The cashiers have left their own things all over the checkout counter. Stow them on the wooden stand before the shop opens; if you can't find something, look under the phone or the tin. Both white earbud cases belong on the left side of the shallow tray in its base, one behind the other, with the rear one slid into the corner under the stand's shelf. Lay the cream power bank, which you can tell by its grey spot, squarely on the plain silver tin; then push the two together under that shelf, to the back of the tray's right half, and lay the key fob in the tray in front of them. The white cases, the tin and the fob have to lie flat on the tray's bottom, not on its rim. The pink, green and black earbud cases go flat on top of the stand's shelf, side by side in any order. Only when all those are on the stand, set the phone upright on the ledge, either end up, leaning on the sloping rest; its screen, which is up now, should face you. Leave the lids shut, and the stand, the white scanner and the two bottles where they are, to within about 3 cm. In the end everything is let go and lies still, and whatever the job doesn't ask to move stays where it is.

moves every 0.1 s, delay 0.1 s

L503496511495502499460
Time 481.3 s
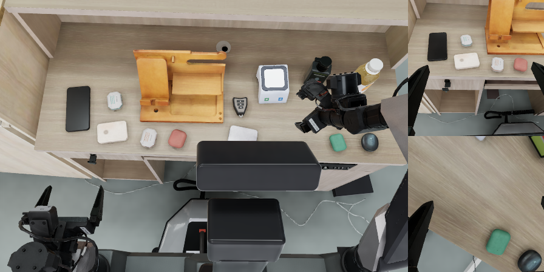C571 R576713343485589544577482562106 L428672282502530595600494499106

L505492521490504498460
L509494529487506499475
L513498532488507499494
L513505532488505500500
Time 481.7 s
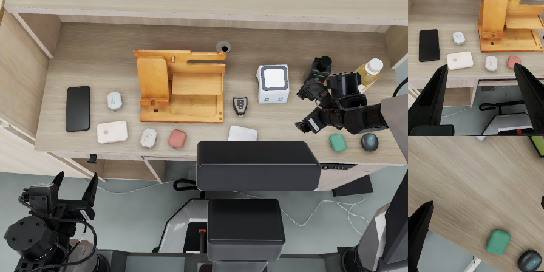C571 R576713343485589544577482562106 L431669291509540591599492494067

L515508531489505501500
L523511529489508501500
L519513529490505501500
L520515526491505502500
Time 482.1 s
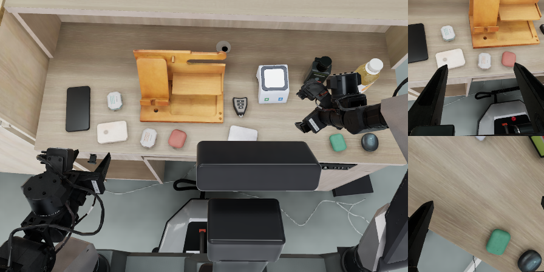C571 R576713343485589544577482562106 L437671303515552584599491488066

L520518524492505502500
L522520522492505502500
L522522521492504503500
L523523518493504503500
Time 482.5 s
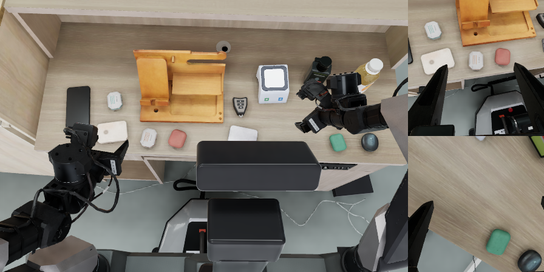C571 R576713343485589544577482562106 L446678312519561577598492482066

L523524516493504503500
L523525514493504503500
L523526513494504503500
L523527510495504504500
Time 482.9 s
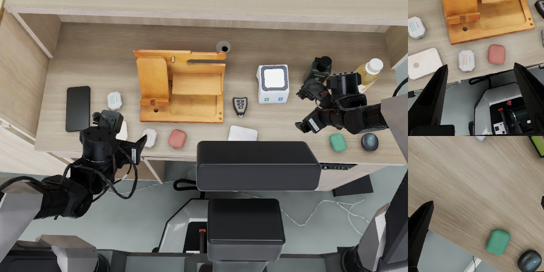C571 R576713343485589544577482562106 L455686319521568571597493477066

L523528508495504504500
L523529504495504503500
L521531501495504503500
L520532500495504504500
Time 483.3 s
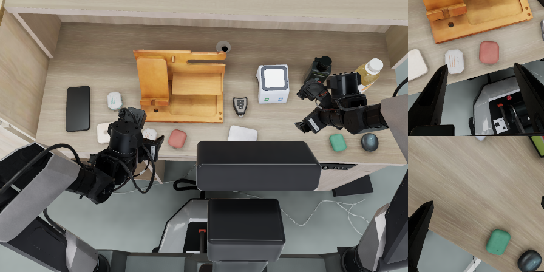C571 R576713343485589544577482562106 L464697322523572565596495472066

L520532501496504504500
L519532503496503504500
L516533504496503504500
L514533507497502503500
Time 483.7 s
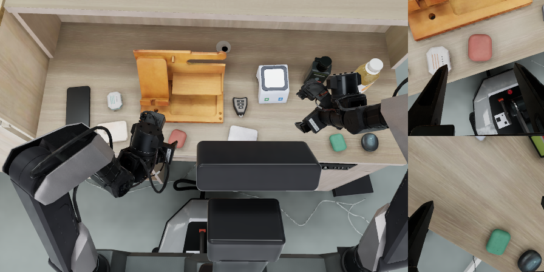C571 R576713343485589544577482562106 L472709323522577560595497468066

L511534509498502503500
L507533510499502502500
L503528509
L500523509
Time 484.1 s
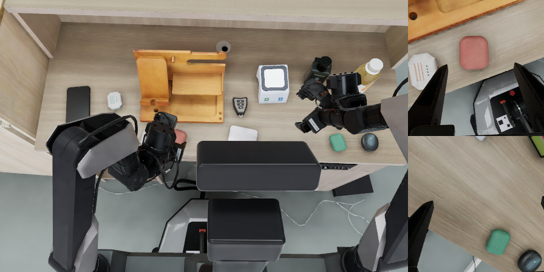C571 R576713343485589544577482562106 L476721326523578558594499465066

L499513506
L499510505
L498510506
L498511506
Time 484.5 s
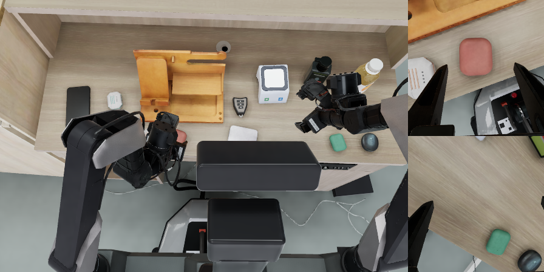C571 R576713343485589544577482562106 L477726329522578558594499465066

L498510505
L498508505
L498508504499500501500
L498508504
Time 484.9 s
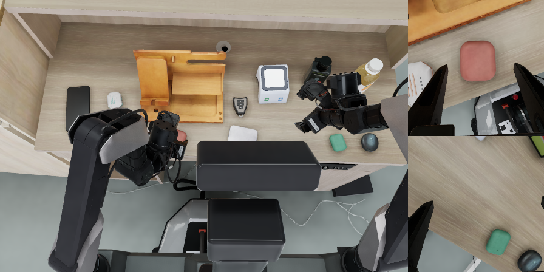C571 R576713343485589544577482562106 L477729330522578558594499465066

L498508504
L498506502
L498503501
L498501501
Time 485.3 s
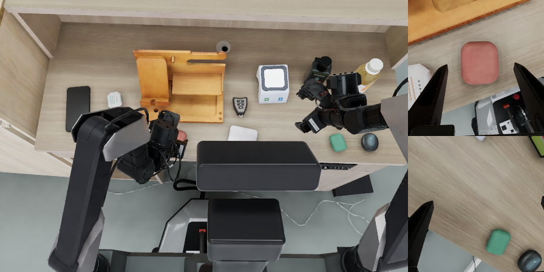C571 R576713343485589544577482562106 L477731331522579557594499465066

hold
L498501500
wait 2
L500511501
L501518502
L501521501499499501500
L502517502
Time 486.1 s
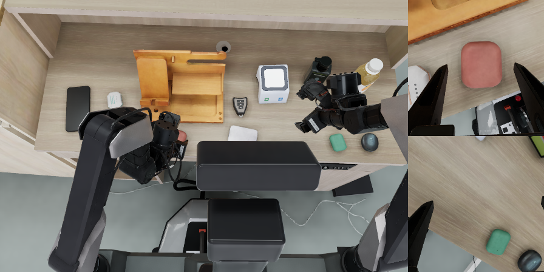C571 R576713343485589544577482562106 L477736332521579557594499465066

L502511503
L501509502
L500508502
L500508501
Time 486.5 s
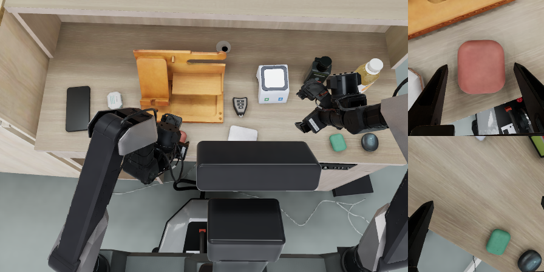C571 R576713343485589544577482562106 L477740333521579557594500466066

L500508501
L500507502
L500506502
L501504501
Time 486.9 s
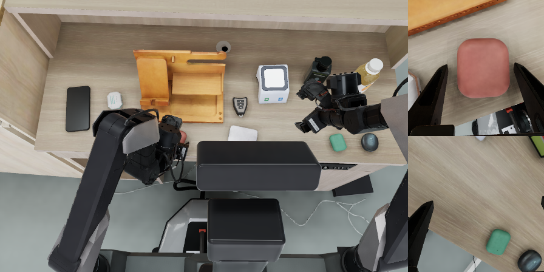C571 R576713343485589544577482562106 L477743333521579557594500466066

hold
hold
hold
hold
R490504498501505502500 L501499500501500500473
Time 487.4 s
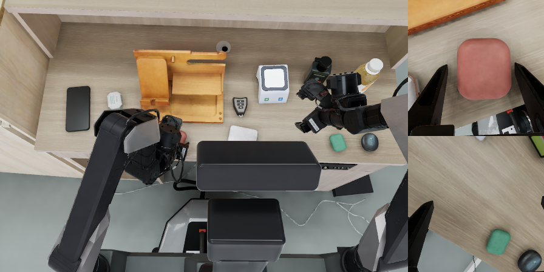C571 R576713343485589544577482562106 L477744333521579557594500466066

R480508496503510505500 L500499500500500500474
R470513491504511506500 L500500499500500500487
R468516488503512506500 L499500499500500500493
R466516488503511506500 L499491500500500500493
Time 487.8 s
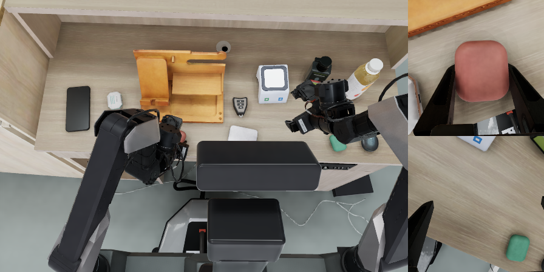C571 R569715343487584552587485546106 L478744333521579558594500466048

R466516489504511505500 L500483501500499500493
R468516489504511504500 L502472511501496500490
R469516488503510504500 L504467521502494499490
R478513491502506503500 L505472522503495498490
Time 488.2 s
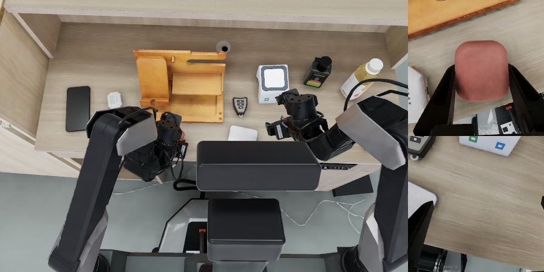C571 R557719340491579560596490527106 L477739334518581556595500469048

R479512492503506502500 L505475526502493499490
R479512493504510502500 L504477529501491500490
R477512491503507502500 L506475530503493498490
R476512492503507502500 L506473531503492498490
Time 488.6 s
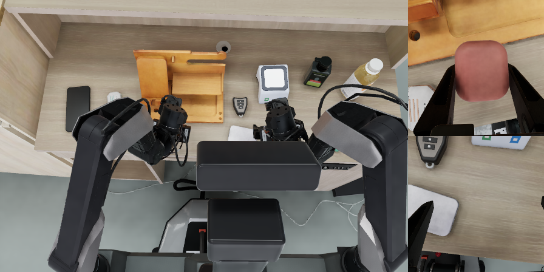C571 R550723338496576565599493514106 L478730343512581558598500479048

R475511494505510503500 L503475531501490499490
R476510494504508502500 L504476530502492499490
R476512493504507501500 L504479528503494499490
R477510495505509501500 L502484524502494499490
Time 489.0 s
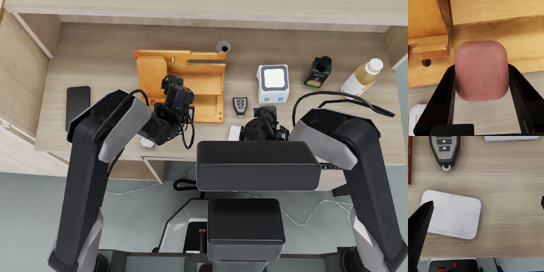C571 R542726336503571570600497499106 L480723353507580559599500490048

R478511493503507501500 L501487521502494499490
R486508495501503500500 L500492514501496500490
R489506497502503500500 L500498512
R490505497503505501500 L499500512
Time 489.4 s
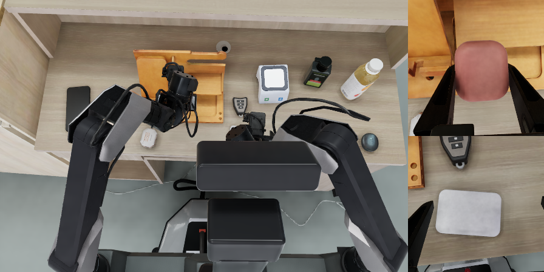C571 R535728335509568573599498489106 L480719360504580560600499495048

R489506496502503500500 L498500512
R490505496501503499500 L499500511
R491504497501503500500 L500500510
R491504498502502501500 L500500509501499500490
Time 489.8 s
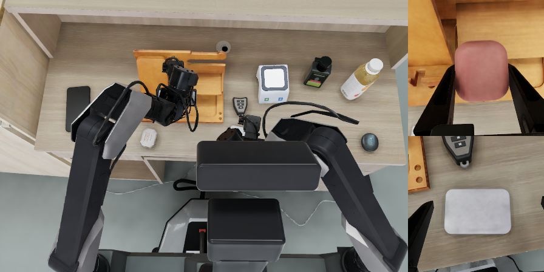C571 R532730334514566574598500482106 L480719364503580560600500496048

R492504498502503500500 L500500509
R493504498 L499500508
R495503498 L499499506
R498501499 L499498503
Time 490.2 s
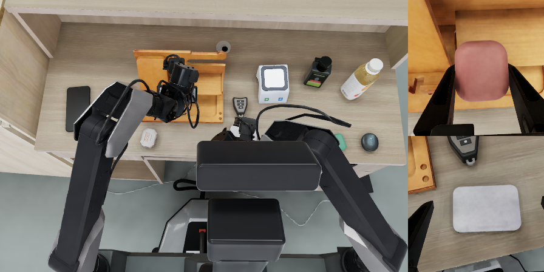C571 R529731333516564575598500479106 L480720366502580561600500497048

L499498502
L499498502
L499499502
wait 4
R501509501 L501504509501499499490
R503517502500501500500 L502509516
R504520502 L502512517
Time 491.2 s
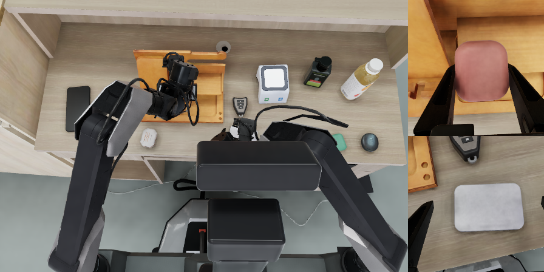C571 R529732333515564575598501479106 L480720369502579562600499498048

R504518501 L502511513500500500490
R504514503 L502508511
R503509502 L502505507
R502507502 L501505503
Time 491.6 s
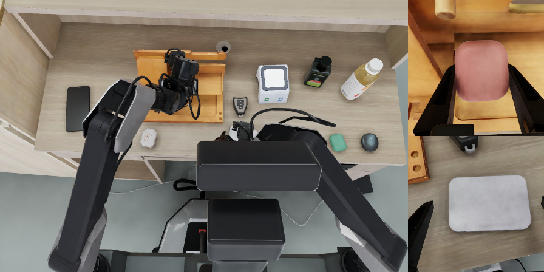C571 R529738333516564575598500479106 L481723374502578562600499498048

R501507503 L501505501
R502509503 L500506501
R502509503 L500505502
R502509503 L500505502
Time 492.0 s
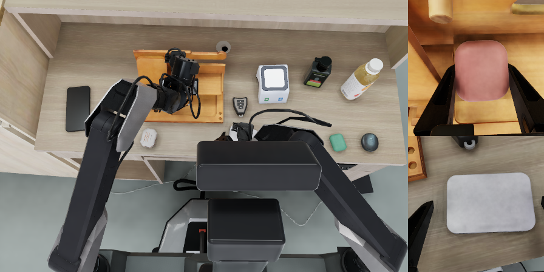C571 R529741333516564575598500479106 L481725375502578562600499498048

R502507503 L501504501
R502504502 L501503500
R501502502
R501500502
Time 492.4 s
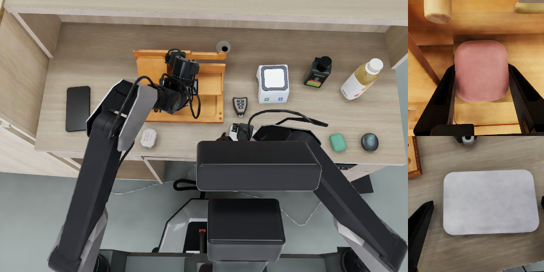C571 R529743334516564575598500479106 L481726375502578562600499498048

R501501502
R501501502
R501500502
R501500501
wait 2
R501500500500500501473 L500499500501500500514
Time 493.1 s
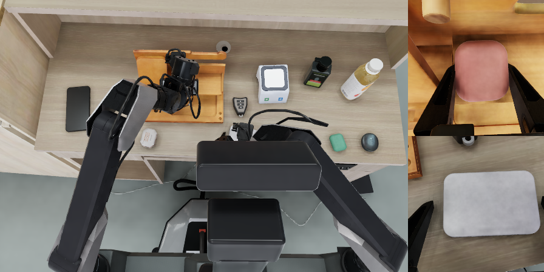C571 R530743334516564575598500479106 L481726375502578562600499498048

R501499500500500501473 L500499500501500500507
R500499500500500500485 L500488489
R501500499500500499490 L499478478
R501500499500500500490 L501478484
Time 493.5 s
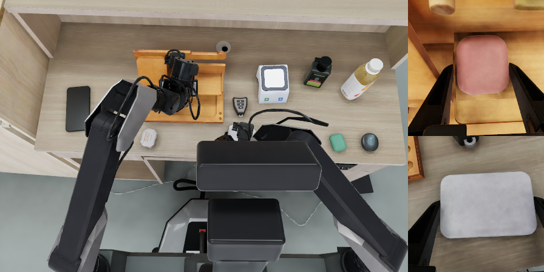C571 R529743334515564575598501479089 L481724373502578562600499498055

R500500499500500500490 L500478483
L496481475
L497485477
R500493500 L488492485500499500500
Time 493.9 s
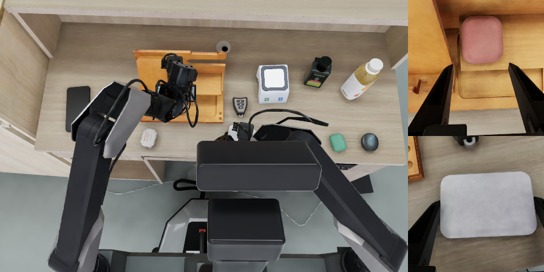C571 R529743334515564575598501479089 L480717366502578562600499498055

R500486500 L476502485
R493475503 L467509482499497501500
R486468507501499501490 L465509483499496500500
R477469509502497502490 L467508484
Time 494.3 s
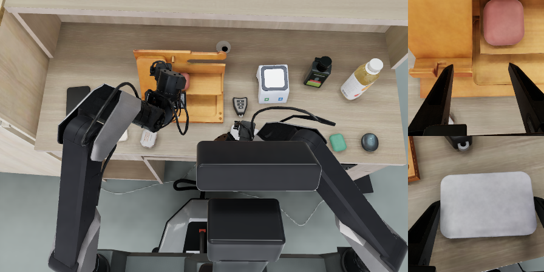C571 R530739334517566573598497479089 L471717360501578562600499500055

R473473511503497503490 L467508484500497501500
R473480510502497502490 L467508483500497501500
R474484509501497502490 L467509483499497500500
R472487509501497502490 L466508483499497500500
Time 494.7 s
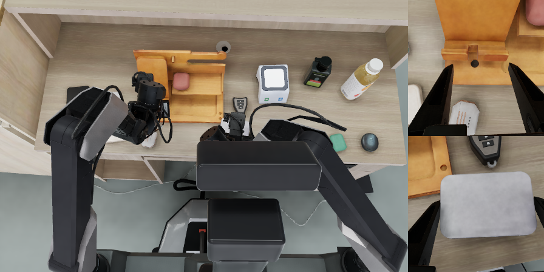C571 R522731337513565575599499483089 L459721354499578562600499503055

R470489510502496502490 L466508484500497501500
R469495510502495501490 L467509483500497501500
R470501508500495501490 L467509483499497500500
R469505507500495501490 L467510482499497500500
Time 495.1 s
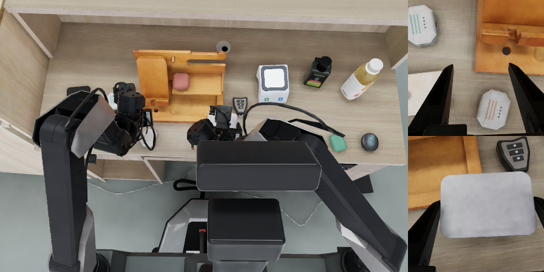C571 R512727341509564576599500488089 L446724349497578563600499507055

R468505508501495501490 L467509483499496501500
R471507508500495501490 L469510483498496501500
R476507508500496501490 L474509485
R480505508500497500490 L479508487
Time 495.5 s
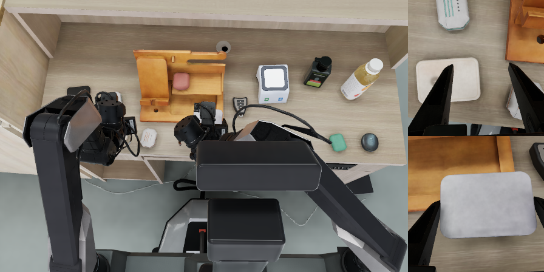C571 R501729345504564577600500495089 L435727344494578562599499511055

R487503504 L488505492
R492503506 L490504493499498500500
R494503508 L490503494
R495503509501499501490 L489505492
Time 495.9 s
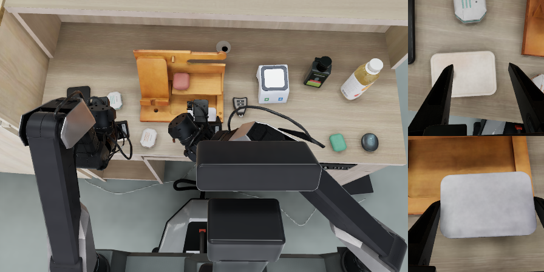C571 R497731347502564576600500497089 L429728341493578562599499512055

R496502508 L491505493
R498502508 L492504494
R498501509 L493503494499499500500
R497502509 L493503494
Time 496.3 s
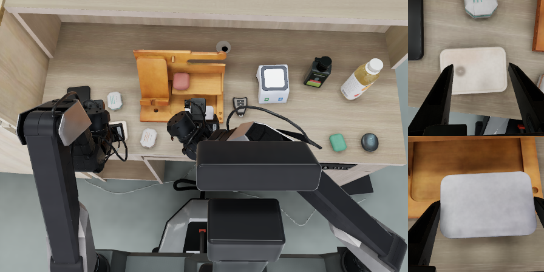C571 R495732349501564577600500499089 L426729340493578562599499513055

R497502508 L494503495
R499501505 L496502496
R500500503 L498501497
R499499502 L499501498
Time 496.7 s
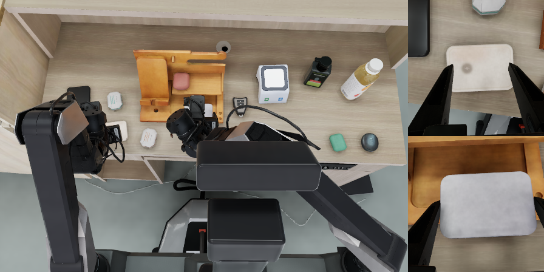C571 R495733351501564577600500499089 L424730339492579561599499513055

R499499502 L499501498
R499498502 L500501498
R500499502 L500501498
L500501498
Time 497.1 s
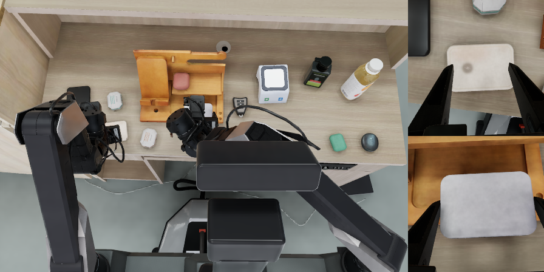C571 R495733351501564577600500499089 L424730338492579561599499513055

hold
hold
hold
hold
L501510500500499500540
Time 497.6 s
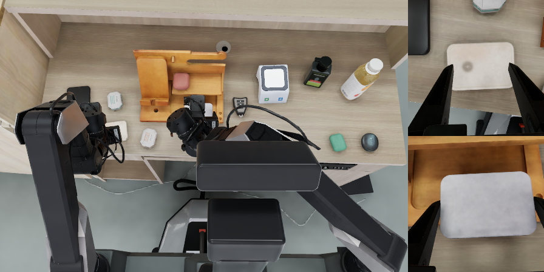C571 R495733351501564577600500499089 L424730338492579561599500513055

L501520501500499500540
R501506510 L502524499499499500537
R501511518 L502518500499499500518
R504514520 L502511503501500500506
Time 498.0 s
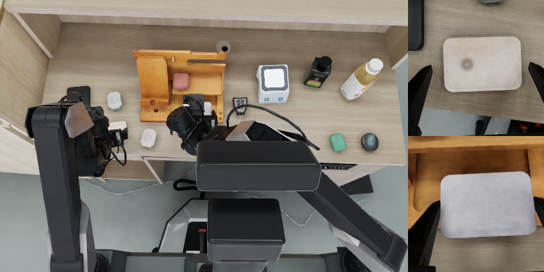C571 R494733354500564577600501499089 L424737337492579560599499514102

R504514515 L502507503
R502511510 L501507502
R502508508 L501505502
R501505505 L501503502
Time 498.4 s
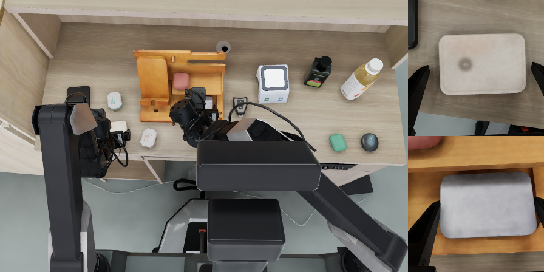C571 R495737360500564577600501499089 L424740338492579561599499514105

R501505504 L501503503
R500505504 L501504503
R501506505 L501505503
R501507506 L501505503
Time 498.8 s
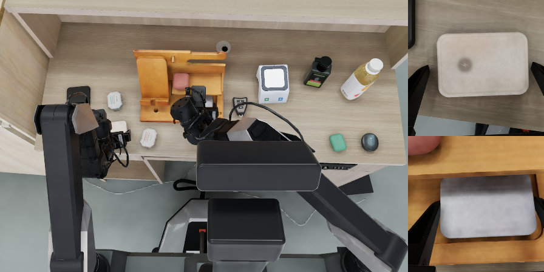C571 R495738362500564577600501499089 L424742338492579561599499514105

R501507506 L501505504
R501505503 L501503503
R501503501 L501501503
L501499503
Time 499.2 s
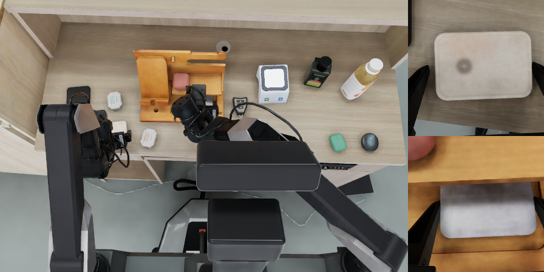C571 R495740363501564577600501499089 L424744338492579561599499514105

L501499503
L501499502
L501499502
L501499502
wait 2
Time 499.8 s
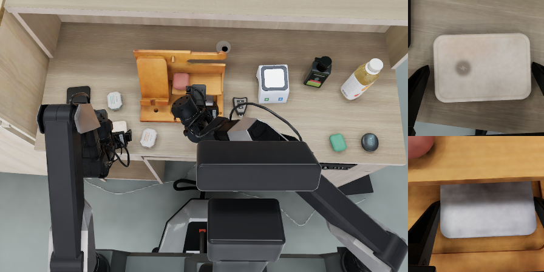C571 R495741363501564577600501499089 L424743339492579561599499514105

hold
hold
R500499499499501500514 L500500500500500500478
R500499499499501500509 L500500500500500500478
R499492488500500500505 L500500500499500500488
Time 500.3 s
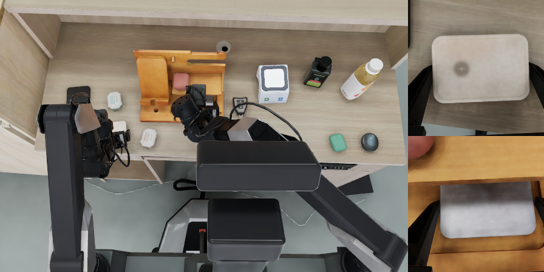C571 R495740363501564577600500498096 L425743339492579561599499514095

R499486476 L500500500500500500489
R499481469 L500500500500500500489
R494477465
R505475471 L500499499
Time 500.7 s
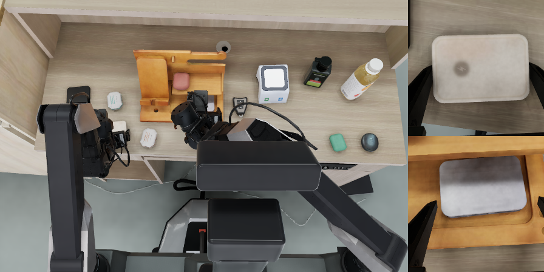C571 R497737356502565576600500497099 L425743339492579561599499514095

R516473477499498501500 L500499499
R514478488
R519481495 L500490500
R526485494499499501500 L501482500
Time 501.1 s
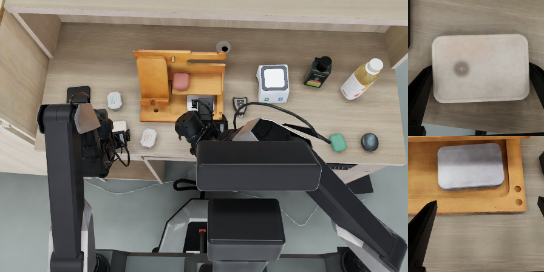C571 R501729347500565576600501500099 L425743339492579561599499514095

R536490493497499499500 L507474503
R538489495498499500500 L513472504
R538491495498499500500 L519475504
R538495493498499500500 L521479505501502500490
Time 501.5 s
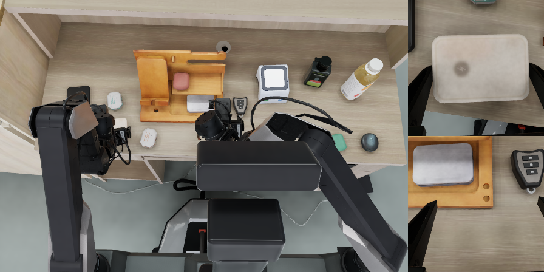C571 R513726345498567574600501503099 L428735339491579560599500515095

R538497493498499500500 L522484504
R538499493497499500500 L522485506502502499490
R538499493497499500500 L523488506502502499490
R538499493498499500500 L523489506
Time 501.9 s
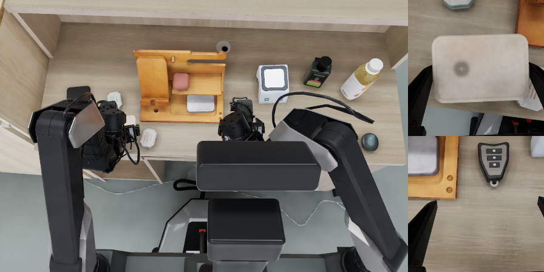C571 R527726342495569572600501506099 L436730339492580559599500513095

R538500493498499500500 L525491506502502500490
R539501492497499499500 L526491507502503499490
R539501492497499499500 L527493507501503499490
R538501493497499500500 L527494507
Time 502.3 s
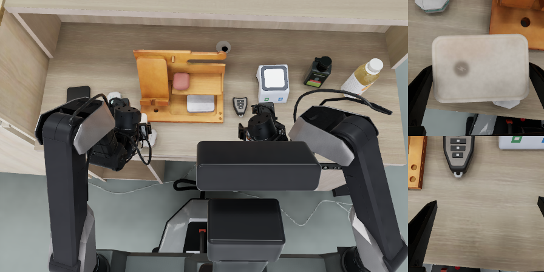C571 R541727339493571570600501509099 L445728340494580560599500511095

R538501493 L529495507502502499490
R539502492498500499500 L529496506502503499490
R539502491497499499500 L529499505
R539502491496499499500 L530501504500503500490
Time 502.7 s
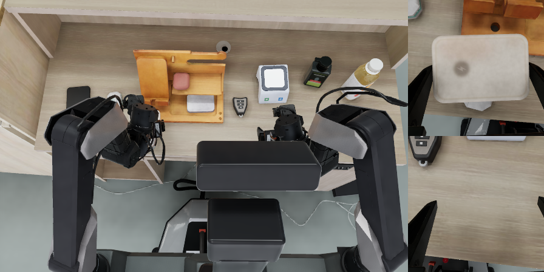C571 R555727337491573568599501512099 L455727342495579561600500509095

R539502492497500500500 L531502505500503500490
R538502493498500500500 L531501505501502499490
R539503492497500499500 L532501505501503499490
R539503491496500499500 L533502505501503500490
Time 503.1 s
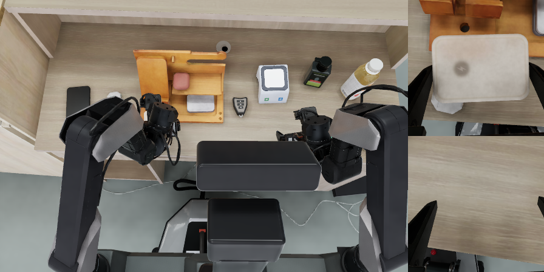C571 R569728334489575565599501516099 L466728343497579561600500506095

R539503491497500499500 L533502505501502500490
R539502492498500499500 L534502505501503499490
R539503490497500500500 L534502505500503499490
R539504490496501500500 L535502506501502499490
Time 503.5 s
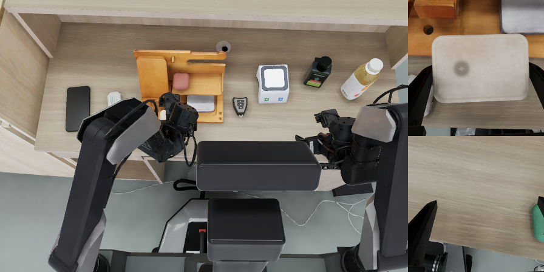C571 R584728331487577563598500519099 L479729344498579561600500503095

R525503494497502499500 L523500504
R522503494497501499500 L520501504501502499490
R521502494 L519502505
R525501495498501500500 L522500506501501500490
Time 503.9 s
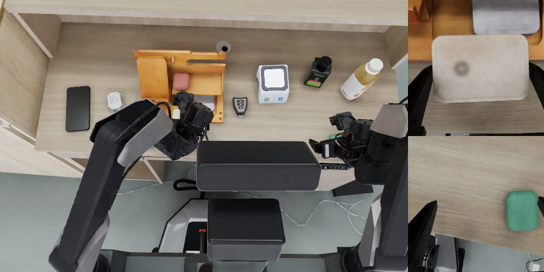C571 R594729329487579560598500521099 L488730345500579561600500501095

R514501496 L515500504
R512501497 L509501507
R511501498 L505502510
R512501497 L504502511500500499490
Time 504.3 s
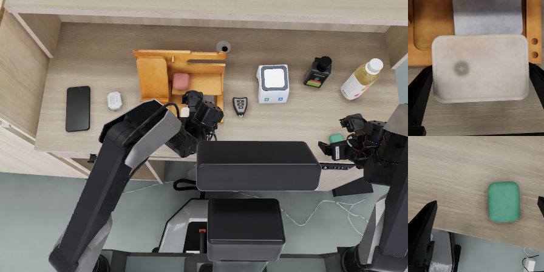C571 R600730328487580559598500521099 L493731347500579561600500499095

R510502498498500500500 L503502510
R509502498 L502502510
R508500499 L502502509
R508500499 L502502508
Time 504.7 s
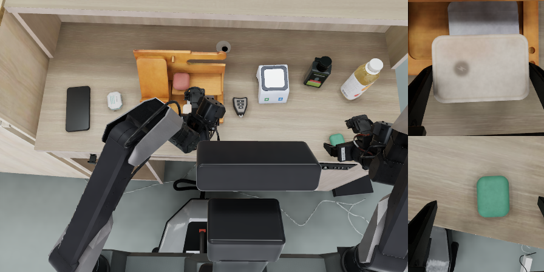C571 R604730327487581558598500522099 L494732350500579561600500499095

R508501499 L502502508
R505501499 L502500506
R502500499 L500500504
L500499503
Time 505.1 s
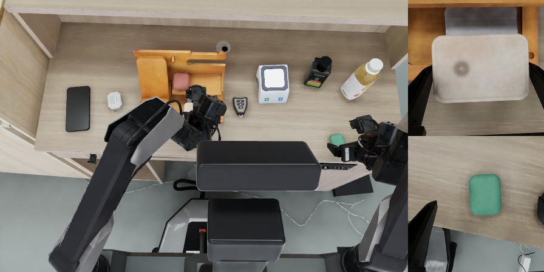C571 R606730326487580558598500521099 L495733351500579561600500499095

L500499503
L500499503
L500499502
hold
hold
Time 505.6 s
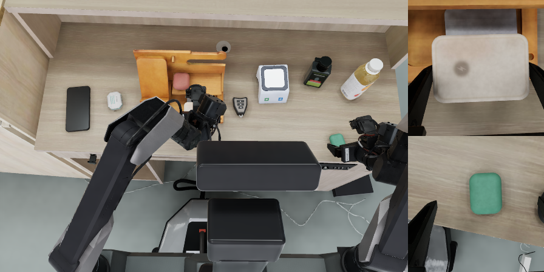C571 R606730326487581558598500521099 L495733351500579561600500499095

hold
L501503511
L502506518500499500490
L501507520500497500490
L501507515
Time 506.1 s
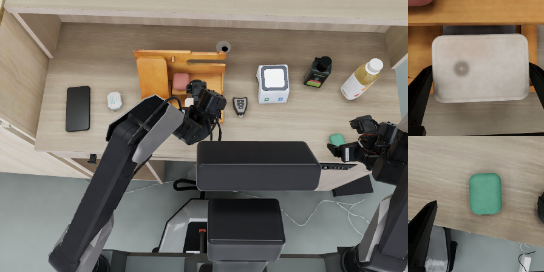C571 R606730326487581558598500521099 L496733356500579561600500500095

L502505512500498500490
L501503509
L501503507
L500504506
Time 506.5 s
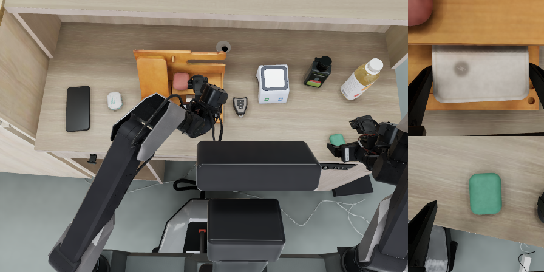C571 R606730326487581558598500521099 L496735361499579561600500502095

L500505507
L500505506
L499504505
L500503502
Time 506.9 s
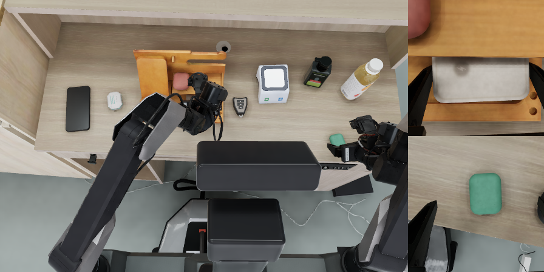C571 R606730326487581558598500521099 L496737363499579561600500502095

L500501501
hold
hold
hold
L500500500500500500514
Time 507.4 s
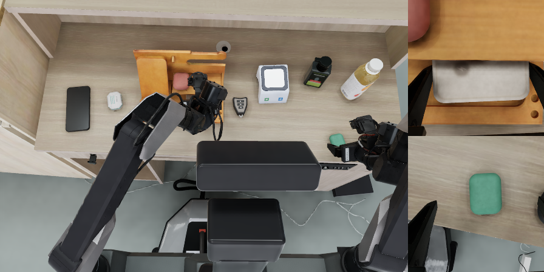C571 R606730326487581558598500521099 L496737364499579561600500503095

L500500499500500500512
L500500490500500500508
L500500481
L501500482
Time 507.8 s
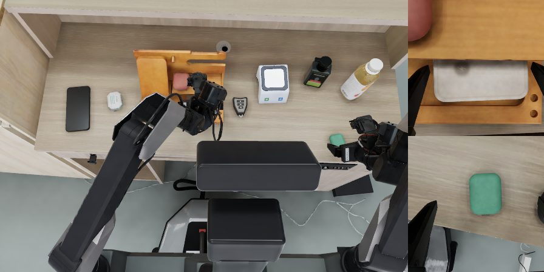C571 R606730326487581558598500521099 L496737363499579562600499503105

L502502483498501500500
L500503485498501500500
L499504485497502501500
L500504486497502501500
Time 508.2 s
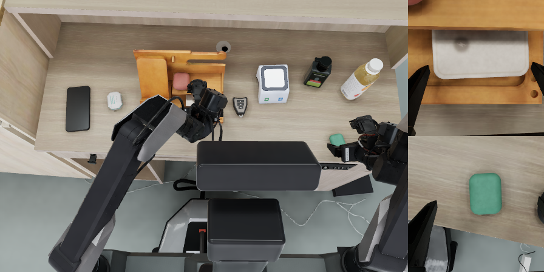C571 R606730326487581558598500521099 L496738357499580560600499502105

L501503488
L502502489498502500500
L501502489498502500500
L501502490
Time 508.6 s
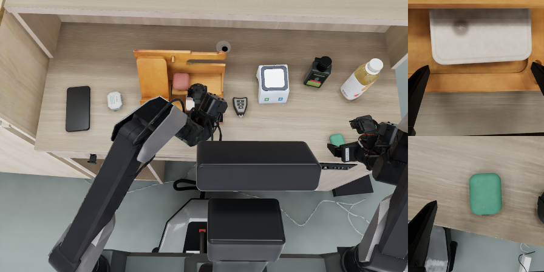C571 R606730326487581558598500521099 L496738354500581559600500500105

L501503491498501500500
L501502493
L501501495
L500501496
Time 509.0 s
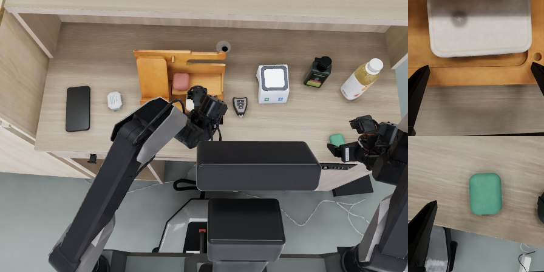C571 R606730326487581558598500521099 L496739352501582558600500499105

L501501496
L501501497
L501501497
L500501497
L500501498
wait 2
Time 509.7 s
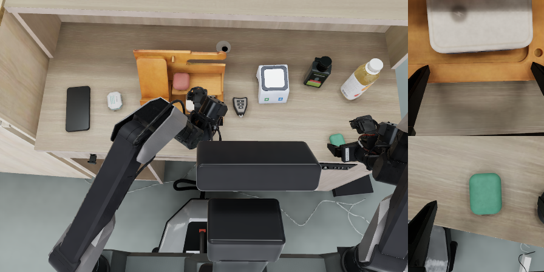C571 R606730326487581558598500521099 L496739351501582557600500499105

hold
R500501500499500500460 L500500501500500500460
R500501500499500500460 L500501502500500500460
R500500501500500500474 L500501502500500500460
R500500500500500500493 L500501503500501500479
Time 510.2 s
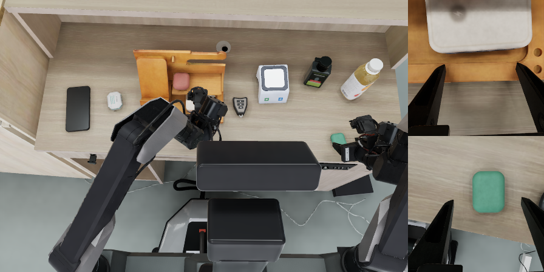C571 R606730326487581557598501521062 L496739351501582557600500499065

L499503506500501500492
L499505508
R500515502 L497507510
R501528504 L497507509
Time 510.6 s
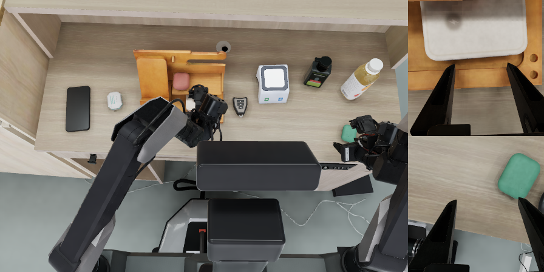C571 R606730327487581558598500521058 L497739353502582557600499498051

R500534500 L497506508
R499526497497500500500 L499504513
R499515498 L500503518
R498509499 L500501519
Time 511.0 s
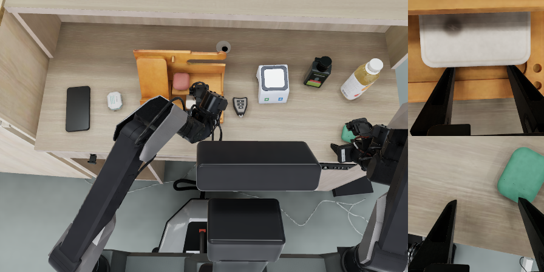C571 R607739328488581558598500520058 L497741356502582557600499497051

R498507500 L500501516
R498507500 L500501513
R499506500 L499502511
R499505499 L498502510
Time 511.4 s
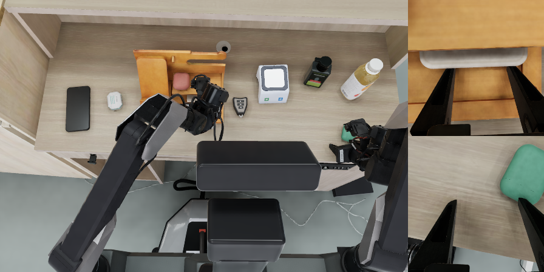C571 R607741328488581558598500521058 L499741362502582557600499498051

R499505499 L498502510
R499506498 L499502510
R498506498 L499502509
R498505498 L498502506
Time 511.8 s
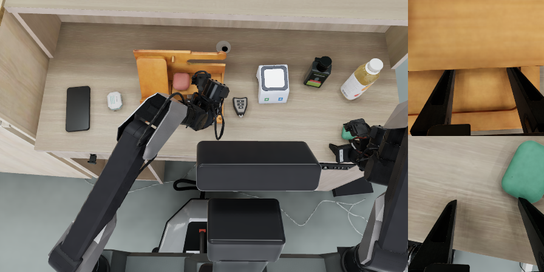C571 R607742328488581558598500521058 L499741365502582557600499498051

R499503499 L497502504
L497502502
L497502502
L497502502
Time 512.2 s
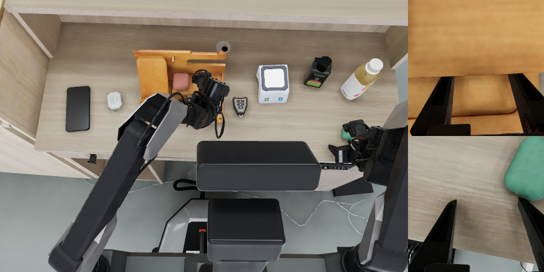C571 R607743328488581557598500521058 L499741365502582557600499498051

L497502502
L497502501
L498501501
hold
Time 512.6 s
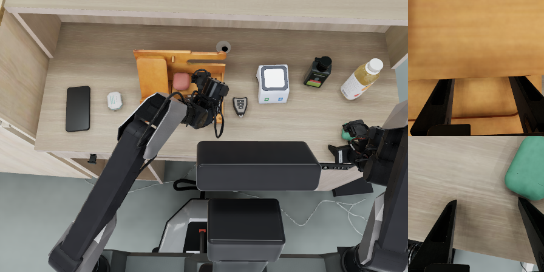C571 R607743328488581557598500521058 L499741366502582557600499498051

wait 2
R501487501500506500495
R503473502501512501495
R506472507503514500500
R510481510503516499500
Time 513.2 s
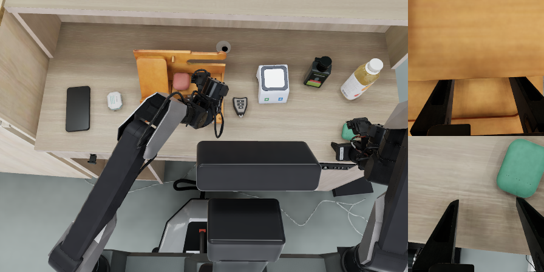C571 R608738329494581559600501509054 L499741366502582557600499498051

R505492506501510500500
R505495505500508500500
R508495508501511500500
R507495509502510500500
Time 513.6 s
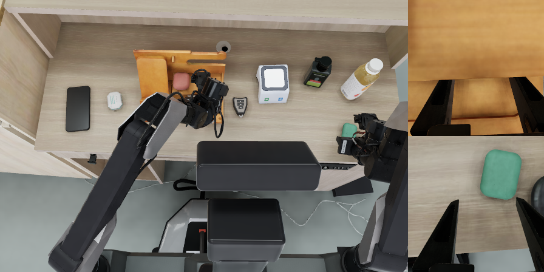C571 R611735331505580559600500491054 L499741366502582557600499498051

R504496505501506500500
R504497504501505500500
R505497505501507500500
R505497505501508500500
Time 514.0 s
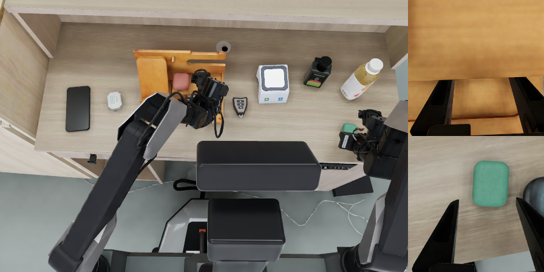C571 R614734333512579560598501480054 L499741366502582557600499498051

R504496505501507500500
R503496505501506500500
R502497504
R500498502
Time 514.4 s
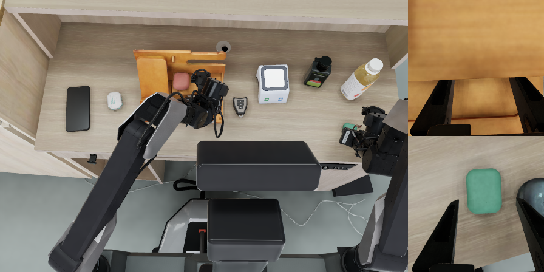C571 R615734335518579559596501471054 L499741366502582557600499498051

hold
hold
R501506502
R501513503
R501517503499499500500
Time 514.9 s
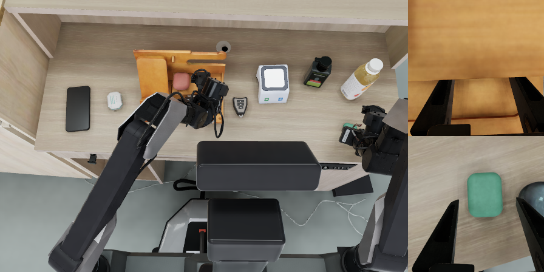C571 R616734336518578560596501470054 L499741366502582557600499498051

R501516501
R501510501
R501508500
R501508500
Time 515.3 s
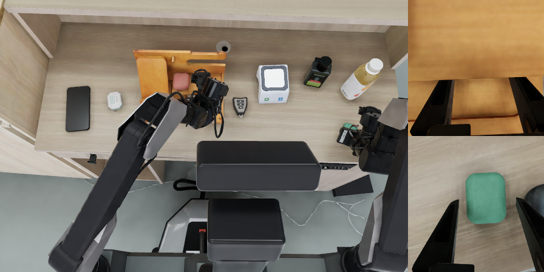C571 R616739337518579559596500471054 L499741366502582557600499498051

R500509500
R501509500
R500509500
R500506500
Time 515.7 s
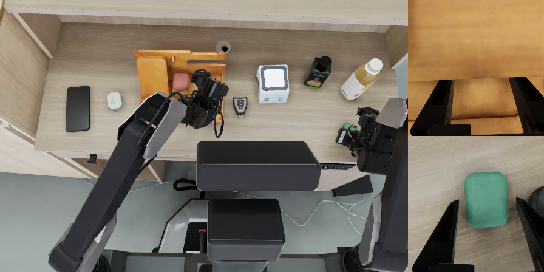C571 R616742337518579559596500471054 L499741366502582557600499498051

R500503499
hold
hold
hold
R500501500500500500478 L500495487500500500510
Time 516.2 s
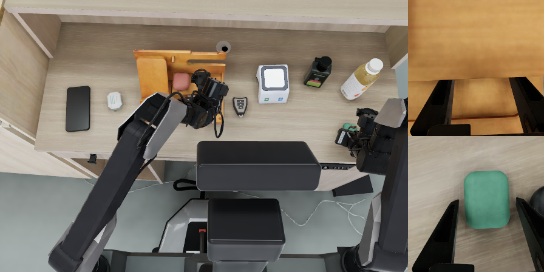C571 R616742337518579559596500471054 L499741366502582557600499498051

R500500499500500500478 L500491475500500500510
R500496499500500500489 L501483467500500500505
R500492500500500500489 L503477466
R500492501500500500489 L503483478
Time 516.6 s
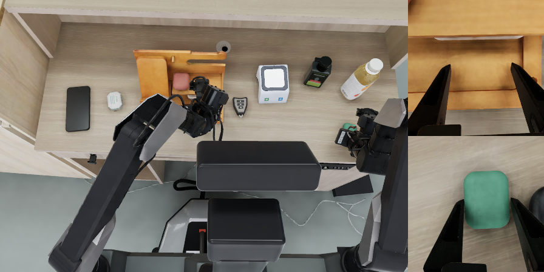C571 R616742337518579559596500471043 L498738357501582557600499499060

R490476503 L488479489
R480462504501499499490 L473472494500499500500
R471458509504497499490 L469471498501497500500
R470463511505497500490 L475475502502498499500
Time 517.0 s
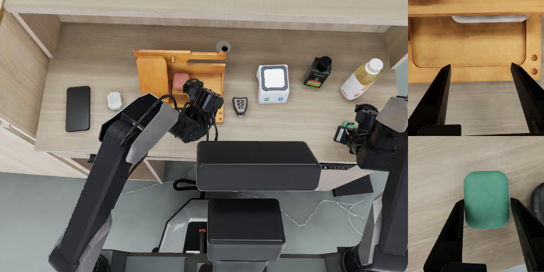C571 R611734337518579558596499471043 L492729353500582557600500500060

R469471507503497500490 L479483500500499499500
R480480506502498500490 L486491499
R479480507503498500490 L485490501500499500500
R475477507503498499490 L481489500500499500500
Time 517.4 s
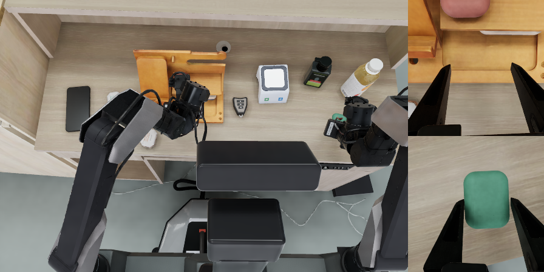C571 R602726339516578560597500474043 L484723354500581558600499502060

R477481507503497500490 L483490500
R477481508503498501490 L482490501501499500500
R474482506502498500490 L479491501501499500500
R466480509503496500490 L472492501501497500500
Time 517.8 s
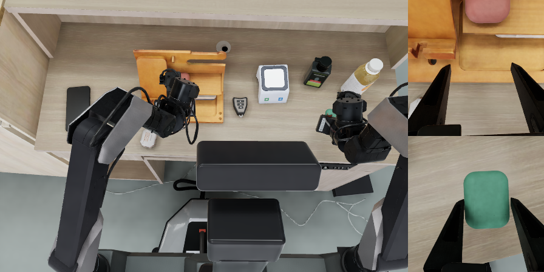C571 R593720340516578561597499476043 L477720355499581559600499503060

R465480509504497500490 L472492502
R464484508503497500490 L473495501500498500500
R463486508503496501490 L474497501501497500500
R463489508503496501490 L475500501
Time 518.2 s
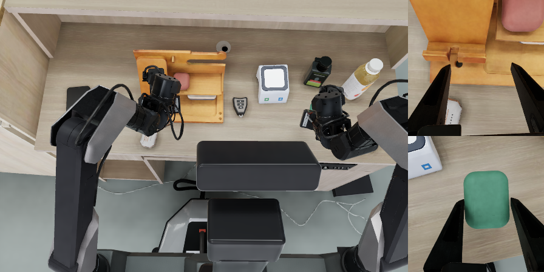C571 R580714343514576564598499480043 L467717356497580560600499506060

R463491508503497500490 L475502501500498500500
R463495507502496500490 L475503501500497500500
R462499506502496500490 L476503501501498500500
R464502506502497500490 L477505500501498500500
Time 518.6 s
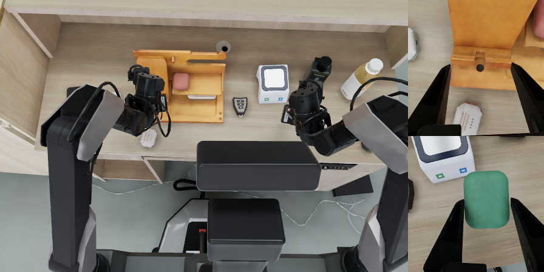C571 R566711346510573568599500484043 L457718358495579561600499509060

R463503506502496500490 L478506500
R463503506501496499490 L480508500500498500500
R463503505501496499490 L480509500
R463503506502497500490 L481511498499498500500
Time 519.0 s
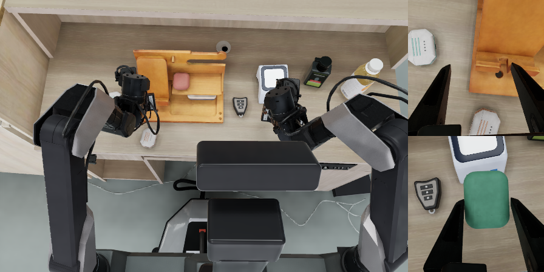C571 R552712349508571570599500489043 L449720359494578562599499511060

R463504505502497500490 L481510498
R463504505502496500490 L482509499500498500500
R463504505502496500490 L483509499
R464503506502497500490 L484510498500499500500
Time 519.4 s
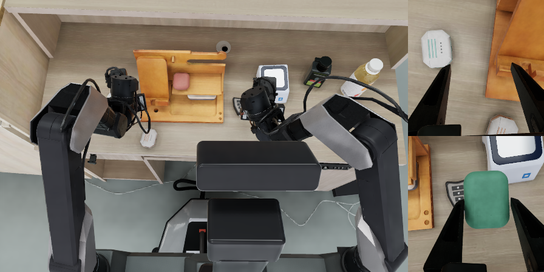C571 R538712352504569572600501493043 L441722360492577563599499514060

R464503506502497500490 L484510499500498500500
R464503505502497500490 L484510499
R463504505501497499490 L485509499
R463504505501497499490 L485508498499499500500
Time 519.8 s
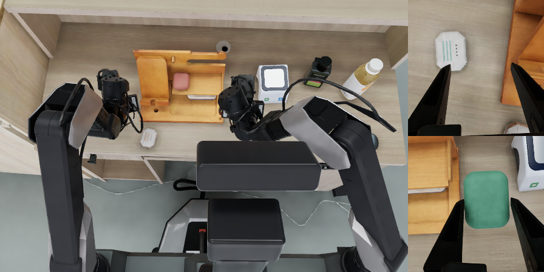C571 R524713354501567574600500498043 L435725361491577563599499516060

R463504505502496500490 L486508498499498500500
R464504505502496500490 L488508498
R465504505502497500490 L489507499500499500500
R478503503 L493505499
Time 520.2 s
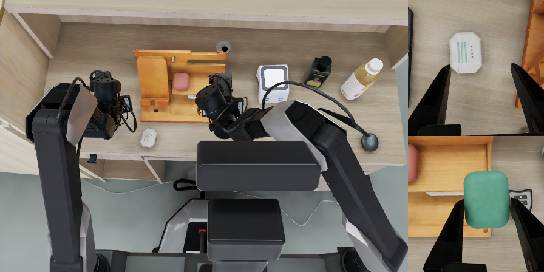C571 R510714357498565576600501502043 L429728361489577563598499518060

R480503503501498500490 L494505498
R480503505 L495505498
R478501505502498500490 L494505498
R487503501 L497504498
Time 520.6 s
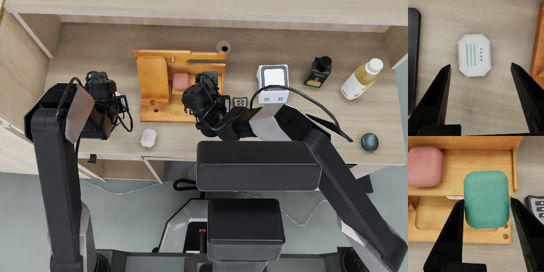C571 R501714359496564577600501505043 L426729361489576563598499518060

R494504505 L497503498500499500500
R496503509 L498502499
R496503510 L498503497
R497503508 L498503497
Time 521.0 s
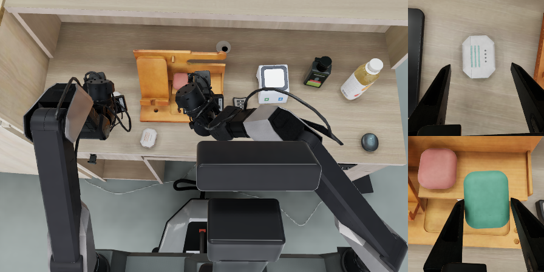C571 R497715361495563577600501506043 L425729362488576564598499519060

R498504507 L498503498
R500504509 L499504498
R500503509 L499503498
R500503508 L499503498
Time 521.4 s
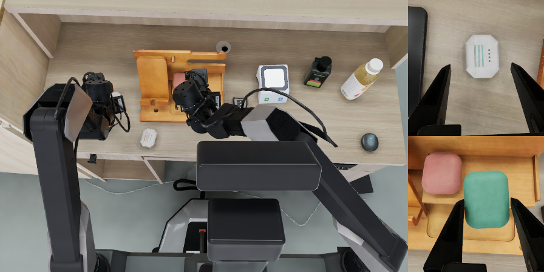C571 R496716363495563577600500507043 L424730361488576564598499519060

R500502505
R502501503 L501502498
R503500502 L501501498
R502499502 L501501499
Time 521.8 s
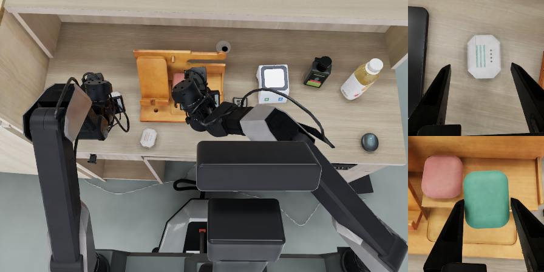C571 R495717364495563577600500507043 L424730362488576564598499519060

R502500502 L501501499
R502500502
R502499502
hold
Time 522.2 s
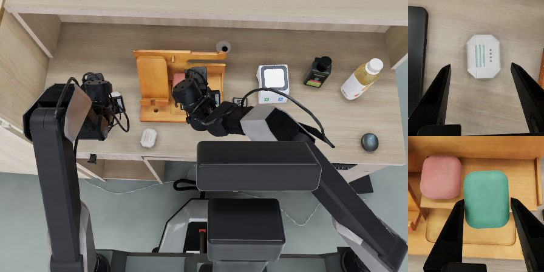C571 R495717364495563577600500506043 L424730361488576564598499519060

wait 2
R500508512
R501517525 L501501500
R504520526
R505521513
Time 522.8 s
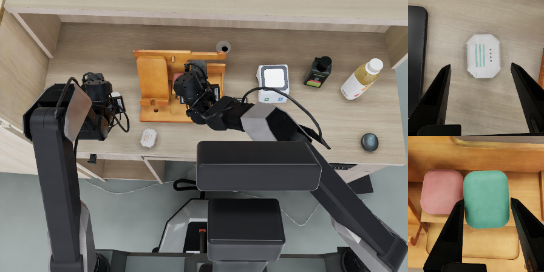C571 R495719371494563578600501507043 L424730361488576563598499519060

R500517504
R498509501 L502510502
R496503500 L503518504
R496500499 L504521503
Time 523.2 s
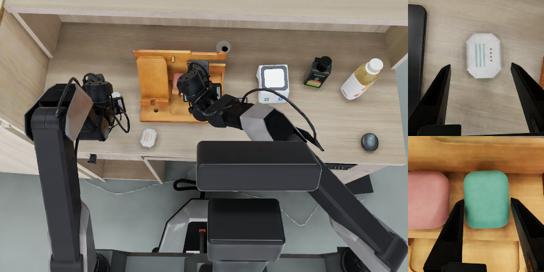C571 R497725374496563577600500505043 L424733361488577563598499519060

R497500499 L504515504
R498501499 L502510505
R498501499 L501508504
R498500499 L500508503
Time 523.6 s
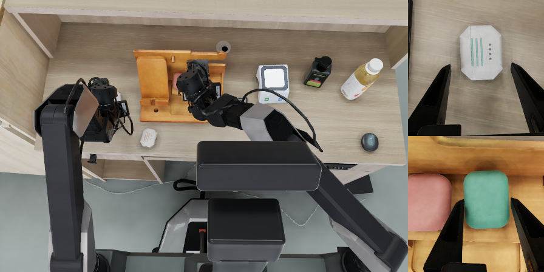C571 R497724374496563577600500505043 L425739362489577563598499519060

R498501498 L500507503
R498501498 L500506503
R498501498 L500506503
R498501498 L500506503
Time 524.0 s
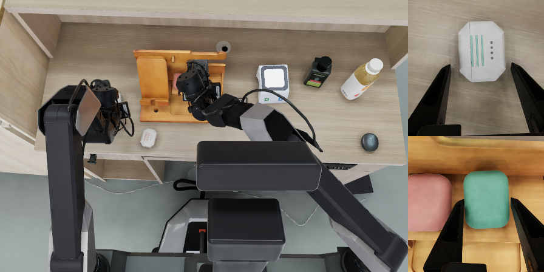C571 R497725374496563577600500505043 L425742362489577563598499519060

R498500499 L500503503
R498500499 L500500503
L499498503
L499498502
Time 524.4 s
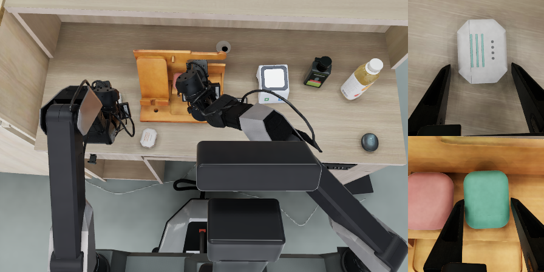C571 R496725374496563577600500506043 L425744362489577563598499519060

L500498502
L500499502
L500499502
hold
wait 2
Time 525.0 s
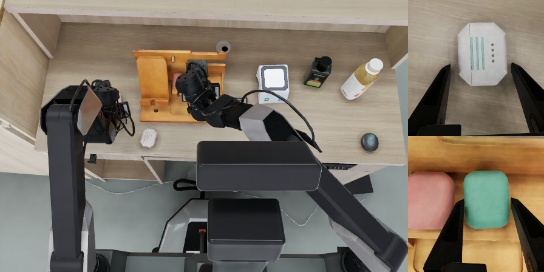C571 R496725374495563577600500506043 L425743363489577563598499519060

R500500500500499500514 L500500500499499500475
R500499500501499500506 L500499500499499500475
R501490488 L501499500500500500487
R502481476 L500499499500500500490
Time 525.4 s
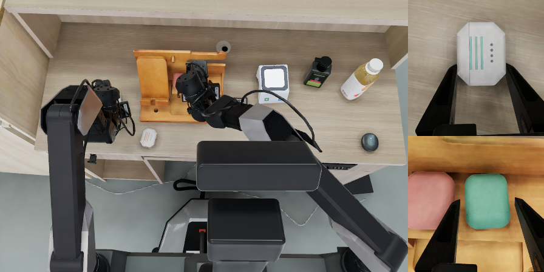C571 R496725373495563578600500506051 L425743363488577563598499520046

R500477479 L500500499500500500490
R501475480500498501500 L500491500500500500490
R505478477499497501500 L500482499
R511487484498491500500 L507471495
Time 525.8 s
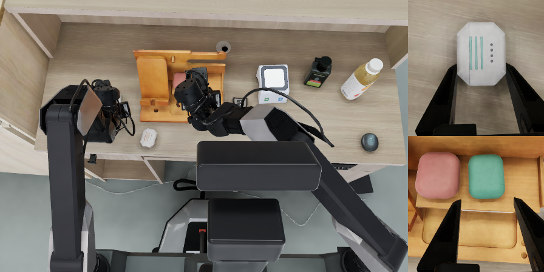C571 R496719364494564577600500508050 L425742362488578562598500520046

R511492493497485500500 L514466491501501500490
R512497499498490500500 L514475491
R517500504498492500500 L515477489501502500490
R515503503497487499500 L517477484500502500490
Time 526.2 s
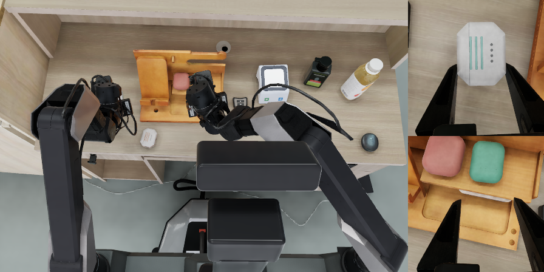C571 R498717359480567572597500526050 L429732360489577563598499518046

R516503503498490499500 L518478484
R517502504498490499500 L518476486501502500490
R515503502497487498500 L519476483500502500490
R516502504497490499500 L518478485500502499490
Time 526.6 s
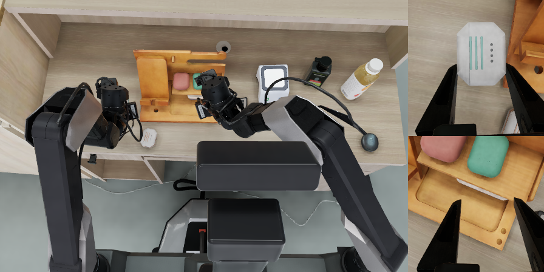C571 R501719359469570564590500544050 L436724353490577563599500516046

R518503504497488498500 L519479486501503500490
R519505502497484497500 L520480485
R522506502496484497500 L525483484500503500490
R523506503496484497500 L526485486501504499490
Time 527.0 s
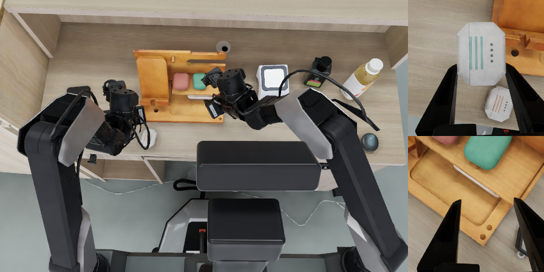C571 R506721359457574553578500563050 L444716347492577563599500513046

R522505503497483496500 L528491487500504499490
R521505503497483496500 L530496488500504500490
R520504504498483497500 L531504492500504500490
R520504505498484496500 L531511495500504500490
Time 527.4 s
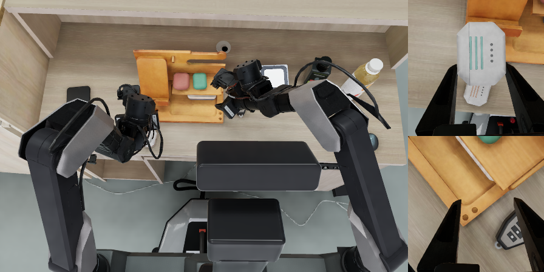C571 R513723358450579535557500582050 L455713343496577564600499508046

R521506504497484495500 L529519498500504500490
R519507503498483496500 L528521501500504500490
R520510503498483496500 L526523502500503500490
R520510503498483495500 L526523502500503500490
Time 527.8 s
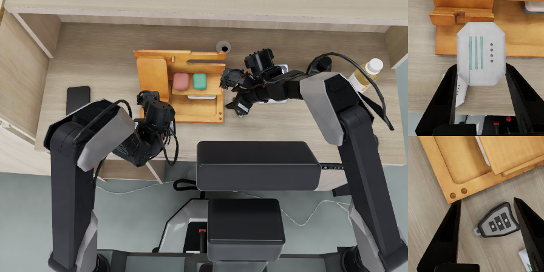C571 R519724359447582520533499594050 L466720342499577564600499503046

R518509503498485495500 L524523503500503500490
R515508502498488496500 L520519504
R513508502499490497500 L515515504500502500490
R509506502499495499500 L509509503
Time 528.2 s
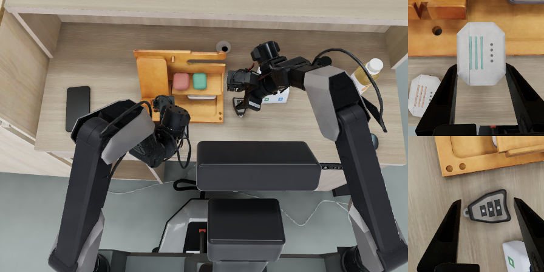C571 R525727359450586507512499599050 L475728343501577563600499500046

R507505501499496499500 L505506507
R507505500500495498500 L504505510
R507504501500495499500 L503506510
R507504502500496499500 L502506508
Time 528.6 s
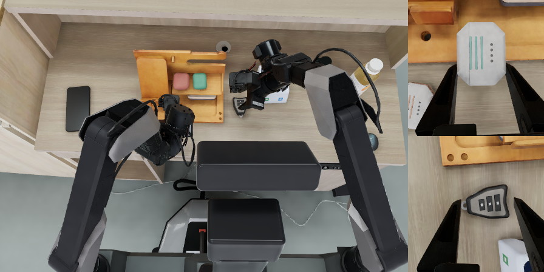C571 R527728359451587502504499600050 L477730345502577564600499498046

R507504502500497499500 L500505507
R506504501500497499500 L500505508
R506504501499497499500 L500505508
R506504501499497499500 L500505507
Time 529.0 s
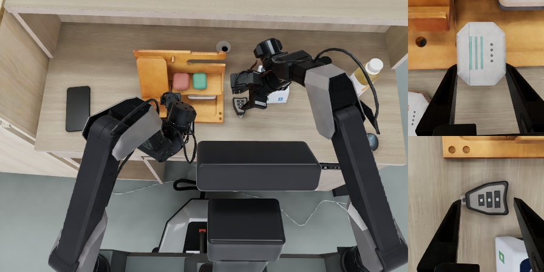C571 R528728359452588500498499600050 L478732348502577564600499498046

R505503502 L500503504
R504503501 L499501502
R503502501 L499500501
R503502501 L499500501
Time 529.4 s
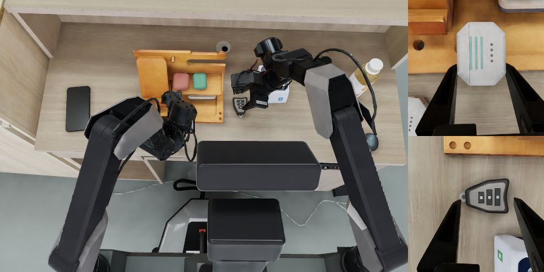C571 R529729359453588498496500600049 L479733348502577564600499498046

R503502501 L498500501
R502501501 L499500502
L499501501
hold
hold
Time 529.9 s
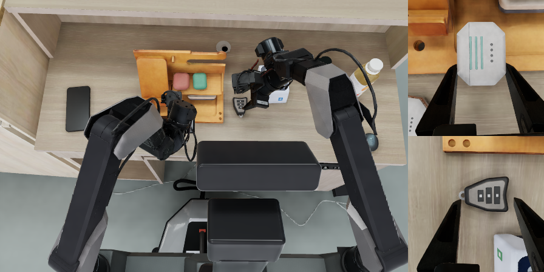C571 R529729359453588498496500600049 L478733349502577564600499499046

hold
L500506508502500500490
L500510515503499500490
L499510513
L500508511
L501506511
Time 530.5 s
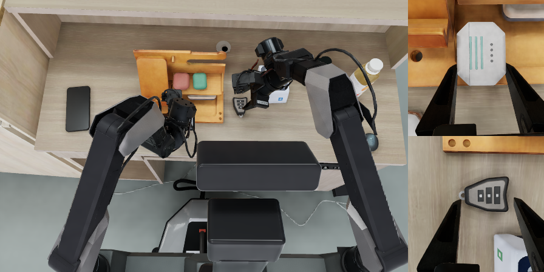C571 R529729359453588498496500600049 L478736353501576565600499499046

L501505510
L500506507
L500505506
L500503505
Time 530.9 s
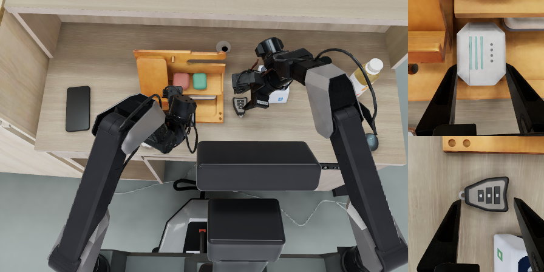C571 R529729359453588498496500600049 L479738356501575566600499499046

L500504504
L500506503
L500506502
L500504502
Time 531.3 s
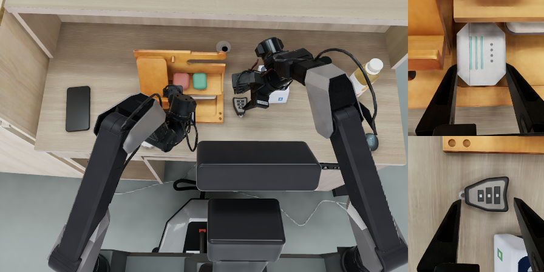C571 R529729359453588498496500600049 L478740358501575566600499499046

hold
hold
hold
hold
L500499500501500500514
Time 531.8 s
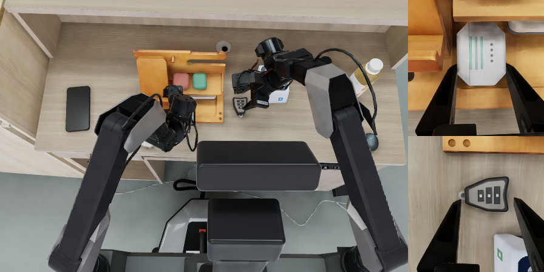C571 R529729359453588498496500600049 L479741358501575566600499499046

L500499499500500500508
L500500493
L500500489
L500501486
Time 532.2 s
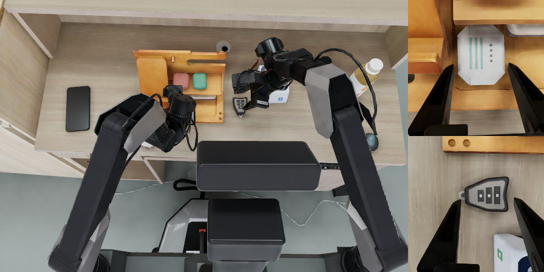C571 R529729359453588498496500600049 L479740358501575567600499500054

L501501487
L501501488
L500501491
L500500491
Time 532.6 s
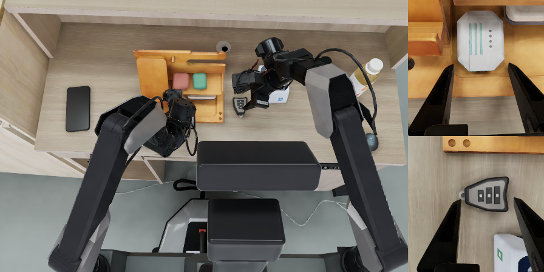C571 R529729359453588498496500600049 L479740355502575566600498499053

L499499490498501501500
L499499490497502501500
L500499494
L501499497
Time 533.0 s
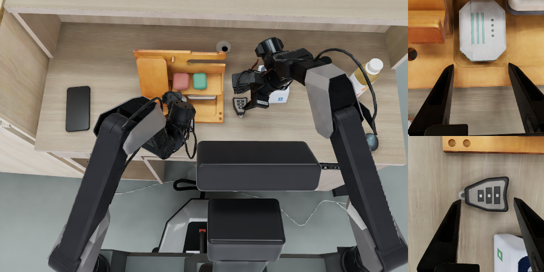C571 R529729359453588498496500600049 L478740352501576565600499499053

L501500497
L501500497
L501500498
L501499498
hold
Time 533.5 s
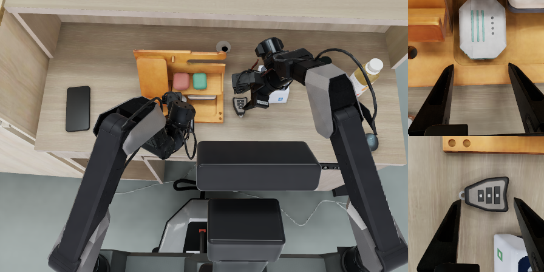C571 R529729359453588498496500600049 L478740352501576565600499498053

hold
hold
hold
R500501500500500500534 L500501501500500500460
R500501500500500500534 L500501501500500500460
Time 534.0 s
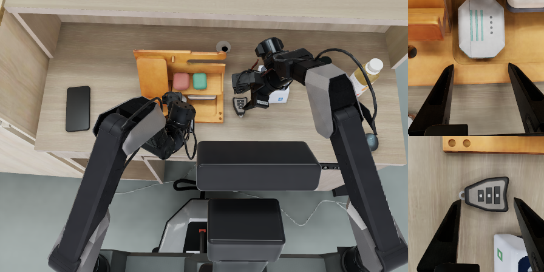C571 R529729359453588498496500600056 L478740352502576564600499498046

R500501500500500500520 L501502503500499500472
L501502504500499500491
R500513500 L498502516
R499522500501501500500 L495503523
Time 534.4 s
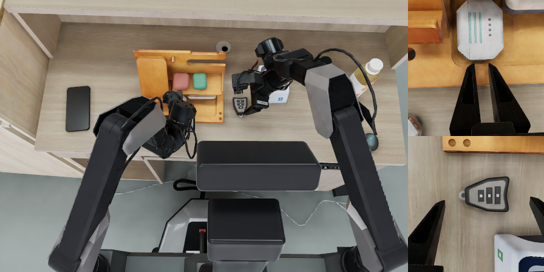C571 R529729360453588499496500600082 L479740353502577564600499498010

R500527497 L492502525
R500524496 L492502521
R500518498 L494502516
R500513499 L496502514
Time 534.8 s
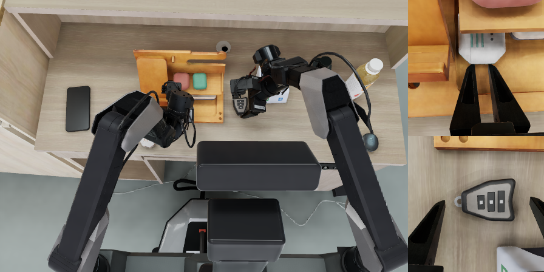C571 R529738359452588499496499600082 L477740360502577564600499498010

R500509500 L497502512
R500507500 L497501511
R500506500 L497502510
R500506500 L497502510
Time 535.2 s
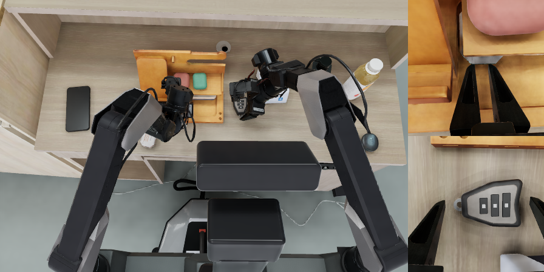C571 R529741359453588499496499600082 L477740364502577564600499498010

R500506501 L497502510
R500505501 L497502508
R500503501 L498502505
L497502502
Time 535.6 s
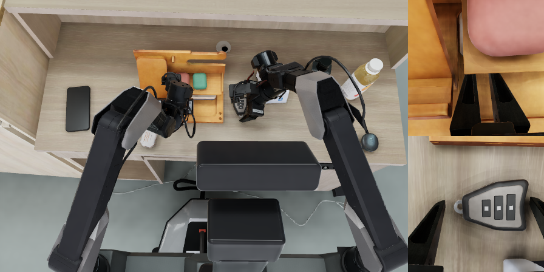C571 R528743359453588498496500600082 L477740367502576564600499498010

L497502502
L497502501
L497502501
L497502501
L497501501
L497501501
L497501501
L498501501
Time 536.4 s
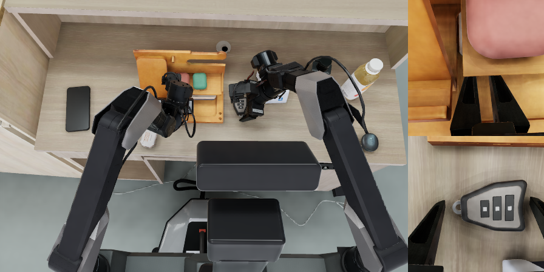C571 R528743359453588499497500600082 L477740367502576564600499498010

L498501500
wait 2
R500500500500501500468 L500495487
R500499500500501500468 L502490474
R501499499500500500481 L504483466499502500500
R501499498499500500491 L508476467500504499500
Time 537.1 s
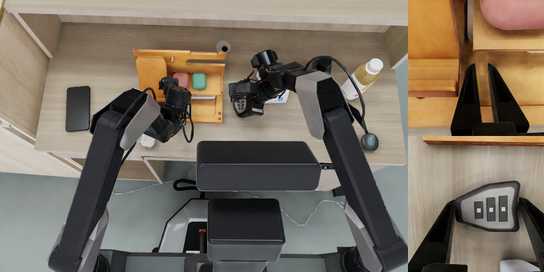C571 R528743360452588500497499600060 L475740361500577564600500500009

R501500498499500500491 L508478478501503499500
R498488497499503500491 L504485485501510499500
R497476496499506500490 L500490487500517499500
R492475495501511501490 L494493487500519499500
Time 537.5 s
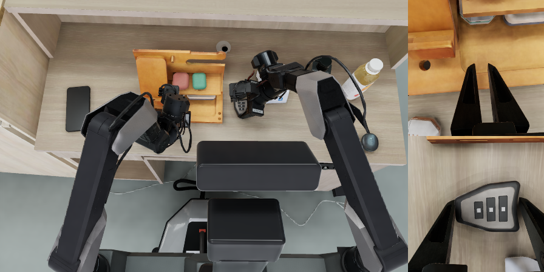C571 R529742358453588499501502600060 L476734353507577563599500489009

R487478497503515502490 L492493492501519499500
R484486490502514502490 L492494492500519499500
R484490489501514502490 L492495492500518499500
R486492489501515501490 L493494493501518499500
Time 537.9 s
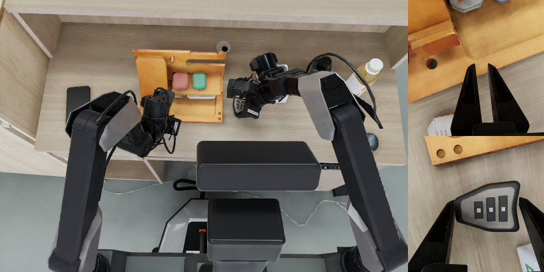C571 R526737357453588511524501597060 L472733350524577559592500462009

R486492490502515501490 L493494493500519499500
R484491490502515502490 L493494493500519499500
R484492490502515502490 L492494493501518499500
R484492490502515502490 L493495492500518499500
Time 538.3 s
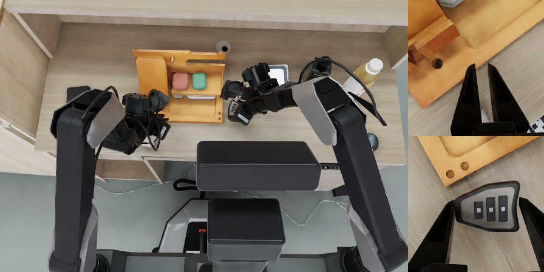C571 R522736354457587523547500588060 L468733347539577550578501438009

R484493490501515502490 L493495492500519499500
R484493491501515502490 L493493495501519499500
R483492492502515502490 L493492497501518499500
R483492492502515501490 L493493496501518498500
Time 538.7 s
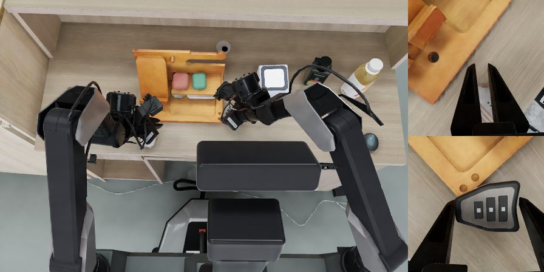C571 R518735351463587534568500573060 L464733343551578536558500418009

R482493492502515501490 L493493496501518498500
R482493493502515502490 L493494496500518499500
R482494494502515502490 L494494497501519499500
R482495495501516501490 L494494497501519499500
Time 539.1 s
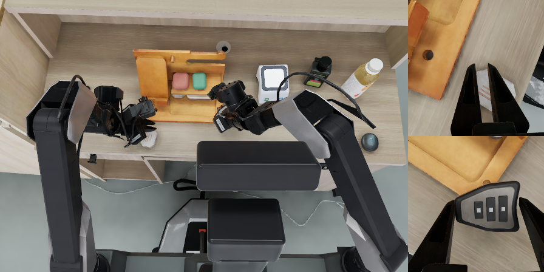C571 R513733349472586543584500554060 L460731340560577521533500406009

R480495495501516501490 L493496495500518499500
R479496496502515501490 L494496495500518499500
R480496497501515501490 L494496496500519499500
R480497499501516501490 L494496496500519499500
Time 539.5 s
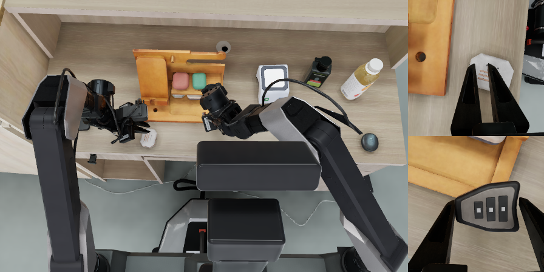C571 R508731348484585551595500530060 L456731337563578504506500400009

R481498502502516501490 L494497497500517499500
R485500500501508501490 L498497499500510499500
R490502502500503500490 L500498500500506499500
R495502506500503500490 L501497498500507499500
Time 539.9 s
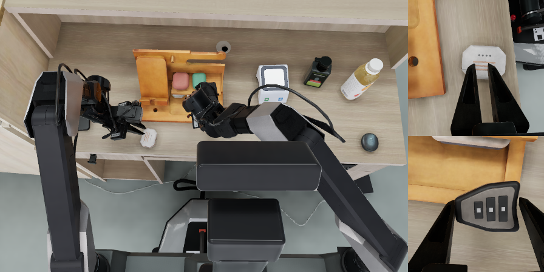C571 R503731349493584554599500513060 L453730335563577491487500401009

R494501508501503501490 L501498499500506500500
R496502507501503500490 L501498500501506500500
R496502506 L501498499501506499500
R496502506500502500490 L501498499500505499500
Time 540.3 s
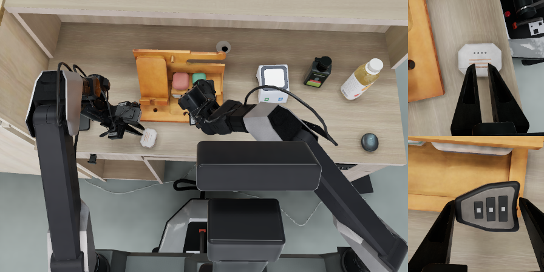C571 R501731352495584554600500509060 L452730334563577486479500402009

R496502505500503501490 L502499499500504500500
R497501503 L503498501501503500500
L504498501
L504498501
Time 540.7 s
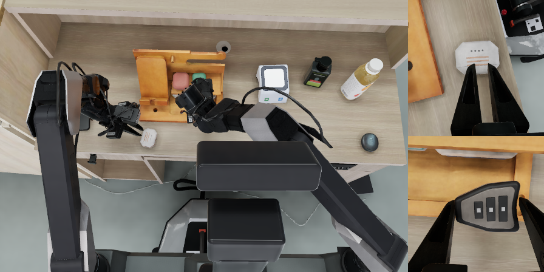C571 R500732353495584554600501507060 L451730334562577484475499403009

R500498501 L504499500
R500498501 L504498500
L504498500
L503498500
L502499500
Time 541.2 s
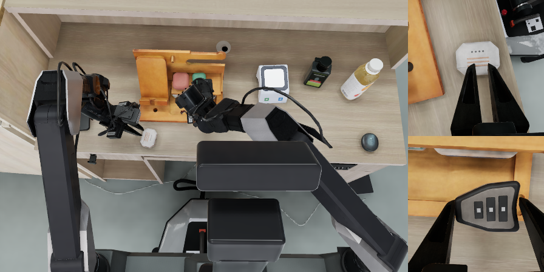C571 R500732353496584554600501507060 L451730334562577483475500403009

hold
hold
L502506500500499500540
L503512500500498500540
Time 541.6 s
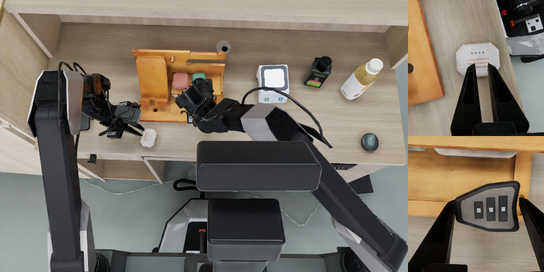C571 R500732353496584554600501507060 L452730334562577484475500403017

R499504507501501500490 L503516498499498500540
R498509514 L503518496498498500531
R499509511501501500490 L502512497499498500519
R502513507 L502510497499498499506
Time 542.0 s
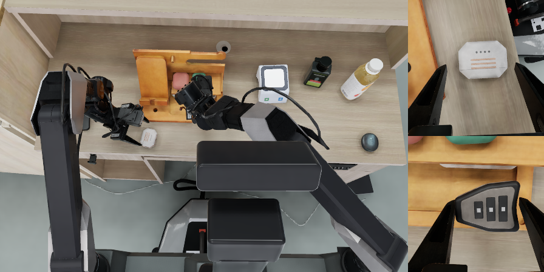C571 R499732356496583556600502505060 L452735335562577486477501403071

R500512506 L502510498
R500510507 L501511497
R500508505 L501509497
R499507502 L501507498
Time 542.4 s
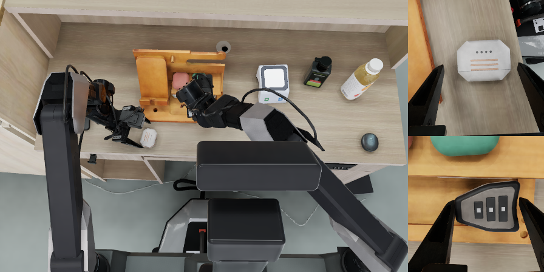C571 R500736359497583556600501504060 L453738335562577487478501402075

R499507500 L502508498
R499507499 L502509498
R499506500 L502509498
R499506500 L502508498
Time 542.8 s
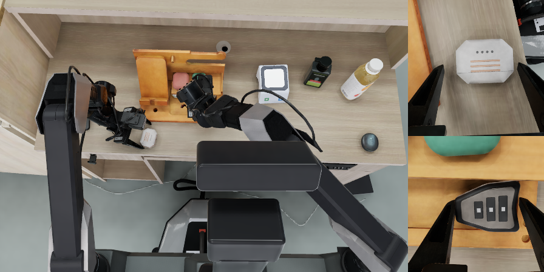C571 R500738360497583556600500504060 L453741334562577487478501402075

R499504500 L501506498
R499502499 L501503498
hold
hold
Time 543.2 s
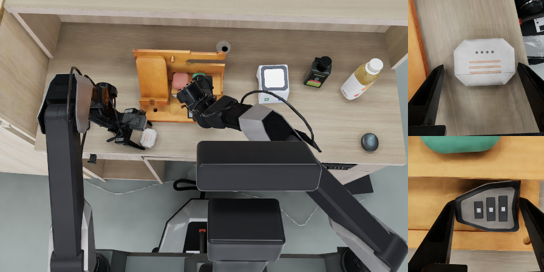C571 R500739360497583556600500504060 L453742334562577487478501402075

hold
hold
R499500499500500500514 L500500499499499500474
R499500499500500500509 L500500499500499500474
R499490489500500500505 L500500500500500500487
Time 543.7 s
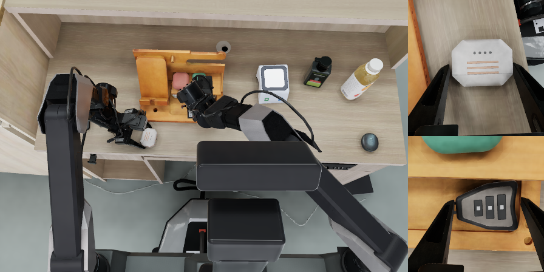C571 R500739360497583556600501505067 L454742334563577487479500402061

R500479478 L499500500500500501490
R500477482 L499500500500500500490
R498474480 L500500501500500500490
R503478475
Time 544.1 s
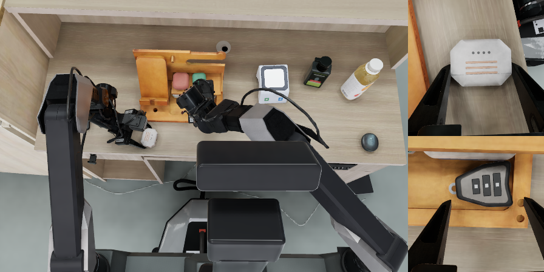C571 R501735354497583555600501504070 L454742334563577486479500402060

R517485477 L500496501
R526489485 L500492500
R535493491501501500500 L501486501500497500490
R540495496501503499500 L503481503501494500490
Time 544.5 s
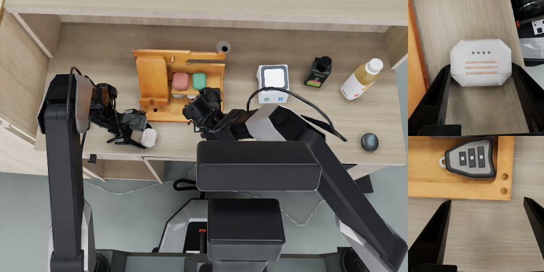C571 R507731346497583556600501505070 L454741333563577486480499402060

R540496496 L505483503501491500490
R539497496 L507488503501490500490
R539497495500502500500 L507492502501490500490
R539497495501503500500 L508493501501489499490
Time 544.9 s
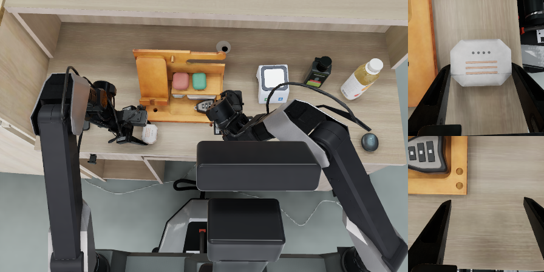C571 R522730344498582557600500503070 L455736335563577495493499400060

R538497495 L508494501501489499490
R538498495500502500500 L508495501501489499490
R539498495 L508496501501489499490
R539498495501502500500 L507496501500489500490
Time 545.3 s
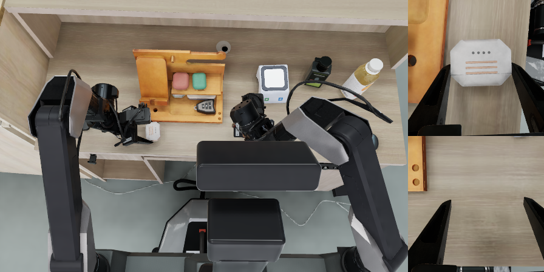C571 R536730342499582557600500501070 L458735336564577507511499401060

R539498495 L507496501500488500490
R539499494500503500500 L508496502501488500490
R539499494500503500500 L508496501501488500490
R539499494 L508496501501487500490
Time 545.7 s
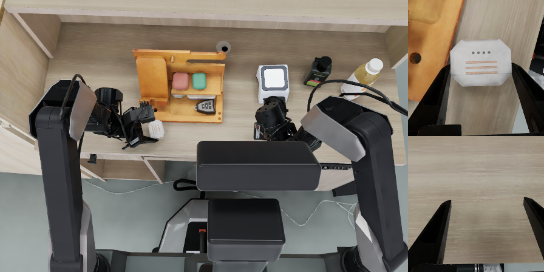C571 R550730340500581558600501499070 L461735337562577518529499404060

R539499494500502500500 L508496501501487500490
R539499494501503500500 L509496501501487500490
R539499494501503499500 L509496501501487500490
R539500493 L509496501501487500490
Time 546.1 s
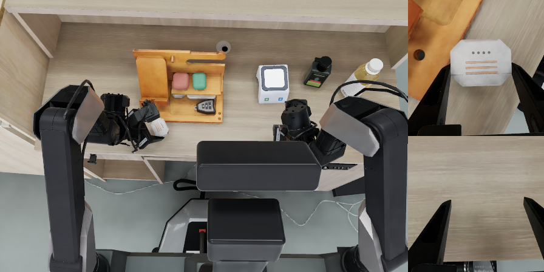C571 R565730338501581559600501498070 L464734339556577530549499413060

R539500493500503500500 L509496502501486500490
R539499494500503500500 L510496502501486500490
R539500493 L510496502501486500490
R539500494500503500500 L510496502501486500490
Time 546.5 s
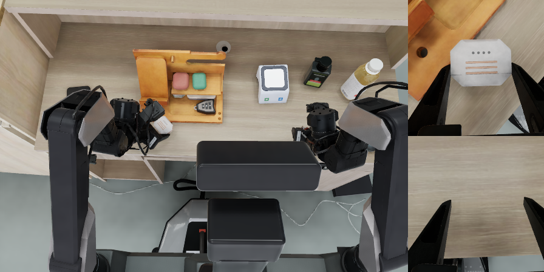C571 R579730336502580559600501496070 L467733340548577542567499426060

R540500493500504500500 L510497501501486500490
R540501493500503499500 L511498501500486500490
R539501492500503499500 L511498501500485500490
R539502491500503500500 L511498501500485500490
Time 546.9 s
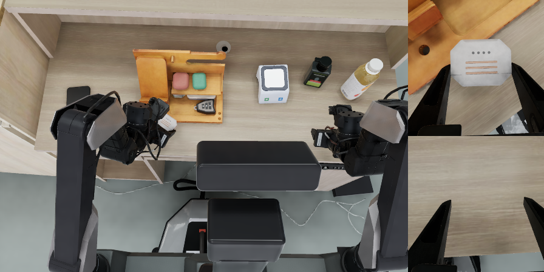C571 R594729334503579561600500495070 L470732341536577552582500443060

R539503491499503500500 L511498501500485500490
R540503491499504499500 L511498502501485500490
R539502492500503499500 L512497504501484499490
R539502492500503500500 L513497505501484499490
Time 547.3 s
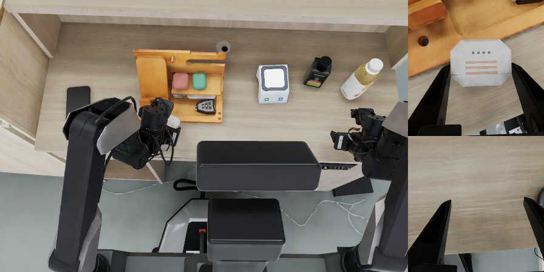C571 R608729332504579562600500493070 L473732342522578559594500465060

R536503492499504500500 L513498507501485500490
R531502493499503500500 L511499507501487500490
R525502496 L509499507501490500490
R516501497 L506499505501495500490
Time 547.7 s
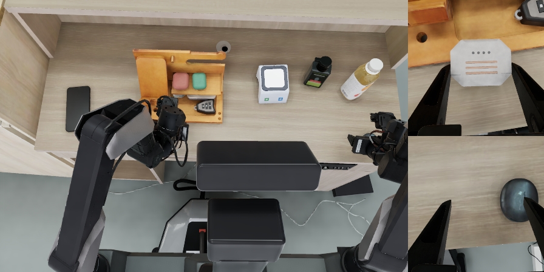C571 R620730329506579561600500491070 L476731344509577563599500487060

R512501498 L504500507501497500490
R511502498500501500500 L502501508500496500490
R513501498 L503501509500496499490
R510502497 L503500508
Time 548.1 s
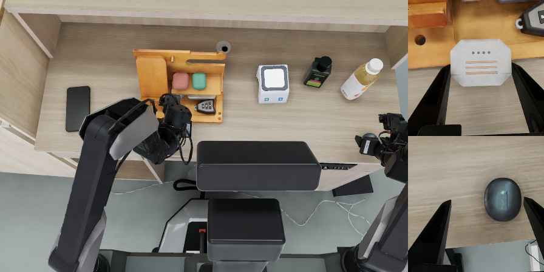C571 R625730329506579561599500490070 L477732346505578563600500492060

R510501499 L502501507501498500490
R509502498 L501501507501497500490
R509501498 L501501507500497500490
R508502498 L502500507500497500490
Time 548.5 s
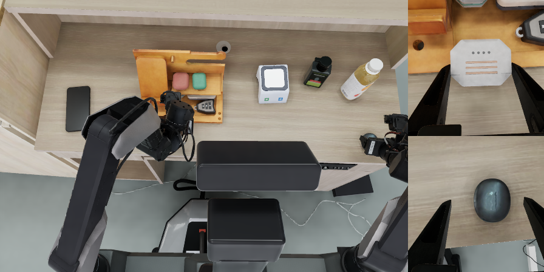C571 R629730328507578562599500490070 L478733348504577563600499495060

R505502499 L501499505
R503501499 L501499502
hold
hold
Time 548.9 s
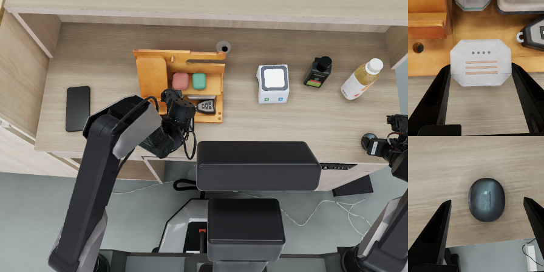C571 R630730328507579561599500489070 L478733349502578563600499497060

hold
hold
R500501500500501500495 L501505510502500500490
R500501500500501500495 L502510519503499500490
R500512501 L500513518
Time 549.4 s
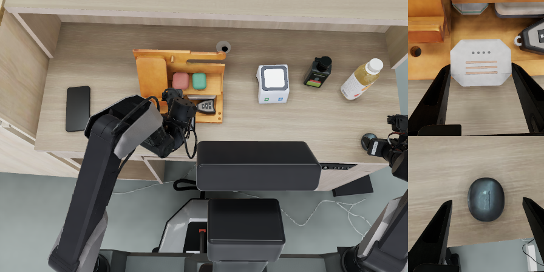C571 R630730328507579561599500489067 L479734352502576564600499497060

R501520503 L497510514
R501524501 L497507511
R501521501 L498505509
R500516502 L499504507
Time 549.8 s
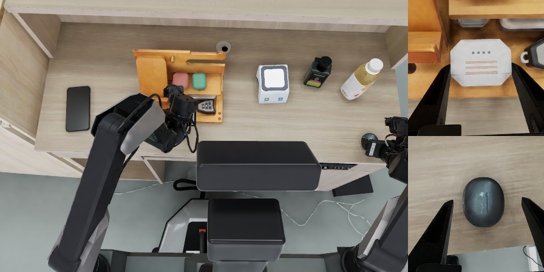C571 R632736328508579561599500488066 L479737357501576565600500499060

R499512502 L499505504
R499510501 L498504503
R499509501 L498504503
R499509501 L498503503
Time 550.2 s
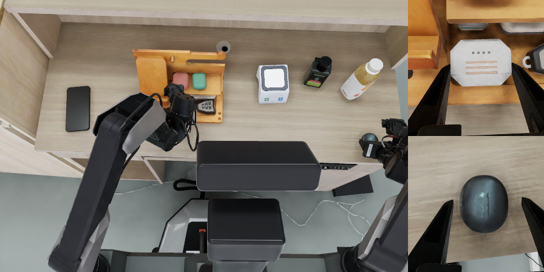C571 R632740329507579561599500488066 L479739358501576565600500499060

R499509502 L498503503
R499508502 L498503503
R499505501 L499502503
R499502501 L499500502
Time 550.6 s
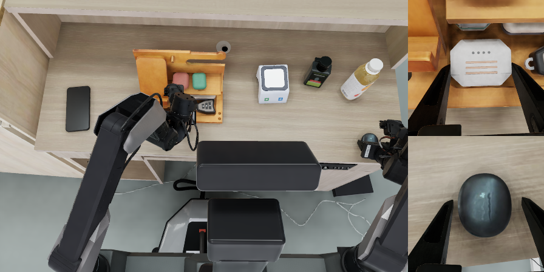C571 R632743329507579561599500488066 L479740358501576565600500499060

hold
hold
hold
hold
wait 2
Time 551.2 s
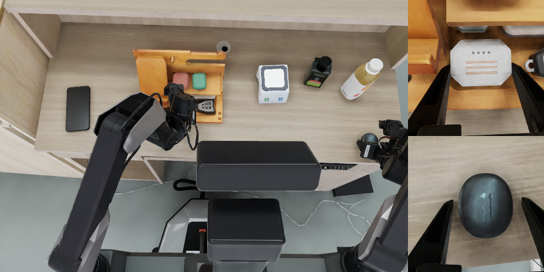C571 R632743329507579561599500488066 L479740359501576565600499499060

hold
hold
R500500500500500501473 L499500499500500500514
R500500500500500501473 L500500499500500500508
R500495499500500500486 L500491488
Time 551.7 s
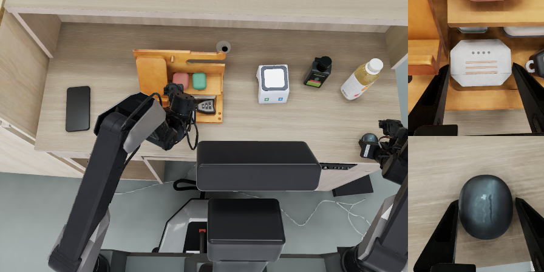C571 R632743330508579561599500488051 L479740359501576566600499499066

R500489500500500500489 L500482477
R492478502500500500489 L501479474
R485468505501499500489 L503482477
R480465507 L501488479
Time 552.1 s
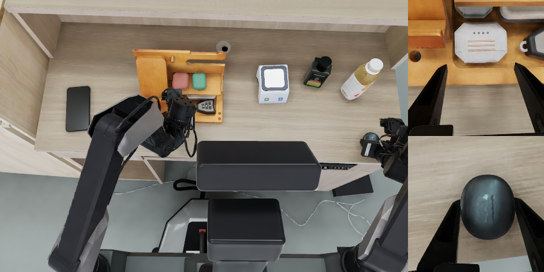C571 R630739330507580560599500488050 L478735352502576565600499499068

R477467509 L494492486498501500500
R472470509503499499490 L487493492497500500500
R468471509503498500490 L482494496497499500500
R478480505 L487496497
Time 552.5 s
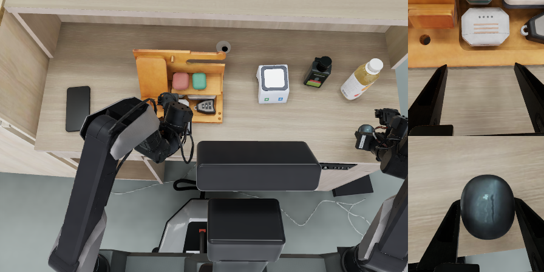C571 R621729332508579561599500488050 L475732347502577563600499498068

R478480506 L482498500496499501500
R474479506 L476499502494499500500
R477481507502498500490 L479497505497498500500
R477481508503498499490 L478497506497498500500
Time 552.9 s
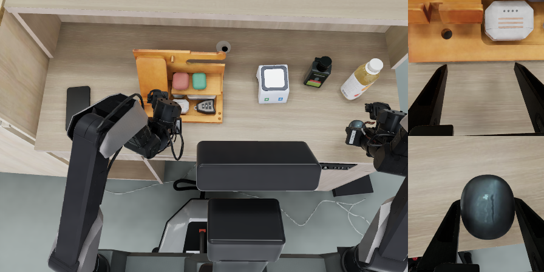C571 R612722334507579561599501488050 L468732347501581558600500499068

R473481509 L476499504495499500500
R464480511503497501490 L468497508495498500500
R464480512504497501490 L469496509495498500500
R464484511502497500490 L469496508495497500500
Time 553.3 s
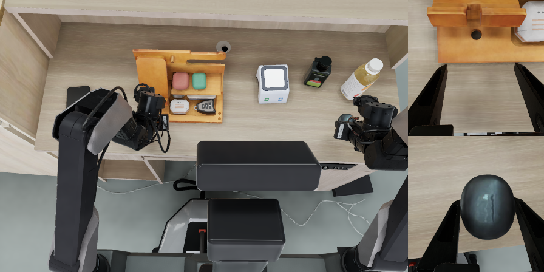C571 R602717336507578562599500488050 L458732348500586552600500500067

R463486511502498500490 L471497508495498500500
R462489511503498501490 L471497508496498500500
R461492510502497501490 L471496508496498500500
R462496509 L471497507495498500500
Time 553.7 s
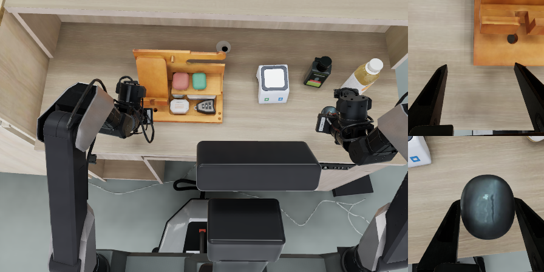C571 R588713340507577564599500489050 L446732350499590544600500502067

R461498510502498500490 L472496508496498500500
R461501509 L473497508496498500500
R461503508 L473497508496498500500
R462503508500497500490 L473497508496498500500
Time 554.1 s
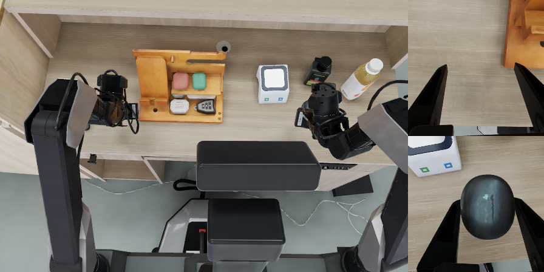C571 R574712344506575566599500490050 L436731352499593537600500503067

R462502509501497500490 L473498506495498500500
R462503508 L474500506495498500500
R462504508 L475501506495498500500
R462504508501498500490 L476501506495499500500
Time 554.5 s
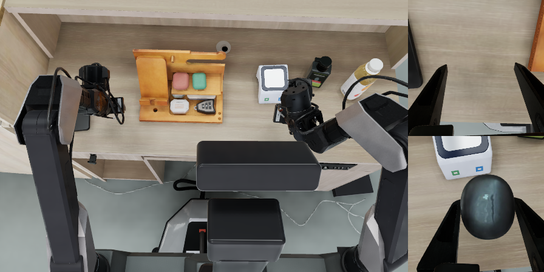C571 R559712348505574567600500491050 L425730354498595531600500505067

R462503508 L476500506496499500500
R462504507 L476500506496498500500
R462503508501498500490 L476500505495498500500
R463504508 L477501505496499499500
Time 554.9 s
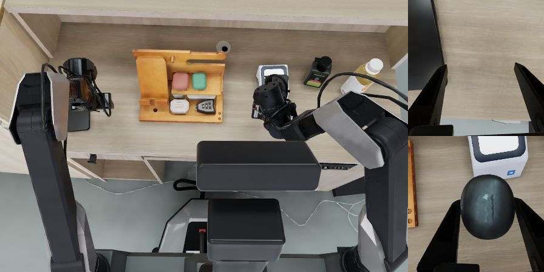C571 R545713352505573568600501493050 L416730356498597524600500506067

R463504508 L477501505496499499500
R463504508501498500490 L477501504496498500500
R462503508 L478500505496498500500
R463505507 L480500505496499500500
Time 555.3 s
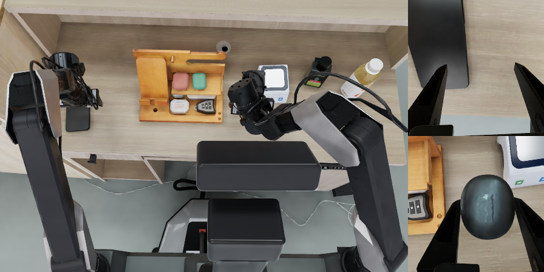C571 R531713355504572569600501494050 L407730357499598518600500508067

R463504508501499500490 L480501506496499500500
R477504504 L488501504
R480504504 L489501503498499500500
R481504506 L490500502
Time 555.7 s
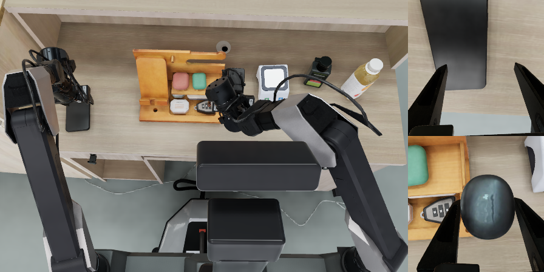C571 R519714358503571570600501495050 L401730358499599513600500509067

R477501507501499500490 L488501503498500500500
R486503503 L492501501
R492505505 L494501502
R496504509 L495501502499499500500
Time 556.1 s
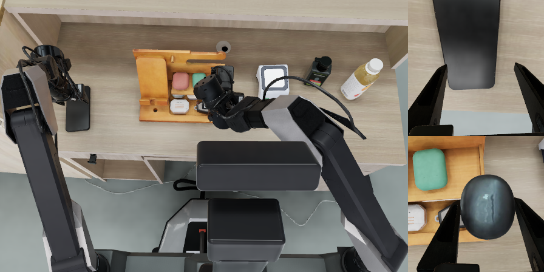C571 R512715360503571571600501495050 L397730359499599511600500509067

R497503510 L494501502
R498504508 L495502501
R499504507 L496501501499500500500
R500504508 L496501501
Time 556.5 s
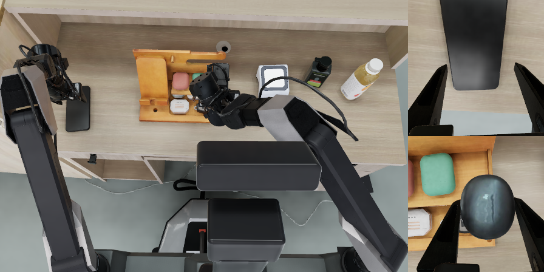C571 R510716363502570571600501496050 L395730360499599510600500510067

R500503509 L496501501499500499500
R500503508 L496501500
R501502505 L497501501
R502502502
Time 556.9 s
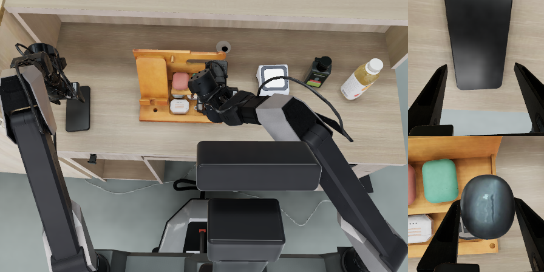C571 R509717365502570571600501496050 L394730360499600509600500510067

R502501502
R502500502
R502500502
R502500502
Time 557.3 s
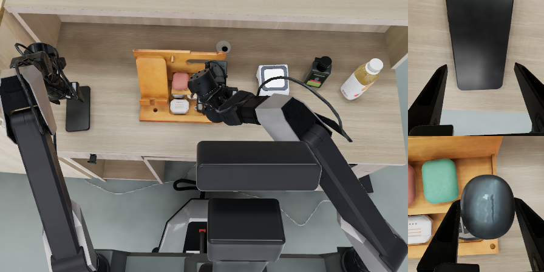C571 R509717365502570571600501496050 L394730360499600509600500510067

R502500501
hold
hold
hold
R501508513 L501500500500500500525
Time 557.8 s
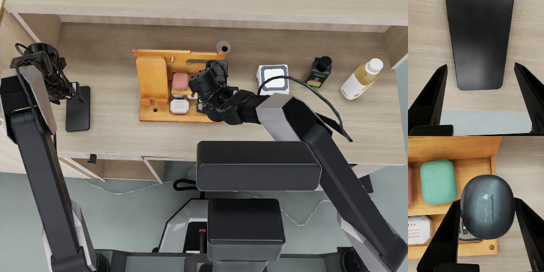C571 R509717366502571571600501496050 L394730360499600509600500510067

R502516526500499500490 L501501500500500500525
R504519527 L500501500500500500513
R505519514 L501512499
R500514504 L501521499
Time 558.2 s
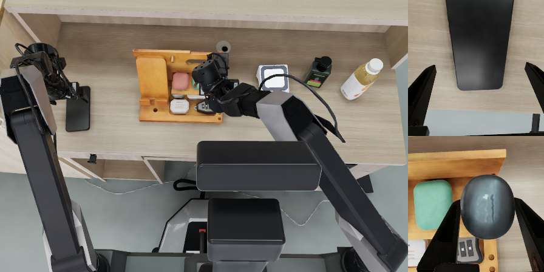C571 R511721374502570571600501496050 L393730360499600509600500510092

R499508501 L502519496
R493503500 L503517496498499500500
R490500500 L502514499
R490501500 L502513500
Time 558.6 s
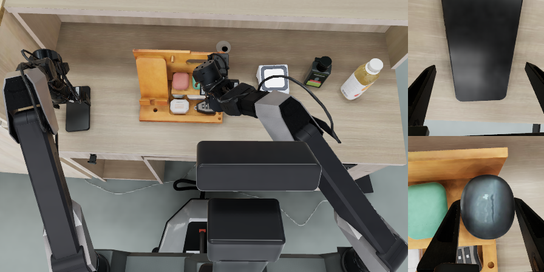C571 R511724375503571571600500496050 L394737360500600509599499510092

R489502498 L501513499
R490501498 L501510498
R493500498 L501506499
R495501498 L501506499
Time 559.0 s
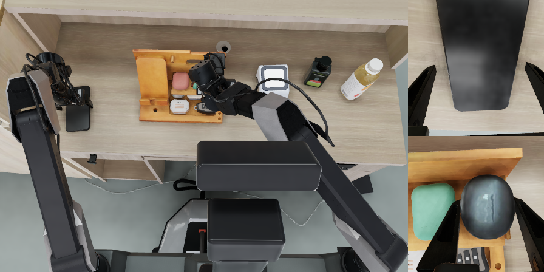C571 R508724376502571570600500496050 L394741360500600509599499510092

R495502498 L501507500
R494503498 L501509499
R494502498 L501508499
R495501497 L501504500
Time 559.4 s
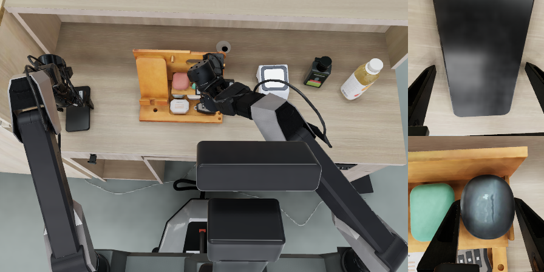C571 R507725376502571571600500496050 L394743360500600509599499510092

R496500497
R497500498
R497499498
R497500497
R497499498
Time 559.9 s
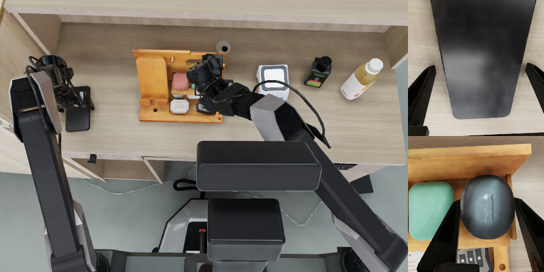C571 R507725376502571571600500496050 L394744360500600508599499510092

R498500499
hold
hold
hold
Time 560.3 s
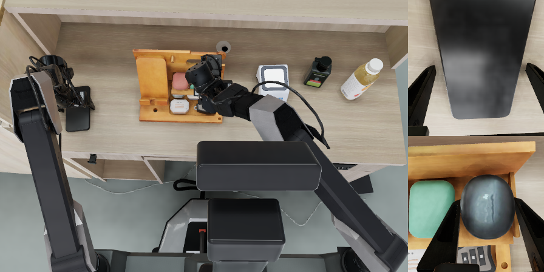C571 R506725375502571571600501496050 L394744360500600508599500510092

hold
R500499500501500500514 L500500500500500500471
R500499500501500500505 L500499500500500500471
R500490488 L500496500500500500484
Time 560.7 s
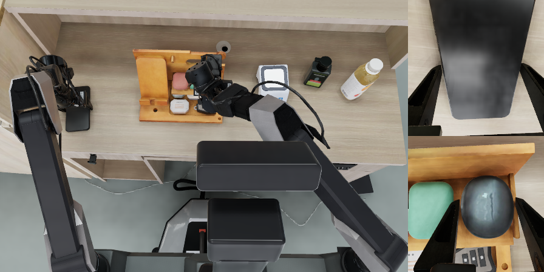C571 R506725375502570571600501496055 L394744360500600508599500510078

R499479478 L500493500500500500486
R498477482 L500494499500500500486
R499475484 L506481501503500501486
R504479480 L513467503507501501490
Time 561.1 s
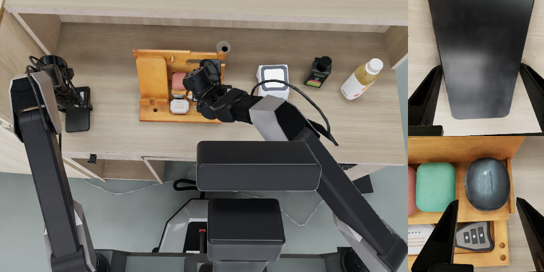C571 R506720368502570571600500497055 L394744359499600507599500511078

R505483481 L514464506508502501490
R509487486 L519466507511502501490
R517493491 L526472505513501501490
R522497491 L532473502512502500490
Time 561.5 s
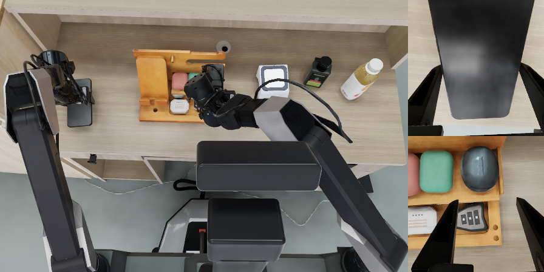C571 R508716361502570571600501497055 L401733360498598519600500510078

R523497492 L532471503513503501490
R524498494 L529470504514502501490
R525499495 L529470504514502501490
R524499494 L530471504514502501490
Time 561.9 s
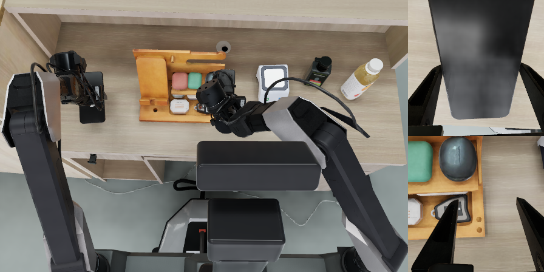C571 R515716358502570571600501497055 L413724361498594535600500508078

R524499494 L531471504514502501490
R523499494 L530472504514503501490
R527499493 L531472504514503501490
R530499491 L531473504515502500490
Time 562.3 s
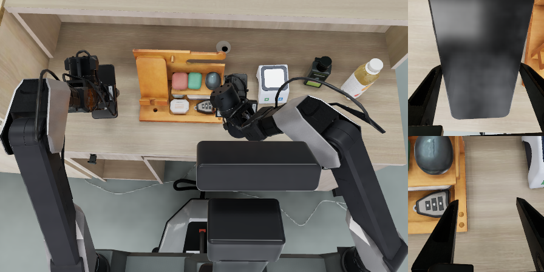C571 R523716355501570571600501497055 L424716361497586551600500505078

R522499495 L521481503510502500490
R521499495 L520483503510502500490
R525499492 L523481504514501500490
R531501490 L533478505517503500490
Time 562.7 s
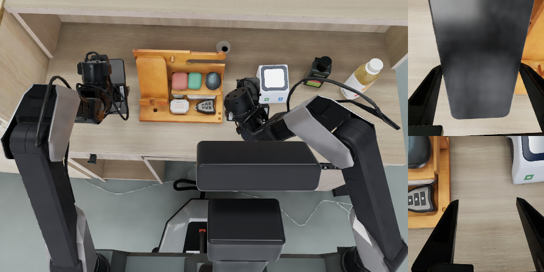C571 R531716352501570571600501497055 L433710362497578563600500504078

R531499491 L534480504517503500490
R530499491 L535485503518503500490
R530499490 L535490503518503500490
R520499494 L523497501510503499490
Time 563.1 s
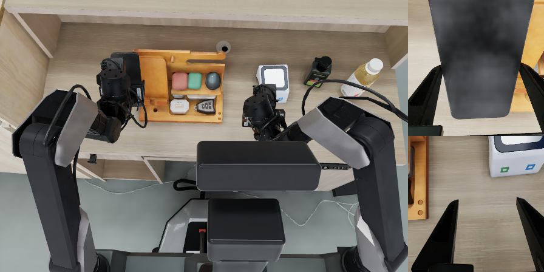C571 R541717348501570571600501497055 L446703364499560580600500501078

R517500495 L519500501509503499490
R517500495 L518495505513501500490
R519500494 L522497504512502500490
R513499497 L515499502506502500490
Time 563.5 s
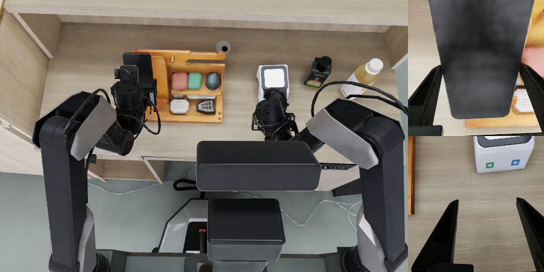C571 R547717346501570571600501497055 L454704365501548588600500499078

R511499497 L507499506504501500490
R510499497 L504496511505500499490
R511500497 L504496512505500499490
R510499498 L504496511504500499490
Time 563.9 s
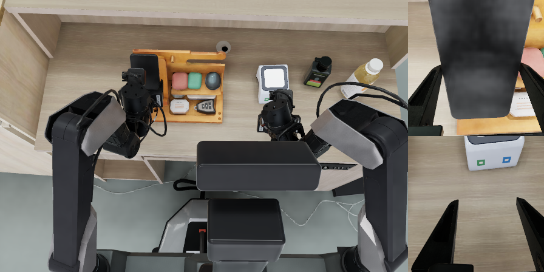C571 R550717344502570571600501497055 L457706366502545589600500497078

R510500498 L504495511504500499490
R509500498 L504495511504500500490
R509500497 L504495510504500500490
R507499498 L503494508504500499490
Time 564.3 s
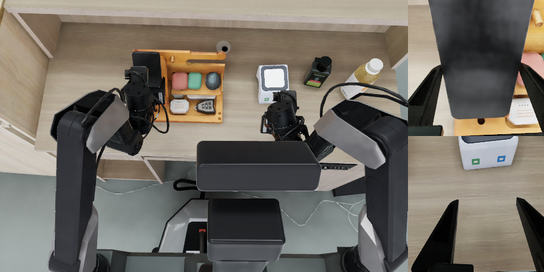C571 R553717344502570571600501497055 L458707369502544590600500497078

R505499499 L502493506504500499490
R504499500 L501492505503500499490
R504499500 L501492504
R504499500 L501492504
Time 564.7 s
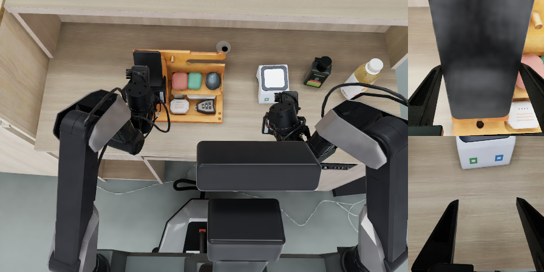C571 R553717343502570571600501497055 L459707370502543590600500498078

R503499499 L501492504
L500493503
L500494502
L500496501
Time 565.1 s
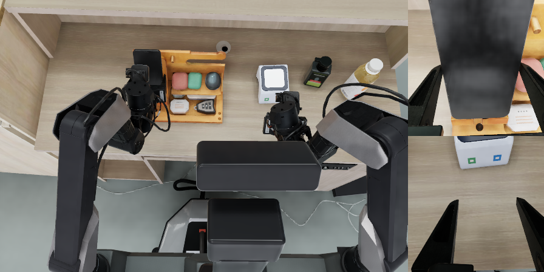C571 R554717343502570571600501497055 L459706370502541591600500498078

hold
hold
hold
L500508505
L500515509501501500490
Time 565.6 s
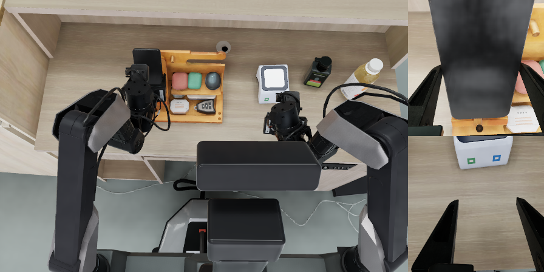C571 R554717343502570571600501497055 L459705371502540592600499498078

L500520509
L498521507
L498515506
L498509503
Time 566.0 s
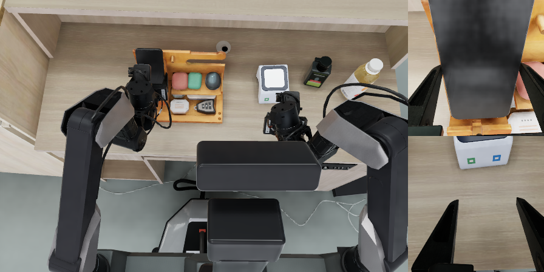C571 R554717343502570571600501497055 L460710374503539592600499497078

L498510500
L499510499
L499512498
L498512497
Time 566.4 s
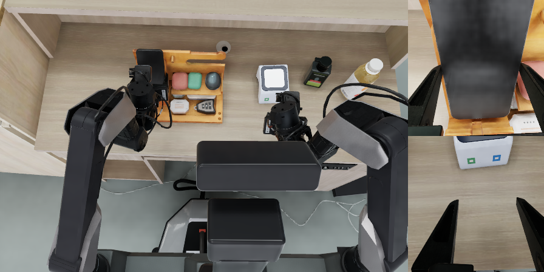C571 R554717343502570571600501497055 L460712375503539592600499497078

L498512497
L498511497
L498509497
L498506498
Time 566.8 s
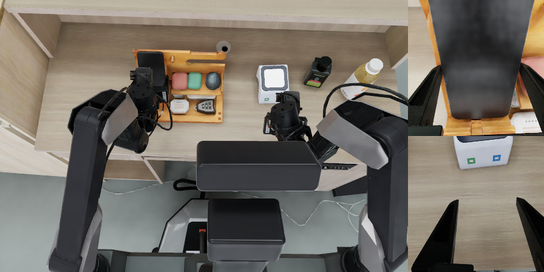C571 R554717343502570571600501497055 L460715374503539592600499497078

L498505498
L498505498
L498504498
L499502499
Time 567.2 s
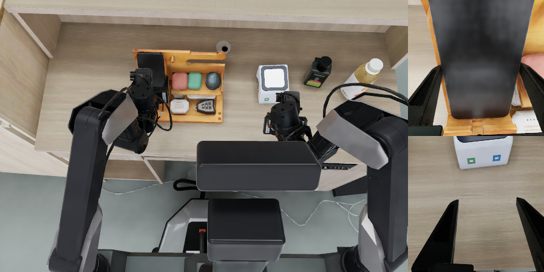C571 R554717343502570571600501497055 L460716374503539592600499497078

hold
hold
hold
L500501500500501500514
L500500499500501500512
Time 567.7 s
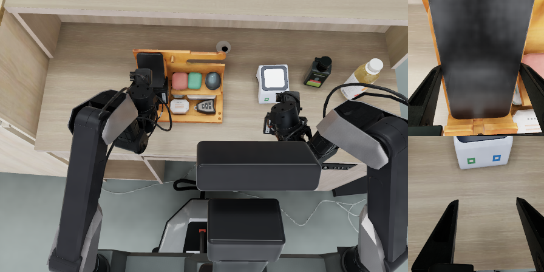C571 R554717343502570571600501497055 L460716374504539592600499496079

L499497489500500500508
L499495479
L500489472
L501484469
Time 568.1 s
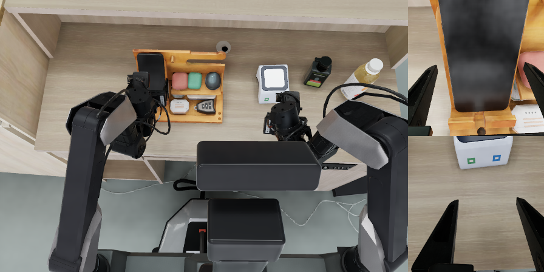C571 R554717343502570571600501497055 L459713370504538592600499496088

L501472468
L501465468
L502475481
L502492492
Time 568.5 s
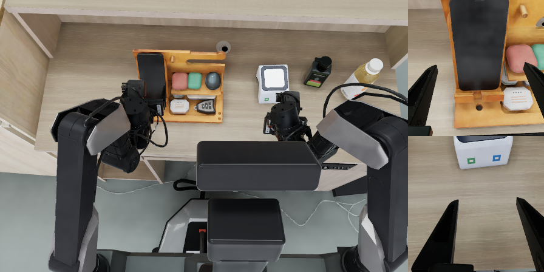C571 R554717343502570571600501497055 L458701359504537593600499496088

L501505496
L501506497
L501505497
L501505497
L502504498
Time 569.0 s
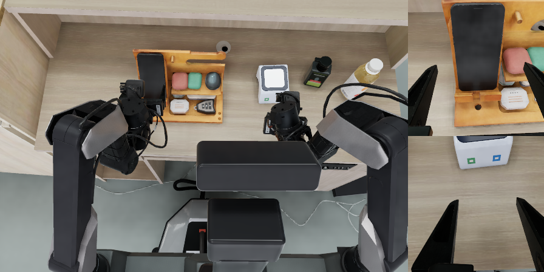C571 R554717343502570571600501497055 L458700358504537593600499496088

L501503499
hold
hold
hold
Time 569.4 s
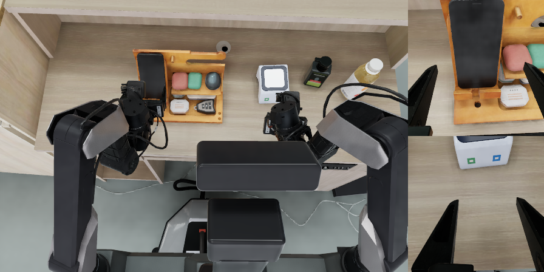C571 R554717343502570571600501497055 L459701358504538592600499496088

hold
hold
hold
hold
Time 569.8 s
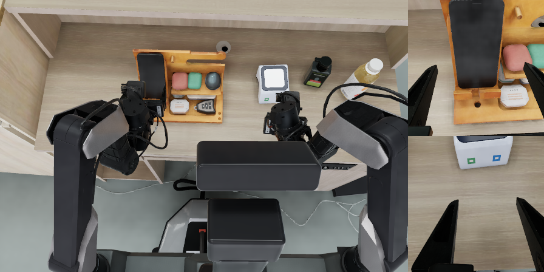C571 R554717343502570571600501497055 L459701358504538592600499496088

hold
hold
hold
hold
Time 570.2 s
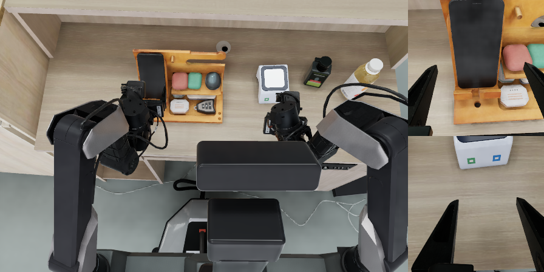C571 R554717343502570571600501497055 L459701358504538592600499496088

hold
hold
hold
hold
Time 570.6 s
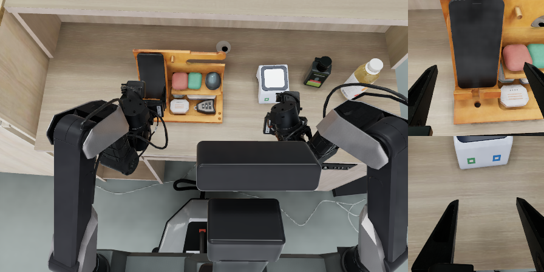C571 R554717343502570571600501497055 L459701358504538592600499496088

done
